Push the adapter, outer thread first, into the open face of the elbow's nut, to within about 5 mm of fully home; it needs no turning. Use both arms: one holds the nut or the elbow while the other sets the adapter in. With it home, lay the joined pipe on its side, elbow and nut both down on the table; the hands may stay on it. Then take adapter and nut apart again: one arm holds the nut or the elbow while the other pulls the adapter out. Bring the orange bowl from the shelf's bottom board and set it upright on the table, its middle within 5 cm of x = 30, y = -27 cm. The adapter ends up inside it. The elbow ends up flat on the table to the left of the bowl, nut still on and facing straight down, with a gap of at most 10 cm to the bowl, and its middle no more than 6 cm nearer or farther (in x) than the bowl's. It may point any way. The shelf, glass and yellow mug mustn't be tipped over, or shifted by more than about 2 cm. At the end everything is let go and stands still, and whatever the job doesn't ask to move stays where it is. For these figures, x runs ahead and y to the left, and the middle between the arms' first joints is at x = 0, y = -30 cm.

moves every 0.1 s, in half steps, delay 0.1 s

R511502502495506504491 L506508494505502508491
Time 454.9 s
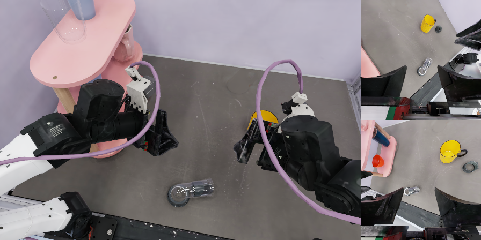C554 R544633330478559578594535500089 L491630337574548547565465433088

R520506502491512507491 L511516490509506512491
R540510503481524512493 L521532480518510525493
R552512503475532518500 L527546474523514535500
R559512503471538522500 L530558474529514545500
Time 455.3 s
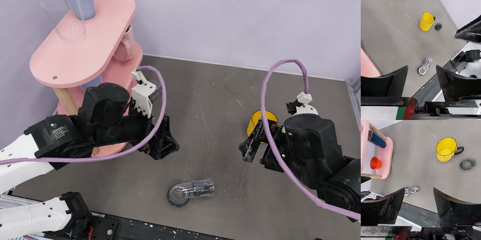C554 R549636331484564575592537488081 L495633333574551545563473427080

R557504502468540525500 L525562478532512547500
R553500501469540528500 L521562485534510548500
R551500500469540528500 L520558486537510548500
R548506501469538528500 L520558486537510548500
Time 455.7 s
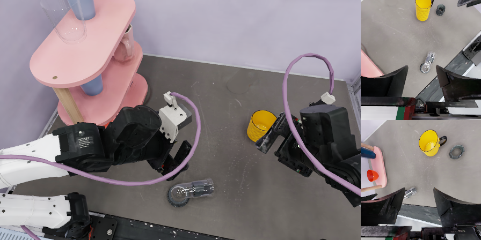C554 R560638332494574567582542462081 L500642327566560545557498418080

R548508501469538528500 L521554485537510548500
R545510506469538528500 L521548485538510546500
R546512509469538528500 L523542486539512544500
R543514514472538527500 L524536487540512542500
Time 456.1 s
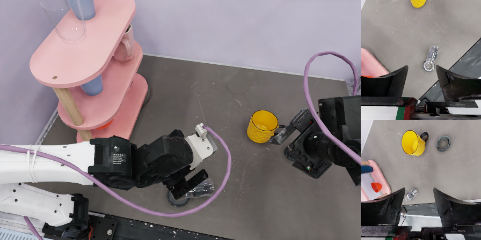C554 R570642333498584555567542438081 L505653322555568548546523414080

R542516516472538527500 L525536485540512542500
R539518521472540527500 L525538485540512542500
R538520525472540527500 L525538482540514542500
R538524530473542526500 L524538484539514544500
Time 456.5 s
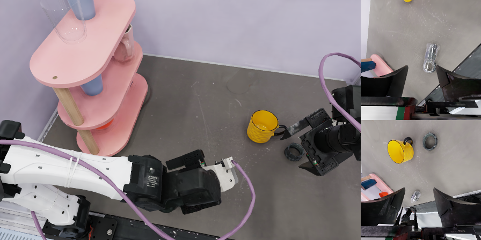C554 R578647336499591541547536420081 L510661317545571555530546416080

R539526533471542525500 L525536482539514544500
R537528536471542525500 L524536484539514544500
R536530540471542525500 L519540484539514544500
R536534540471544525500 L505544499532510533500
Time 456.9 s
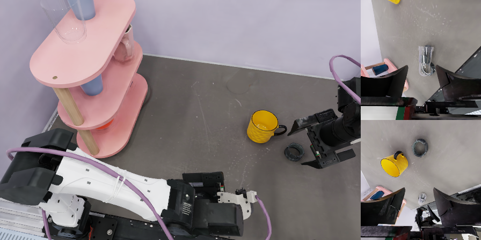C554 R585653341497596528528528408081 L515667313537571560513560421080

R535536539471544525500 L497546512524506522500
R534536541471546525500 L490526520517502510500
R534534541470546524500 L492512516511500504500
R521520527477534519500 L492504514510498503500
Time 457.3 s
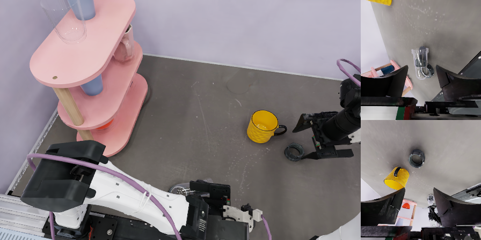C554 R592662349490599513503513401081 L516674313533569564502567426080

R518518520480530518500 L493502512510498503500
R512514512481528516500 L491504511510498503500
R514514515482526515500 L491504511510498503500
R512514512483522513500 L490504513510498503500
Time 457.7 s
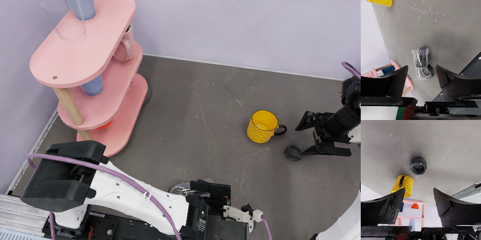C554 R595667353486599507490505401081 L516674313533569564502568426080

R505512503487516511500 L488504512509498505500
R499508497490512508500 L488504512509496505500
R498508496494508506500 L487506511509496505500
R498512496494506506500 L488506512507496504500
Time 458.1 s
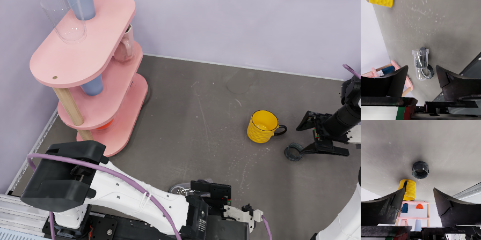C554 R597669355484599504485502401081 L516674313533569564502568427080

R499516495494506506500 L488504512507496504500
R498522492494506506500 L488504512507496504500
R498520492494506506500 L488504509507498504500
R496518491492506505500 L488504509507498504500
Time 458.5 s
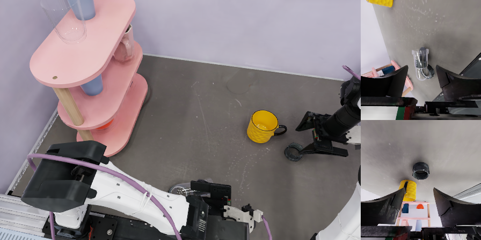C554 R597671355483599504484501401081 L516674313533569565502568427080

R496512491494504506500 L489504510507498504500
R496508491494504506500 L488504512507498504500
R496508491494504506500 L488504512507498504500
R496506488492504505500 L488504509507498504500
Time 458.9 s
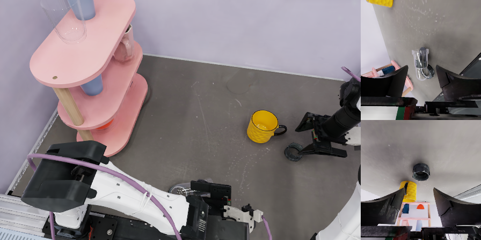C554 R597671355483598504484502401081 L516674313533569565502568427080

R496506488492504505500 L488504509507498504500
R496506488492504505500 L488504509507496504500
R496506488492504505500 L487504511507496504500
R496508488492504505500 L487504511507496504500
R496506488492504505500 L487504511507496504500
R497504489495502504500 L488504509507496504500
R498502492 L488504509507496504500
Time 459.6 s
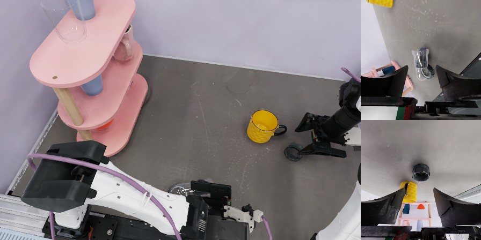C554 R597672355483598504483501402081 L516674313533569565502568427080

R498502492 L488504509507498504500
R498502492 L488506509507498504500
R496502491 L488506509507498504500
R496502491 L488506509505498503500
R498502492 L490504508505498503500
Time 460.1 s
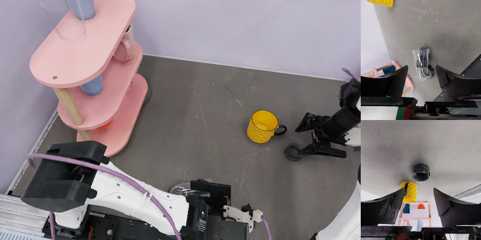C554 R597672355482598504482501402081 L516674313533568565502569427080

R497500493 L490504508505498503500
R497500493 L491502507505498503500
R497500493 L491504507505498503500
R497500493 L491502507505498503500
R497500493 L491502507505498503500
R497500493 L491502507505498503500
R497500493 L491502507505498503500
R499500495 L491502507505498503500
R499500495 L491504507505498503500
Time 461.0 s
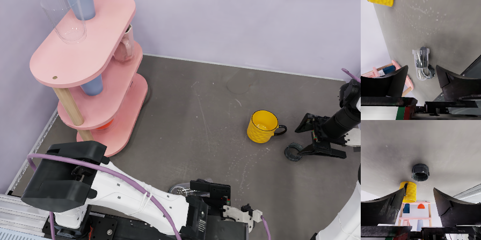C554 R596672355482598503482500402081 L516674313533568566502569428080

R500502496 L491504507
L492506505
L493504503
L495504501
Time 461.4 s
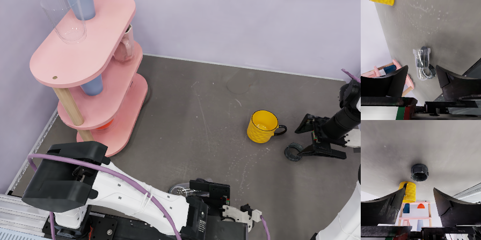C554 R596673354481598502482499402081 L515674314532567567502570429080

L495504501
R502512501 L496512511501494503500
R502526504 L497522521499490502500
R503538507 L497530528500490500500
R504544509 L499528529499490497500
R505538515 L500522523499494495500
R507530516507500497500 L506516517
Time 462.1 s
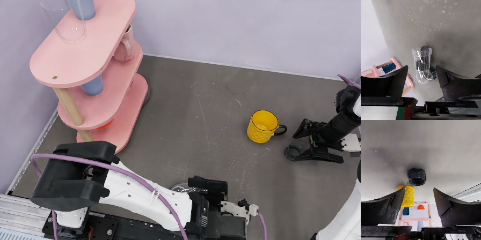C554 R596678352480598499482495402081 L514678318527567569504571429080

R506520517507500497500 L507512511
R505518515507500497493 L507512511499500497484
R505518515505500499493 L507514509499500497484
R504522512504500498495 L503514511498502499488
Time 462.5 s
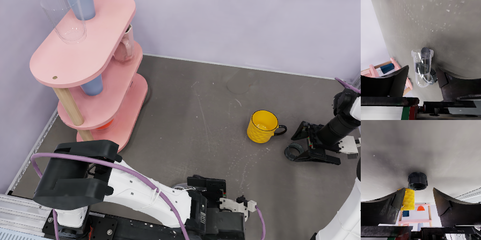C554 R596681353480598500482496402075 L514680320528567569506571429065

R504522512 L502516513
R505518510 L504510509
R504510509 L507506504
R504504512 L508504498
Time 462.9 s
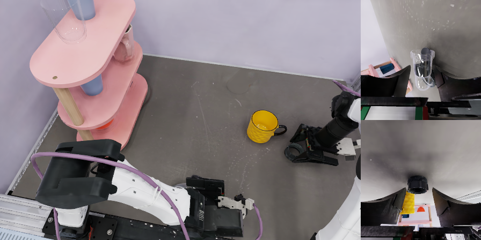C554 R596684353480598500482496402075 L513681322527567569505571430064

R505502510 L507504497
R504502509 L505504499
R504502509 L505504499
R504502509 L504504498
R504502509 L504504498
R504502509 L504506498
R504502509 L504504498
R503502507 L504504498
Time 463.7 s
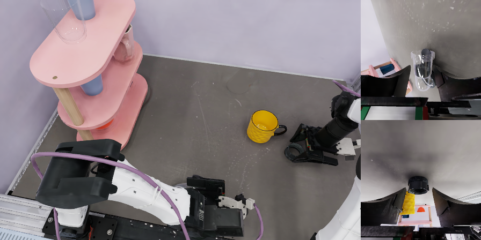C554 R596684354481598501482497402075 L514681322528566569506571430064

R503502507 L504504498
R502500504 L504504498
L504504498
L504504498
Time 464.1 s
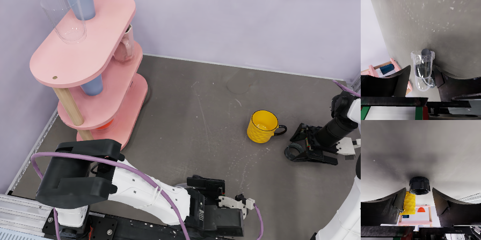C554 R597684354481598501482498402075 L514681322528566569505571430064

L504504498
L502504497
L501504498
hold
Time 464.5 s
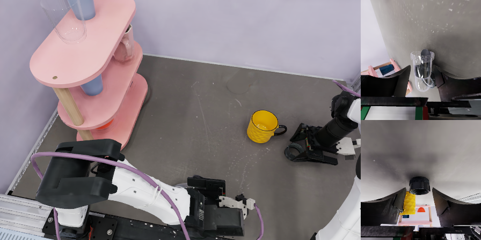C554 R597684354481598501482498402075 L514681322528567569505570429064

hold
hold
R499500502502500501460 L498502499500500500460
R499498502502500501460 L498502499500498500460
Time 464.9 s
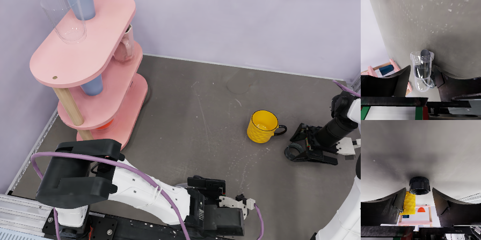C554 R597684354481598501482498402064 L514682322529567568505570429053

R499500502500500500460 L500500500500498500460
R500500500500500500460 L500500500500498500460
R500500500500500500460 L500500500500498500460
R500500500500500500460 L500500500500498500460
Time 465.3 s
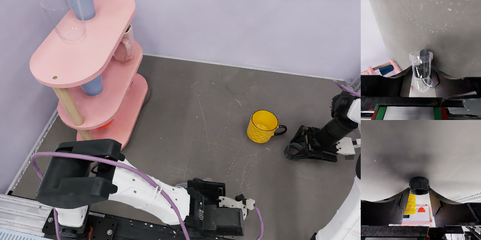C554 R597684354481598502482498402055 L514682322528567568505570429049

R500480500505494496490 L500484500497498498490
R500460500510488492490 L500468500494498499490
R496434495519478484490 L501444503484498495490
R492406493529468475490 L501420505476496493490
R477412477536460468490 L508418519464496486490
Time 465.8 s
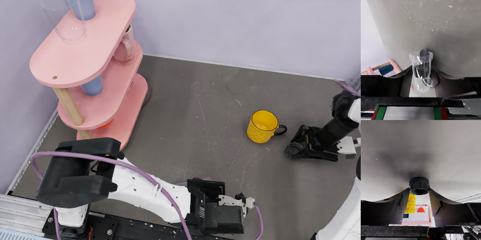C554 R597680354484599505485503401055 L513680322526571565504566425049

R458434461538456464490 L510426529456496481490
R444470446535454465490 L507454539449498481490
R446488447535454465490 L506474541446500484490
R452488460539456463490 L512480535443504482490
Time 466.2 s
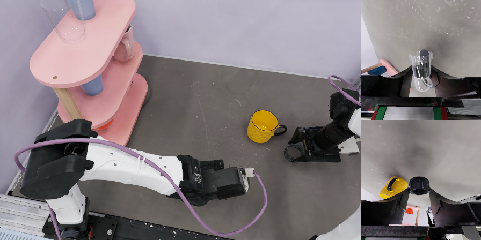C554 R588674344495598517506517402055 L513675330527582551516548414049

R454484468544456461490 L521474531442506479490
R455482471547458461490 L526470530442506477490
R455482471547458461490 L528472531443508475490
R455484473546460462490 L525480529440508476490
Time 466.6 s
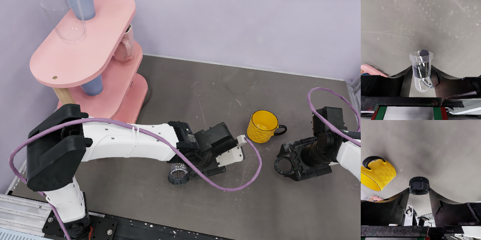C554 R578674335503594533530530410055 L514673339534589530524523406049

R455484478544462461490 L520492526438508479490
R454484484544464461490 L519494523437510481490
R453484486544464461490 L522488522438510479490
R450484491546466462490 L523482521437510476490
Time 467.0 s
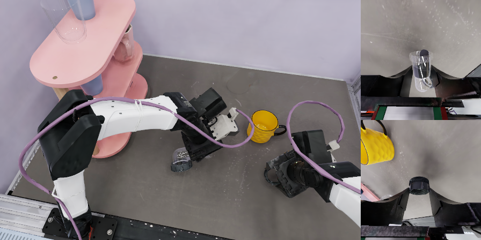C554 R568674328507586550554538425055 L515674349540591506528494404049

R450484494545468464490 L521480520437508476490
R448482501547472465490 L520478517435508475490
R448480506547476468490 L517478515435508475490
R445478514549478469490 L516476512434506474490
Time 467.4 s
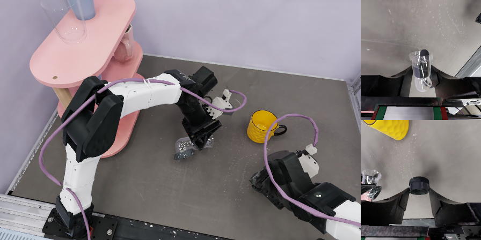C554 R558674323507578562574538444055 L517675357547587487529471409049

R442474519550478471490 L514472511433506476490
R438474526551478473490 L514470508433504476490
R432474527550476474490 L512468507433504476490
R428472531552474475490 L506478485447504480490
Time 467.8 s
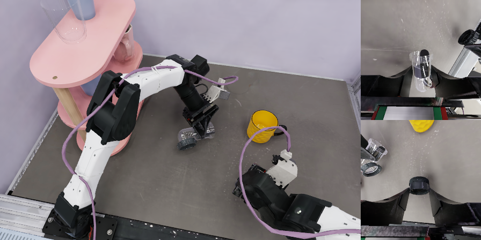C554 R546675322503564577589533468055 L519677368555576465526444421049

R423468535552474475490 L504484470458506484490
R419464538552472475490 L502478457469506489490
R415462537552470475490 L511468462479506488490
R413460536551468477490 L513464470485504486490
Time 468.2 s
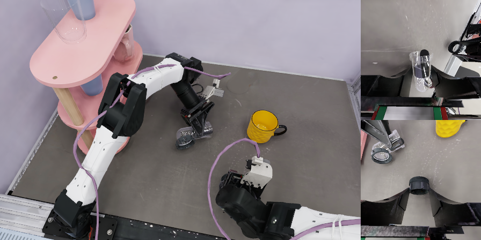C554 R534676324496550586597523491055 L517679368557569456525434429049

R409458534553468478490 L514464476488502488490
R407454535552468480490 L514466476488502488490
R405450534551468481490 L514466476488502488490
R413448541545472487490 L512466477488502488490
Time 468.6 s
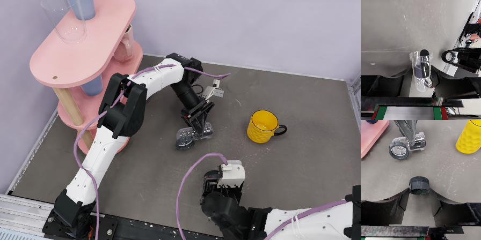C554 R523678327487539591599509510055 L517679367557569455525434429049

R420442548541476494490 L512466477490502489490
R436438541531484502490 L512466477490502489490
R443436548524488510490 L512468477490502489490
R458442551519494511490 L512468477490502489490
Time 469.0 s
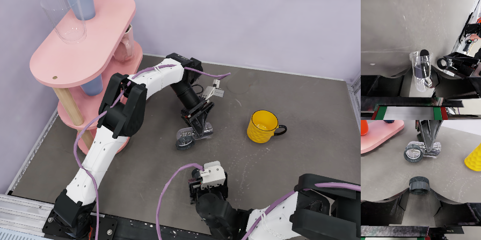C554 R514677331478528593597496524055 L517679367557568455524433430049

R465454554514496511490 L512468477490502489490
R469466544512496507490 L513466478490502489490
R471468536511494509490 L513466478490502489490
R473466530511494509490 L512468479492502490490
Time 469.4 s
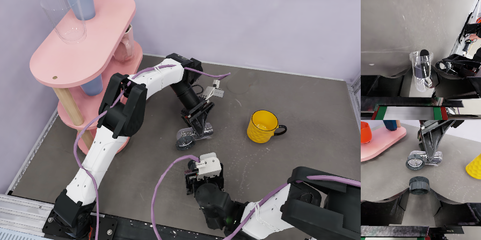C554 R512676337478526594597496524055 L518678367558568454524432430049

R474464531510496511490 L510468480491502492490
R474464531510498511490 L510470480491502492490
R476464532510498511490 L510470480492502493490
R477466531508498510490 L510470483493502491490
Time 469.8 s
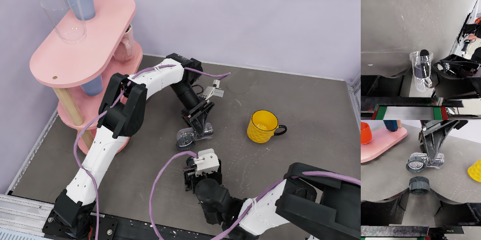C554 R511676340477526594597496525055 L518678367558567454524432431049

R481466524508498510490 L510470483493502491490
R480466518508498510490 L510470483493502491490
R483468513509498508490 L510470483493502491490
R483470513509498508490 L510470483493502491490
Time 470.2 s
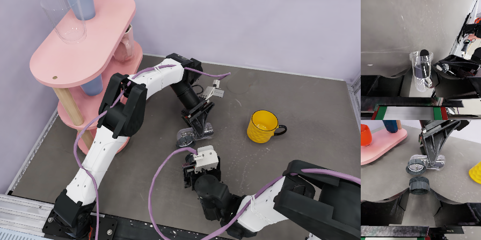C554 R510676341477526594597497525055 L518678367558567454524432431049

R483470513509498508490 L510470483493502491490
R483468513509498508490 L509472485494502494490
R483466513509498508490 L507476488496502495490
R483464513510500511490 L505480491
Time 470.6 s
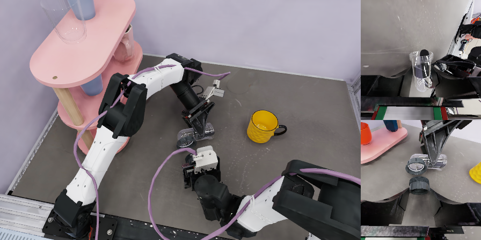C554 R510676341476527594597496525055 L518677365559564451523429433049

R485466514510500511490 L507482497
R485464514510500511490 L505484499
R485464514510500511490 L504484500
R485466514510500511490 L504484500
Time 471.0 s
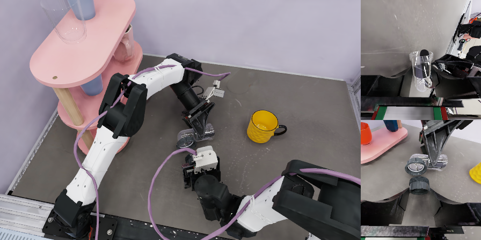C554 R510676341476526594597496525055 L518676364559564451522428434049

R485466514510500511490 L504486500
R485464514510500511490 L506486501
R485466514508500510490 L506486501
R485466514508500510490 L506486501
R485466514509500508490 L506486501
R486466512508500510490 L506484501
R486466512508500510490 L504486500
R486466512509500508490 L503488499
R486466512509500508490 L503492499
R486466512509500508490 L502492501
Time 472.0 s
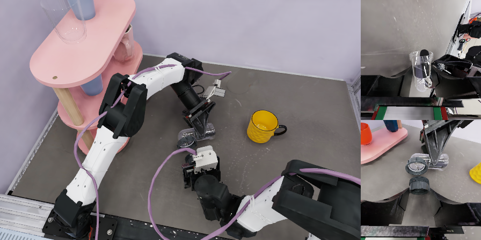C554 R510676341476526594597496525055 L519676364559564451521429433049

R486466512508500510490 L502492501
R486466512509500508490 L502490501
R486468512508500510490 L502492501
R488470512509500508490 L502492501
R489470510508500510490 L502492501
R489470510508500510490 L502492501
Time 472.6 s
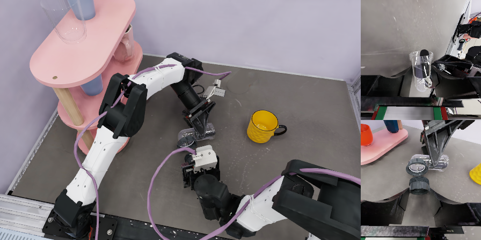C554 R510675341476525594597496526055 L519676364559564451521429433049

R489472510507500509490 L502492501
R489474510507500509490 L502492501
R489474510508500507490 L502492501
R489474510508500507490 L502494501
R489474510508500507490 L500494500
R489474510507500509490 L500494500
R489474510507500509490 L500494500
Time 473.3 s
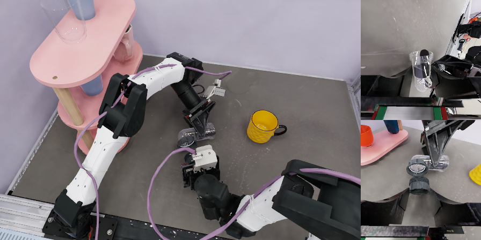C554 R510675342476525594597497526055 L519675364560564451521429433049

R490476508507500509490 L500494500
R493480508506500506490 L500494500
R493480508506500506490 L500494500
R494482506504500505490 L500494500
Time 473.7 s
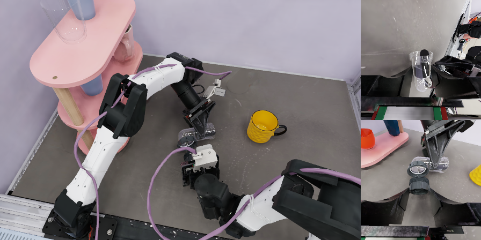C554 R509674342476524594597497526055 L519675364560564451521429433049

R494484506504500505490 L500494500
R494484506504500505490 L500496500
R494484506504500505490
R494484506504500505490
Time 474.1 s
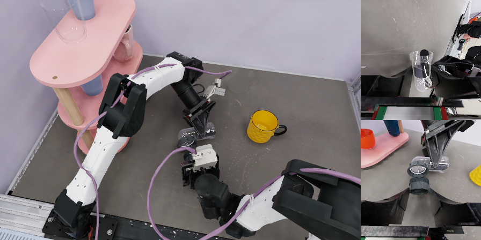C554 R509674342476524594597497526055 L519675365560564451521429433049

R494484506504500505490
R494484506
R495488504
R496492502
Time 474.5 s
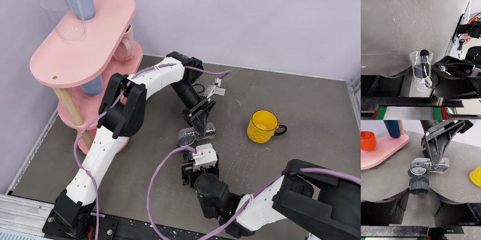C554 R508673343475522594597498526055 L519675365560564451521429433049

R499494502
R499496502
R500496500
R500496500
R498498503
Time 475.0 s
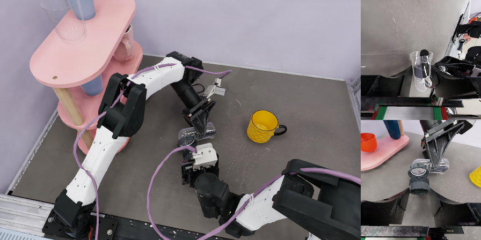C554 R508672343475522594597499525055 L519675364560564451521429433049

R496498507
R493500512
R491504515
R491510515
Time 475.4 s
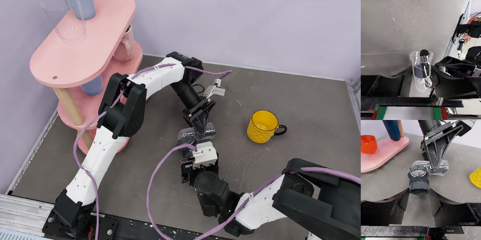C554 R508671344476521595597500525055 L519675364560564451521429433049

R494512510
R494510510
R493508512
R494506510
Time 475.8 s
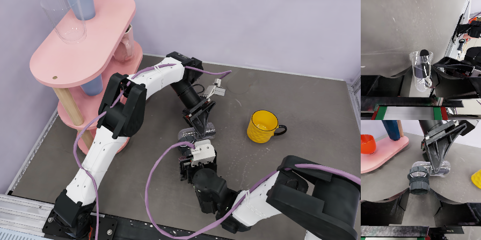C554 R507673346476521595597499525055 L519675364560564451521429433049

R494506506
R497506501
R497504498
R498504499
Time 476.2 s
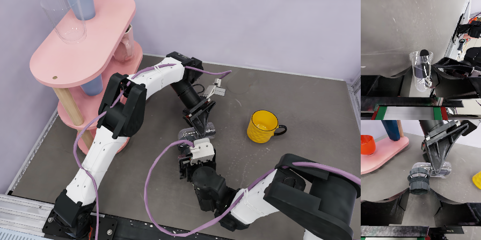C554 R507673347476521595597499525055 L519675364560564451521429433049

R498504499
R498504499
R498504499
R498504499
R498504499
R498504499
R498504499
R498504499
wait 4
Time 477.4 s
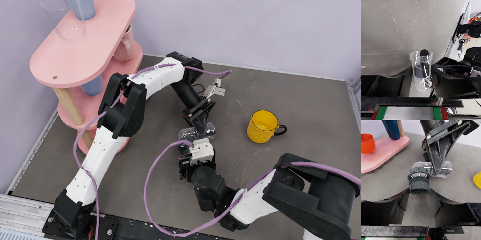C554 R506673347475521594597499526055 L519675364560564451521429433049

hold
R499500502
R496498502
R494498506
R494498510
R496502511
R499504513
R504506512
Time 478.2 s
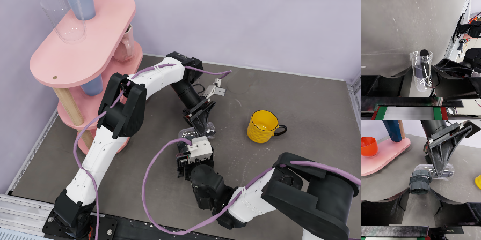C554 R505672349475520595597500526055 L519675364560564451521429433049

R509506512
R510506511
R511508509
R509506512
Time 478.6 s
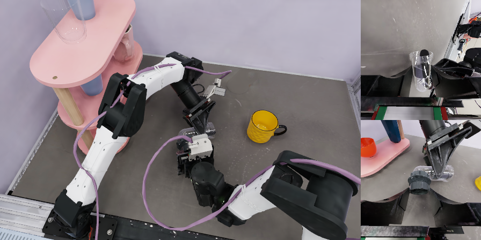C554 R506672350475520595597500526055 L519675364560564451521429433049

R506506513
R504506516
R501506517
R502506515
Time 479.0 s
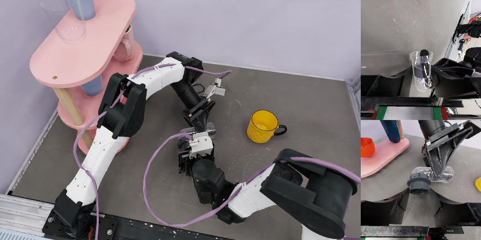C554 R506673352475521594597500526055 L519675365560564452520430432049

R502502515 L498498496
R501500517 L497498493495498504490
R500500516 L495498492495498504490
R502500513 L495496492495498504490
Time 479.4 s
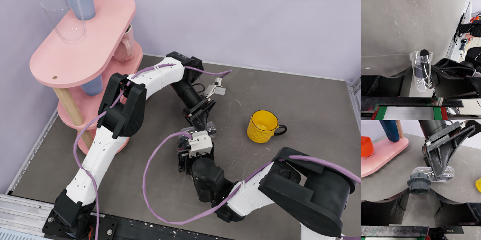C554 R506673353475521594597499526055 L519675366561564453519431430049

R503500511 L496496491492498505490
R504498509 L496496488492498505490
R504498509 L497496489492498505490
R504500509 L497496489492498505490
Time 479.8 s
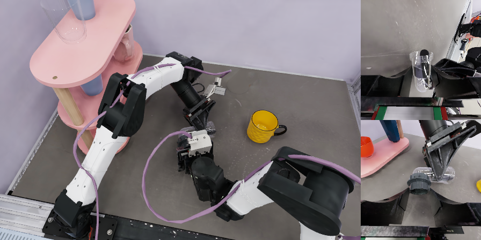C554 R505673353474521594596499526055 L519675366561564453519431430049

R505500508 L497496489492498505490
R505500508 L497494489492498505490
R505500508 L497496489492498505490
R505500508 L497496489492498505490
R505500508 L497496489492498505490
R505500508 L497496489492498505490
R503500507 L497494489492498505490
R503498507 L496494488492498505490
R502498504 L497494486492498505490
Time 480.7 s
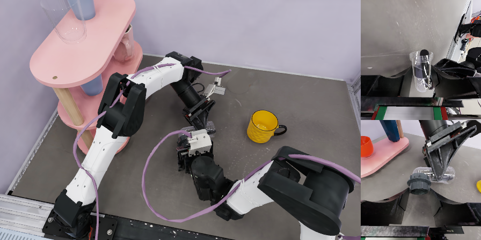C554 R505673354474522594596499526055 L519675366561564453519431430049

R502498504 L497494486492498505490
R502498504 L497494486492498505490
R502504504 L498500485492498505490
R502508504 L498504485492498505490
R502518504 L498514485492498505490
R502522504 L498520487492498505490
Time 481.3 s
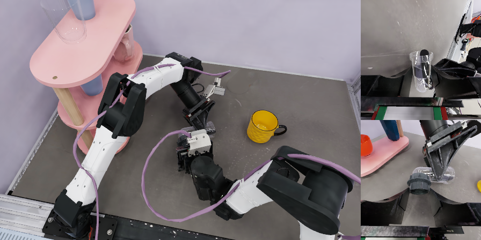C554 R505675354474523594596499527055 L519677366561564453519431430049

R502520504 L499520486492498505490
R505516503 L499520486491498504490
R504514500 L499522483491498504490
R504512500 L499522483490498505490
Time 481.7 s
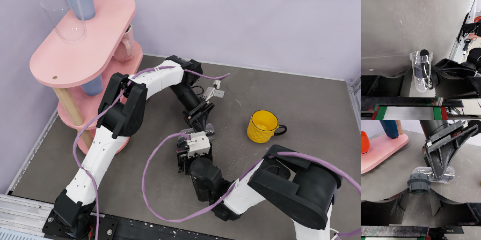C554 R505678354475522594596499526055 L519680367561565454519432429049

R504506500 L499518483490498505490
R506504501 L499516483490498505490
R506506501 L499520483488498504490
R504506500 L499522483488498504490
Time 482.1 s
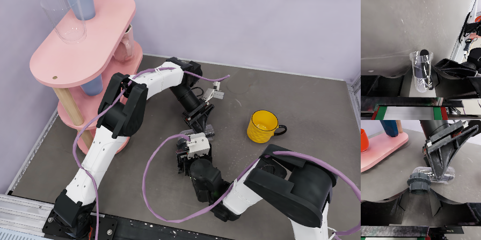C554 R505679354474522594596499526055 L519681367561565454519432429049

R506508501 L500524484490498505490
R505510499 L499528483490498505490
R505510499 L499528483490498505490
R505510499 L499528483490500505490
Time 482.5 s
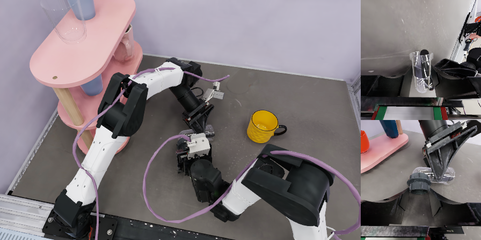C554 R505679355474521594596499526055 L519681367561564454518432429049

R505510499 L499528483490500505490
R505510499 L499528483489500507490
R507510497 L499528483489500507490
R507510497 L499528483489500507490
R507510497 L499528483489500507490
R505510499 L499528483489500507490
R507510497 L499528483489500507490
R507510492 L499524486489500507490
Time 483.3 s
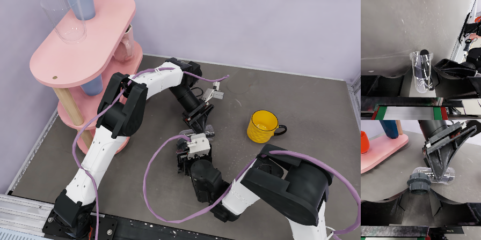C554 R505679355474521594597500526055 L519681367562564454518432429049

R507508488 L500522488489500507490
R509504477 L500516493489500507490
R512502465500500500490 L499510497490500505490
R516492442 L499510497490500505490
R526482422 L499510497492500505490
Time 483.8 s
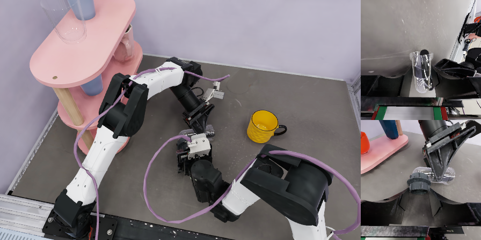C554 R506679354474520595597500526055 L519681366560564453519431430049

R532458412491502495490 L499512502493498503490
R536438417486502496490 L498514508
R536432433483504497490 L500516512
R557452464478506494490 L501518514
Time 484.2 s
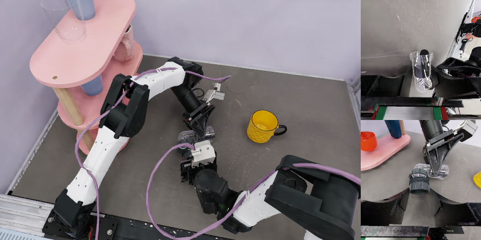C554 R508667344473521594596502527055 L519680365559564451521429433049

R576490485470504484490 L501518514
R594512503465502477490 L501518514
R573518502469500482490 L502518515
R562506502472496485490 L502510515505500499490
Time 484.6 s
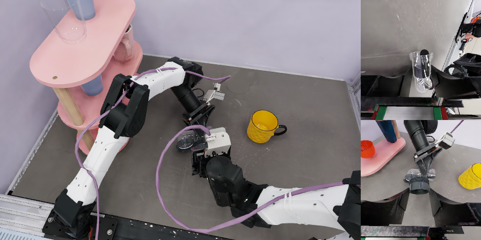C554 R520662347479531593598500522055 L519680365559564451521429433049

R551496505471492490490 L502504515510498499490
R559484514468492490490 L501496517513498501490
R553480513476494493490 L501494517516498500490
R544480512476490493490 L502476520527498502490
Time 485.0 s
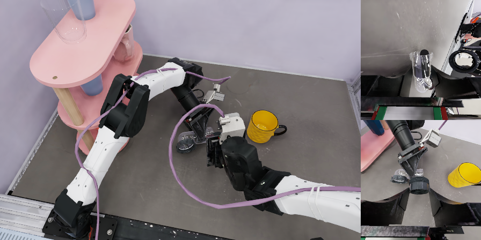C554 R530658352482542589598500520055 L519681363559564450523428435049

R544490512471488490490 L499460525537496504490
R553484520469488489490 L499444529547496507490
R542480516477490491490 L500450535544496505490
R533482515477488491490 L496464537546494509490
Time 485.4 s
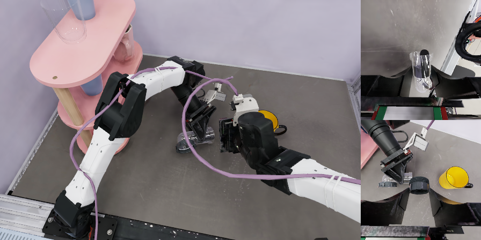C554 R539654359484551584598500519055 L519674362557570457525435428049

R530488516473488491490 L486488536543492514490
R538482530468488490490 L478500533544492519490
R532490524475492492490 L486498536540494515490
R526496523473490491490 L487492541544494512490
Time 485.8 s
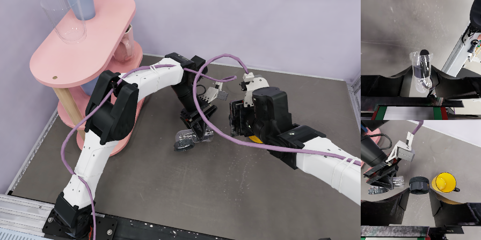C554 R545649366484558580598499520055 L516673361552578464531444423049

R522500522471488490490 L486492543546492513490
R526490539468490490490 L478494540548492517490
R524490530475492492490 L486492543545492515490
R523488528474492494490 L487490546546492513490
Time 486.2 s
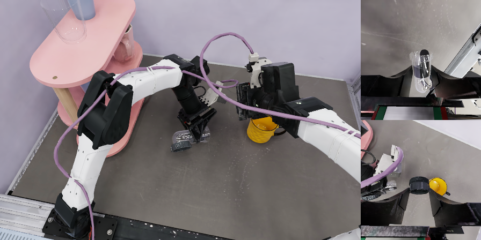C554 R551644377486566574598498520055 L513672360544586475536457417049

R518492525470490491490 L484492546547492514490
R523486539467492492490 L479494543548490517490
R520492528472494492490 L485492545543492514490
R522496522470494491490 L483488548549490515490
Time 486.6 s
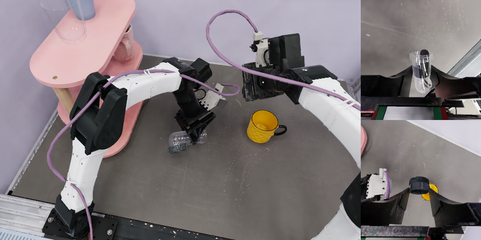C554 R556639387487573568598497521055 L510673359537592485541470414049

R519496518467492492490 L477490549554488518490
R513494517471492494490 L477492547551488516490
R507504500477494496490 L476486548557488518490
R500520469479494497490 L475486553563486519490
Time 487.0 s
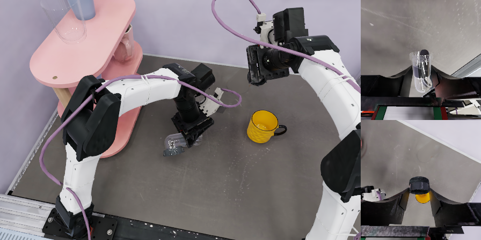C554 R560635395489578562598496522055 L506673358528596498544486411049

R489520461482492499490 L466490552570484523490
R486512473488492500490 L465488551573482525490
R485508479491494499490 L463488557577480523490
R484506484494494499490 L463486562578478521490
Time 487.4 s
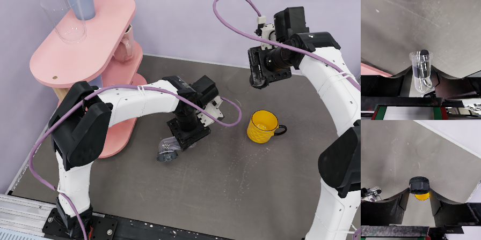C554 R560637392489581558597497523055 L501675356515598516546507411049

R486504485496496500490 L462486563579478519490
R485504486496496500490 L462484563580478518490
R485506486496496500490 L464482560581478516490
R485506486496496500490 L464478560583478517490
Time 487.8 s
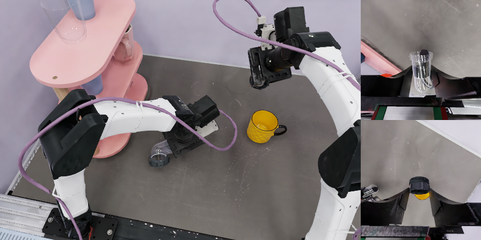C554 R560637392489581557597497523055 L492679355500591542545537419049

R485506486496496500490 L470476559581478513490
R485506486496496500490 L472476558577478511490
R485506486496496500490 L483470555562480505490
R488506488 L491474553554484500490
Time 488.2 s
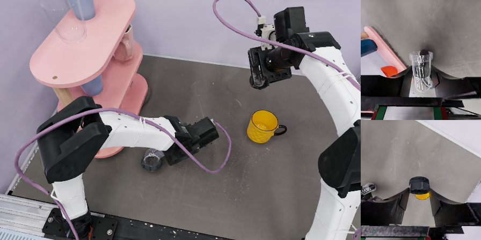C554 R560637392489582557597497523055 L487681356490579561543559432049

R490504489 L498480550543486498490
R490504489 L497490545538488499490
R491504492 L500490539533490499490
R490502494 L501496538531490500490
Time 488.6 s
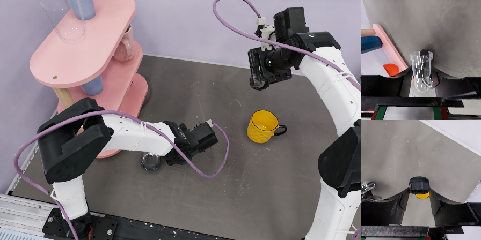C554 R560638391489582556597497523055 L486681358489574566546563437049

R490502494 L499502537528490500490
R490502494 L499504537527492502490
R490502494 L498508534524492503490
R490502494 L498506531521492503490
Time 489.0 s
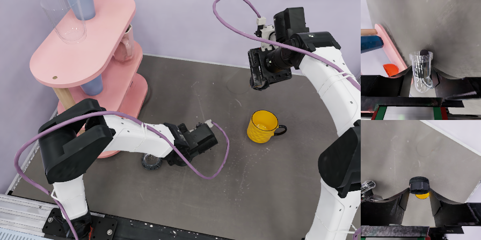C554 R560638391489582556597497523055 L487682359490572569547565440049

R491502495 L497506528520492505490
R494502494 L496506526519494504490
R494502494 L496506526517494503490
R494502494 L496506526517494503490
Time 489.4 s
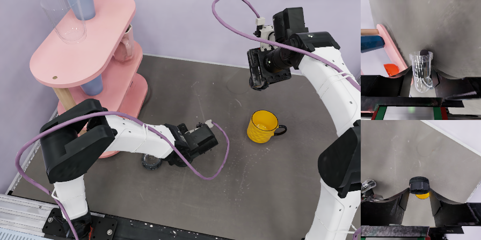C554 R560638391489582556597497524055 L487682360489570570547566441049

R494502494 L496506526517494503490
R494502494 L496506526517494503490
R494502494 L496506526517494503490
R494502494 L496506526517494503490
R496502495 L496506526515494502490
R498502496 L497506524513494501490
L498506520511494502490
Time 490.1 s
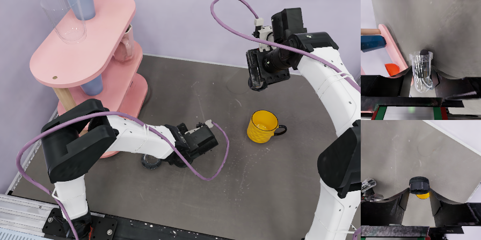C554 R559638391489582555597497524055 L486682360488569572546568443049

L498506520511494502490
L498506520511494502490
L498506520511494502516
L499506518511494502516
L500506516509496501515
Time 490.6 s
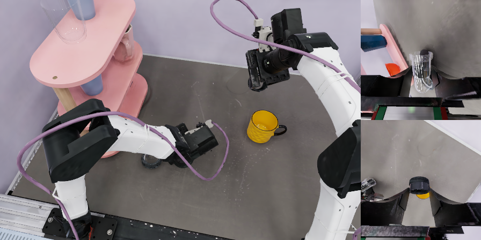C554 R559638391489583555597497524055 L486682361487567573546569444055

R501496498 L502502513507496497500
R501496498 L503506511
R501496498 L503506511
R500496500 L503506511
R500494500 L509494505504498498513
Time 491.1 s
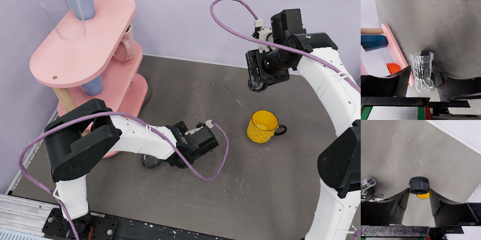C554 R559639391489583555597497524055 L486682361486566574546570445062

R500494500 L517484499504498498513
R500494500 L530456485502498497510
R500494500 L542432472
R500494500 L528404456502494501500
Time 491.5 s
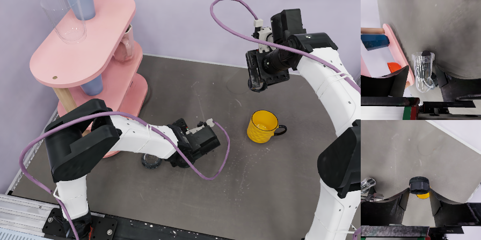C554 R559639391489583555597497524055 L489679360486566574547570446075

R500494500 L500386449503486507500
R500494500 L451400445502476515500
R500494500 L418412446504470521500
R500494500 L400420449507468523500
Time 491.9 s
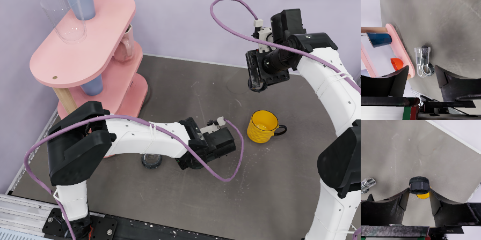C554 R559639391489583555597497524055 L491669352481569570548569446075

R500494500 L415428463509474520500
R500494500 L416424473512472519500
R500494500 L415422479514470520500
R500494500 L422426486513472517500
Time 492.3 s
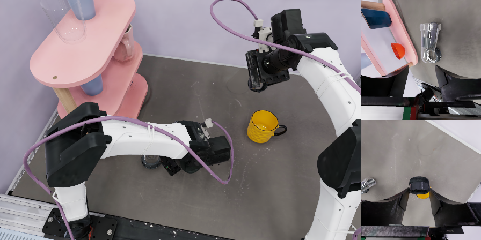C554 R559639391489583555597497524055 L479665345464567565548573451075

R500494500 L414436511513470522500
R502494501 L410444537511466525500
R502494501 L428452543511472521500
R500494500 L439464559512476523500
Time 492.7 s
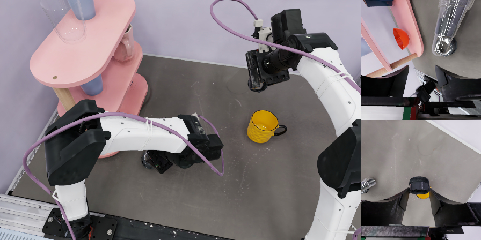C554 R559639391489583555597497525055 L468661346448564557551577460075

R502494501 L452476569510480527500
R502494501 L452484583507480527500
R502494501 L459482573506484525500
R502494501 L459478564507490523479
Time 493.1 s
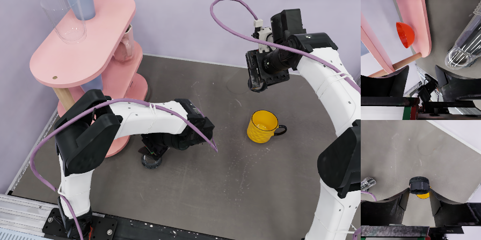C554 R559639390489583555597497525055 L461664355435559548550580468075

R502494501 L466476557506496522479
R502494501 L467478555504498521484
R502494501 L467480555504498521500
R502494501 L470478550505500519500
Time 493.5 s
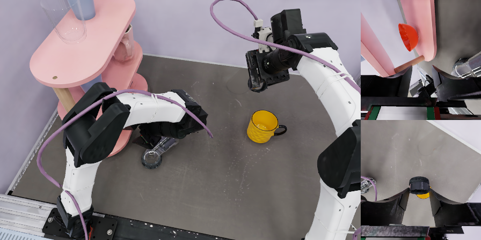C554 R559639390489583555597497525055 L457665361430556543548583470054

R502494501 L481476540504502516500
R502496501 L484476535506506513500
L483478532505506510500
L480480530505508510500
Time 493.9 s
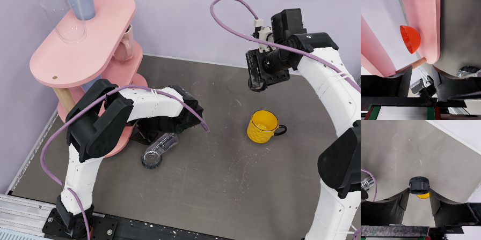C554 R559638390489583555597497525055 L456666364428555542547583471054

L478482529505506510500
L475484527506506513500
L478482524507506511500
L480478521506508513500
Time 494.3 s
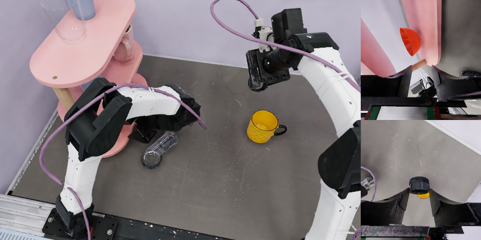C554 R559638390488583555597497525055 L454667365428555542547583471054

L485476517505508510500
L488474516505508510500
L488472516505506510500
L486470515505506510500
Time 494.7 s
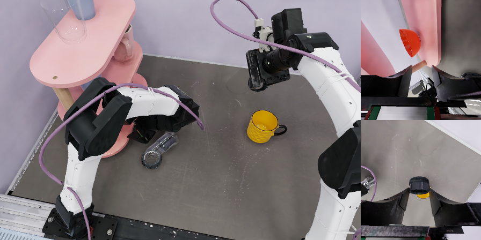C554 R559638390488583555597497525055 L454668366428555542546584470054

L487470513505506510500
L487470513505506510500
L487470513507506511500
L487470513507506511500
L487470513507506511500
L487470513505504510500
L487472513505504510500
L488472512505504510500
L488474512505504508500
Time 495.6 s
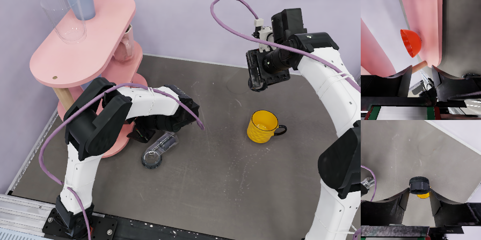C554 R559638390488583555597497525055 L453667366428554543545584471054

L489474510505504508500
L489474510505504508500
L489476510505504508500
L489476510505504508500
L490476508505504508500
L490476508505504508500
L490476508505504508500
L490476508505504508500
L490476508505504508500
L491478507503504507500
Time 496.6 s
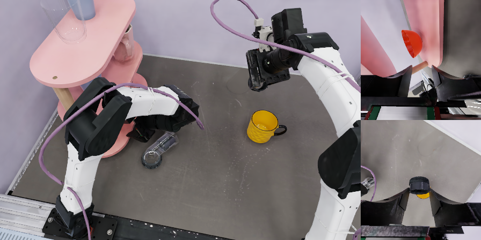C554 R559638391488582555597497525055 L453667367427552544544585471054

L492480505
L493484503
L496486500
L496488500
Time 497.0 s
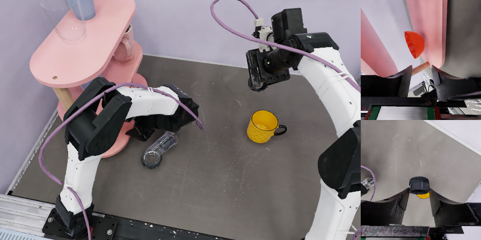C554 R559638391488582555597497525055 L453666368427551546542586471054

L497488498
L497488498
L489490503
L483490506
L470494515
L462498524
L463506531505500496500
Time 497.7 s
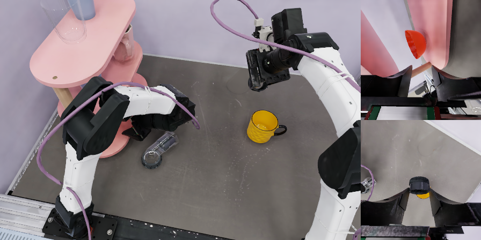C554 R559638391488582555597497525055 L448666368425550544540587470054

L465514535506502494500
L471522536506502494500
L474526536506504494500
L479524534508504495500
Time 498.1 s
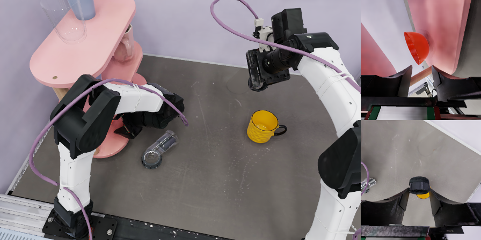C554 R559638391488583555597497525055 L441669371425550542540586469054

L485522533509504493500
L494512529509504493500
L502508524509504493500
L505504519510502495500
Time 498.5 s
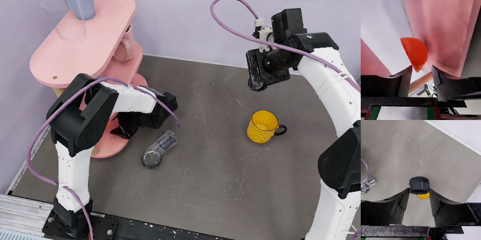C554 R559638391488583555597497525055 L438673374425551543540586468054

L506506513509502493500
L505508510508502495500
L509512508508500495489
L511512504507500497489
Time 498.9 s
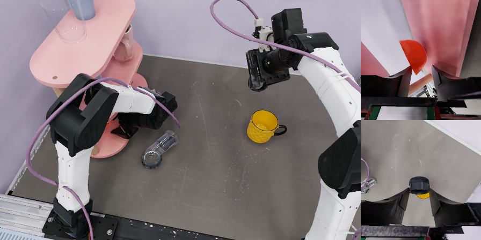C554 R559638391488583555597497525055 L438674375426551544540586469051

L514514504507500497480
L516516500507500497487
L516518500505500496477
L519520500505500496485
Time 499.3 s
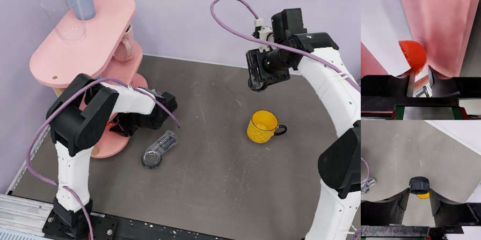C554 R559638391488583555597497525055 L438674375426550544541586470028

L517520499504500498490
L514520499
L513518501501500498481
L512516500501500498481
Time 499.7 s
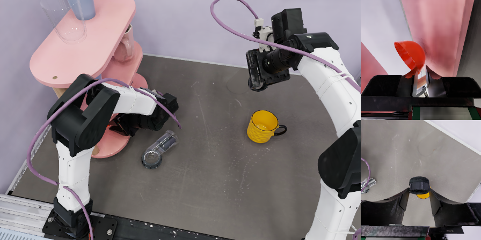C554 R559638391488583555597497525055 L439675374426550545541586471011

L511516502501500498489
L511514502501500498495
L511514502501500498495
L511514502501500498495
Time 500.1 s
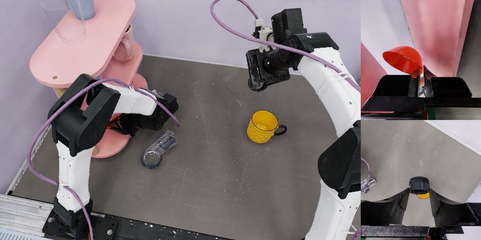C554 R559638391488583555597497525055 L439675374426550545542586472005

L512514500
L511514502
L511514502
L511514502
L511514502
L511514502
L511512502
L511508502
L510502503
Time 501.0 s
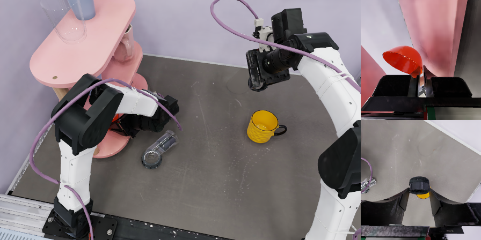C554 R559638391488583555597497525055 L439677374426550544541586470005

L507500504
L506500506
L506500506
L506500506
L506500506
L506500506
L504500505
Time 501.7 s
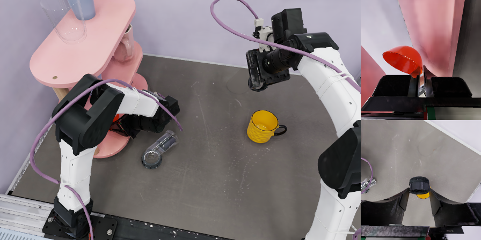C554 R559638391488583555597497525055 L440677374426550545541586471005

L505500503
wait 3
L507492497
L513484494
L534474478497504498495
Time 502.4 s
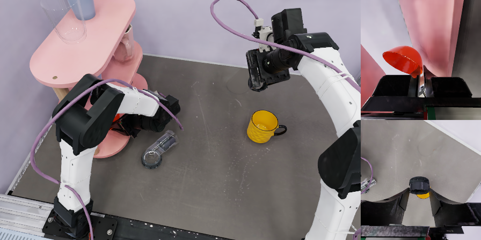C554 R559638391488583555597497525055 L440677375426550545542586472005

L550466463490506497495
L564464447486510496495
L567466438483510494495
L552472440481506496495
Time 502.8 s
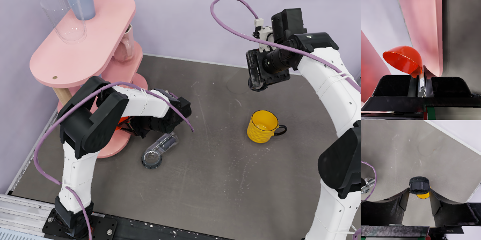C554 R559638391488583555597497525055 L452672371432553550543585469005

L549472438480506495495
L549472438479506497495
L545474441480506498495
L549474434479508497495
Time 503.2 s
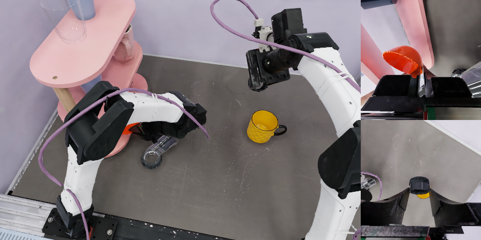C554 R559638391488583555597497525055 L463669365437559551544581461005

L547476430476508497495
L541478431475508499495
L541478424473510498495
L535480418473512498495
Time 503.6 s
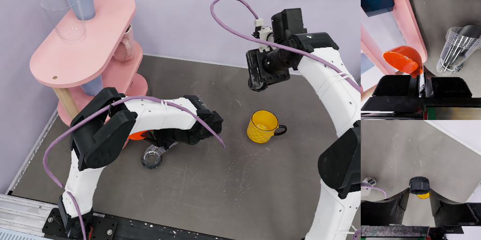C554 R559638391488583555597497525055 L474665357444565552545576453006

L532482412472514497495
L531478409471516494495
L532474407470516491495
L532468407469516489495
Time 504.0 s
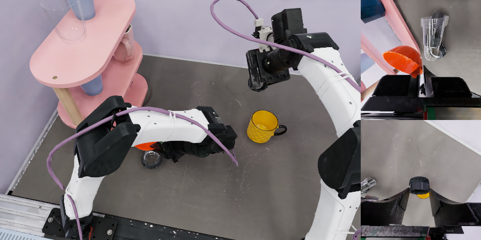C554 R559638391488583555597497525055 L481665346450571550541570442006

L518468431477512491495
L525470438474514489495
L536474444471518490495
L536476452471520490495
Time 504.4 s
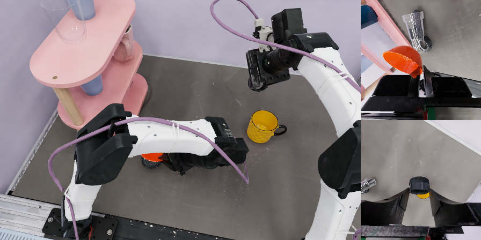C554 R559638391488583555597497525055 L489664336459579546541561432006

L552488464469524489495
L557504478467526492495
L557508490470524491495
L565524504469526493495
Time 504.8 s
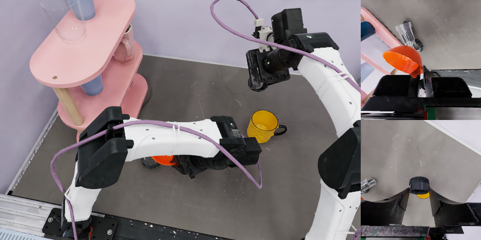C554 R559638391488583555597497525055 L497662332469585542538552423006

L566534514469526493495
L575536526470528491495
L557530522476522493495
L550530525476520493495
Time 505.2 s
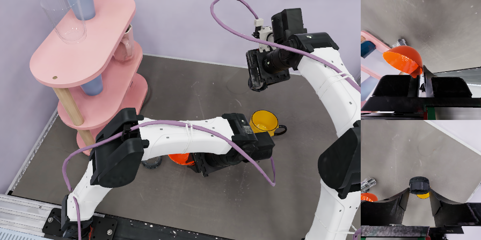C554 R559638391488583555597497525055 L510667335479591535530540414006

L546530521478518494495
L549530523479518492495
L538528518483514494495
L523528512484512495495
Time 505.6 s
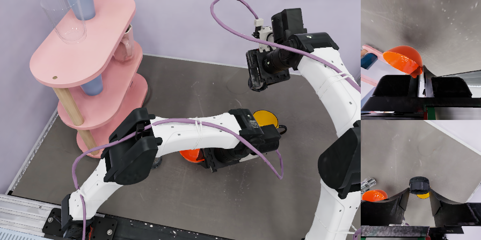C554 R559638391488583555597497525055 L517672338483594530525534409006

L515528506487510495495
L512528507489508496495
L509528505490506497495
L502526504491504499495
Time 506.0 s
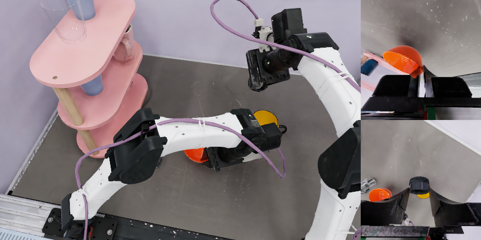C554 R559638391488583555597497525055 L519674339486595529523531408006

L496528502490504501495
L495528501492502502495
L492530502492502502495
L490532501492502502495
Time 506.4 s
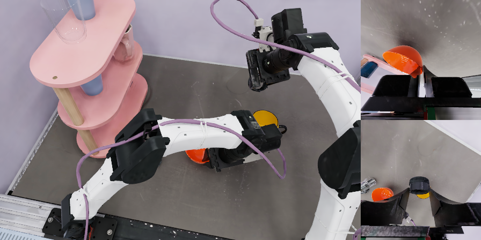C554 R559638391488583555597497525055 L520676339487595528523530407006

L490528501492502502495
L490522501492502502495
L493514503493502500495
L492512502493502500495
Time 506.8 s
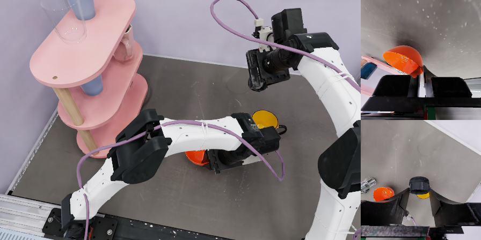C554 R559638391488583555597497525055 L520678339487595528522530407006

L490512501492502502495
L488512500492502502495
L490510501492500502495
L490510501492500502495
L490510501493500503495
L490510501493502503495
L490510501493502503495
L490510501493502503495
L490510501493502503495
L490510501493502503495
L490510501493502503495
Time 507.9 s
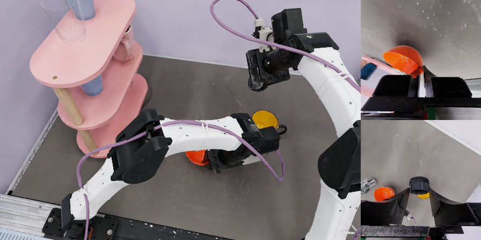C554 R559638391488583555597497525055 L520679339487595528522530407006

L490510501495500501495
L491510499495498501495
L491508499
L491508499
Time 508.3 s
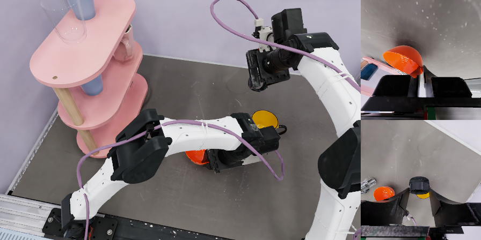C554 R559638391488583555597497525055 L520679339487595528521530407006

L491508499495498501529
L491508499495498501529
L491508499495498501525
L497504498
L500504496
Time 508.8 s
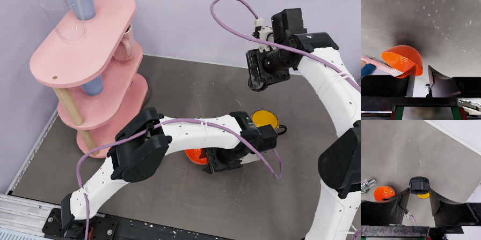C554 R559638391488583555597497525055 L519679340486596526522528407033

L500504496
L500502496
R485506486496498500490 L502486492
R472512474492496498490 L504470489
R452522455486494496490 L503450483
R435526438483492494490 L502432480
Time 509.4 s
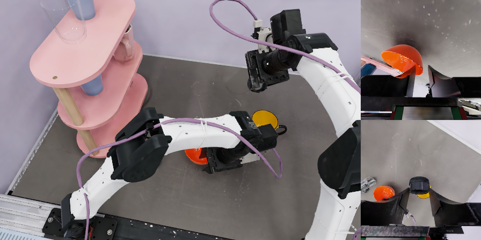C554 R557640389488584553596497527055 L519677340487596525522528407033

R428526426480492495490 L498426476
R432520422480494495490 L481434465499502502500
R441516423481498493490 L465444458
R443514424481500493490 L449450453499504502500
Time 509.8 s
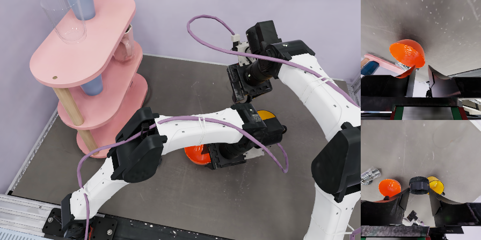C554 R544646380486589543594498534055 L519672338485596525520528406033

R444516422479500492490 L433448453
R444518422479498492490 L427450454502504489500
R447522422478498489490 L423462454503504488500
R466520440482502491490 L455472466505504484500
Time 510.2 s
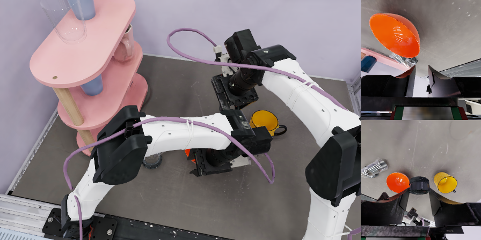C554 R534649370486593535592499539055 L504668331480595524517527405033

R466522440482502491490 L460480469505504484500
R466528440480502490490 L458488468505506484500
R455536431477500488490 L437494462503506488500
R462536440479500488490 L453484470504506486500
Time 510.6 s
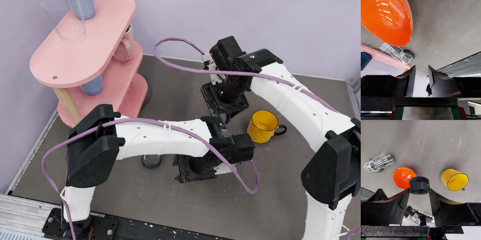C554 R527650363486594530591501541055 L494669327481595524515527405033

R466544444478500487490 L456484472503506483500
R475550452476502486490 L456488472502506485500
R478550454476502486490 L447496468502508489500
R477546456478502487490 L451492469502508489500
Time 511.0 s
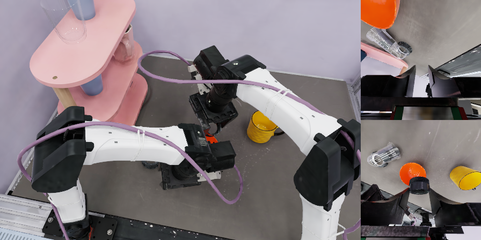C554 R521655356488597521590501543055 L484669323484595525513527405033

R483530466483502490490 L476490478502506489500
R493524477487504490490 L481492482502504489500
R499522486489504491490 L484492484502504489500
R499524490489504491490 L478494482501504491500
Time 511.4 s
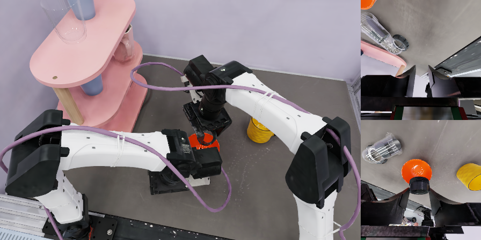C554 R519658353491598516590501544055 L479670320485596526512527405033

R499524490489502491490 L482490483501504491500
R499522490488502493490 L488490486501504491500
R499518490490502494490 L488494486502504492500
R498514492490502494490 L488494486501504494500
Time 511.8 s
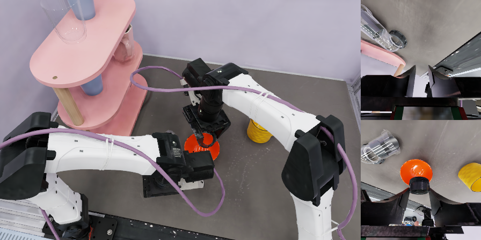C554 R519661353493599514590500544055 L475669319486596526511527404033

R500516493490502494490 L488494486502502492500
R500516493491502492490 L493492489501502491500
R502514489491502492490 L495492490501500491500
R502508489491502495490 L500492493501500491500
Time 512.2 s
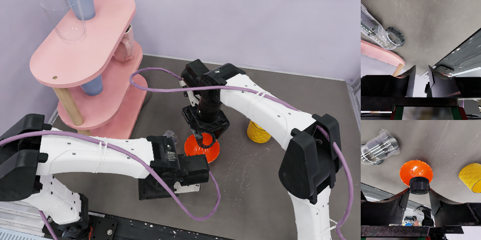C554 R519663353494599512590500544055 L473670318487596526510527404033

R501504491493502496490 L504492493501500494500
R501504491493502496490 L504492493501500494500
R501504491493502496490 L504492493501500494500
R501504491493502496490 L504492493501500494500
R501504491493502496490 L504492493501500494500
R501504491493502496490 L503492495501500494500
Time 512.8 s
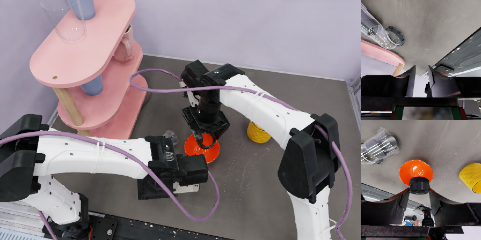C554 R519663353494599512590500544055 L473670317487596526509527404033

R500504493495502497490 L503492495501500494500
R500506493 L501494498
R500504493 L501496498
R499502495
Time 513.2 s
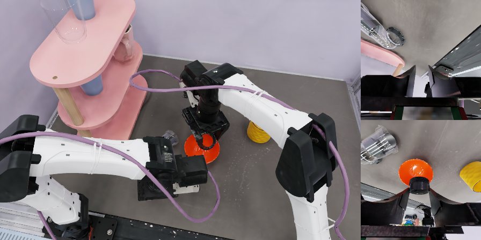C554 R519663352496599510590500543055 L473669317489596527509528404033

R499502495
R499502495
R499502495
R499502497
R499502497
R500502496
R499502497
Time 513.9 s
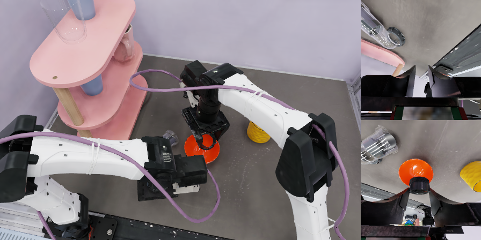C554 R519663352496599510590500543055 L474669317490596527510528404033

R499502497
R499502497
R499502497
R499502497
R499502497
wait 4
R496514500495500497490
R488526500493498496490
R485548502490498494490
R481562505490496494490
R486564503493498496490
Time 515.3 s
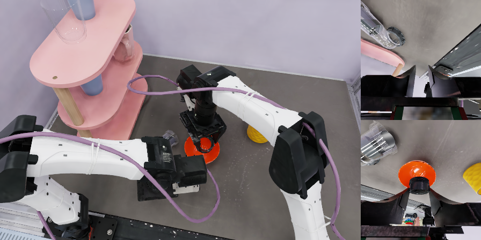C554 R517670351499600504590499544055 L473669317490596527510528404033

R490562505
R492548509
R495540509
R495530509
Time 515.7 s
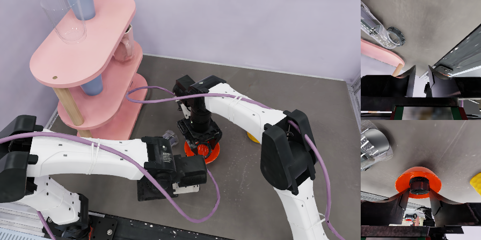C554 R517678351501600502590499544055 L473669317490596527510528404033

R495524509
R497520505
R501518503
R502516501
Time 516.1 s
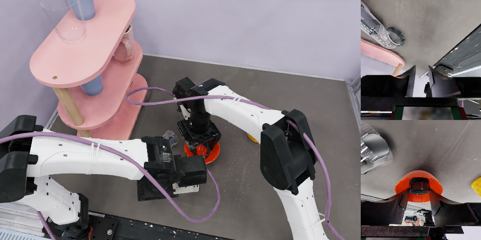C554 R516679352500600503590499544055 L473669317490596527510528404033

R502514501
R502512501500500500514
R502512501500500500508
R502512501500500500508
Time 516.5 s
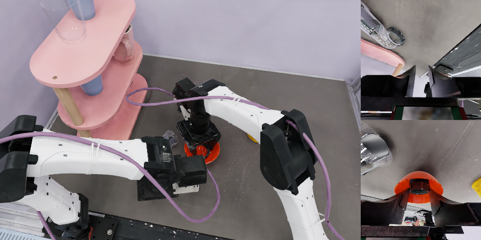C554 R516680352500600503590499544064 L473669317490596527510528404033

R502512501
R503512499
R503512499
R503510499
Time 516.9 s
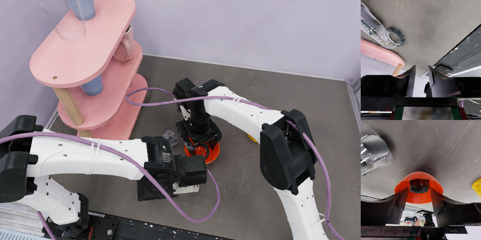C554 R516680352500600503590499544063 L474669317490596527510528404033

R502506501
R502504501
R502492501
R503480499
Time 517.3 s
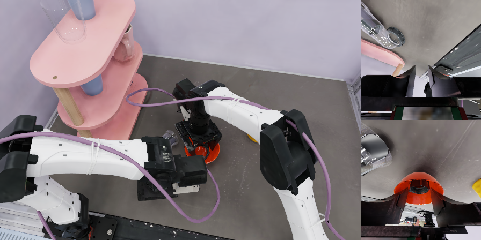C554 R516681352500600503590499544063 L474669317490596527510528404033

R503454499
R503430499
R507394492
R516374481
R528368465
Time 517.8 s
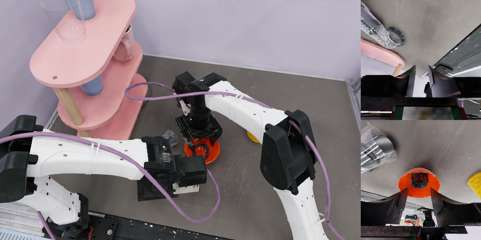C554 R516672353499600503590499544063 L474669317490596527510528404033

R533360457
R527382463
R519410472
R513442482
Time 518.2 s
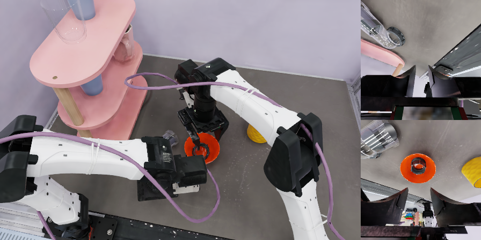C554 R519659349500600502590499544063 L474669317490596527510528404033

R509462489
R504466493
R503466495504500505500
R502466497506500506500
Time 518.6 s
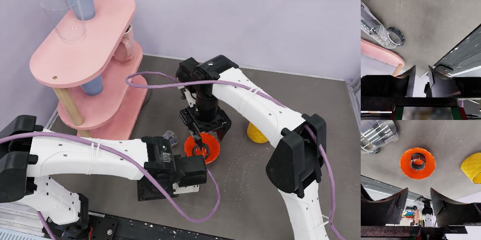C554 R519658348501600501590498544063 L474669317490596527510528404033

R502466497506500506500
R504466498507500504500
R504466498507500504500
R504466498507500504500
R503466499507500504500
R503466499507500504500
R504468498507500504500
R503468499507500504500
R503468499507500504500
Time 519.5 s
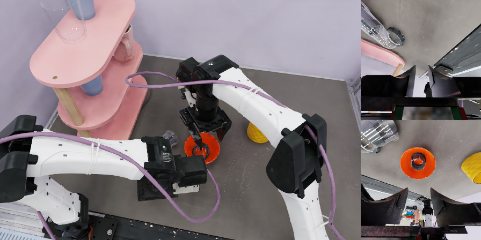C554 R519658348501600501590499544063 L474669317490596527510528404033

R503470499505500503500
R503472499505500503500
R503470499505500503500
R502472501507500504500
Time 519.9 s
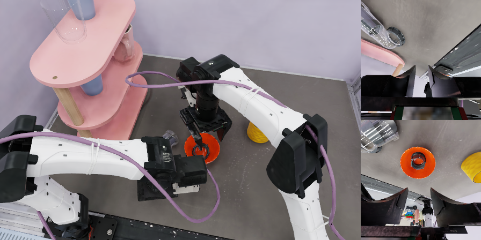C554 R519658347501600500590499544063 L474669317490596527510528404033

R502472501507500504500
R502472501507500504500
R502472501507500504500
R502472501507500504500
R502472501507500504500
R502472501507500504500
R502474501505500503500
R500480500
R500492500
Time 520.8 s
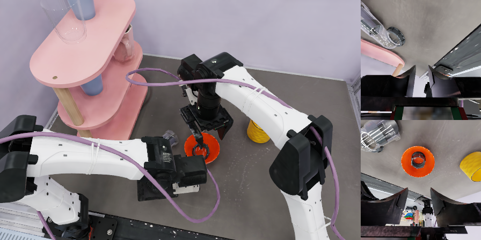C554 R520654347499600503590499544063 L474669317490596527510528404033

hold
hold
hold
hold
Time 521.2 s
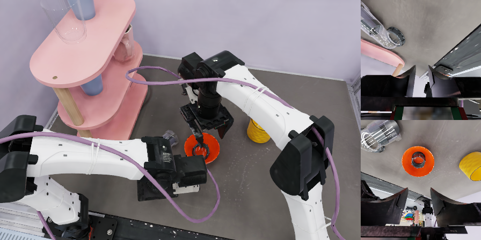C554 R520654347499600503590499544063 L474669317490596527510528404033

hold
hold
hold
hold
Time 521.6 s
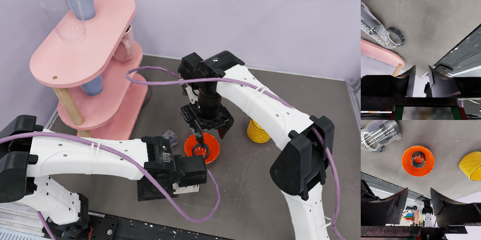C554 R520654347499600503590499544063 L474669317490596527510528404033

done
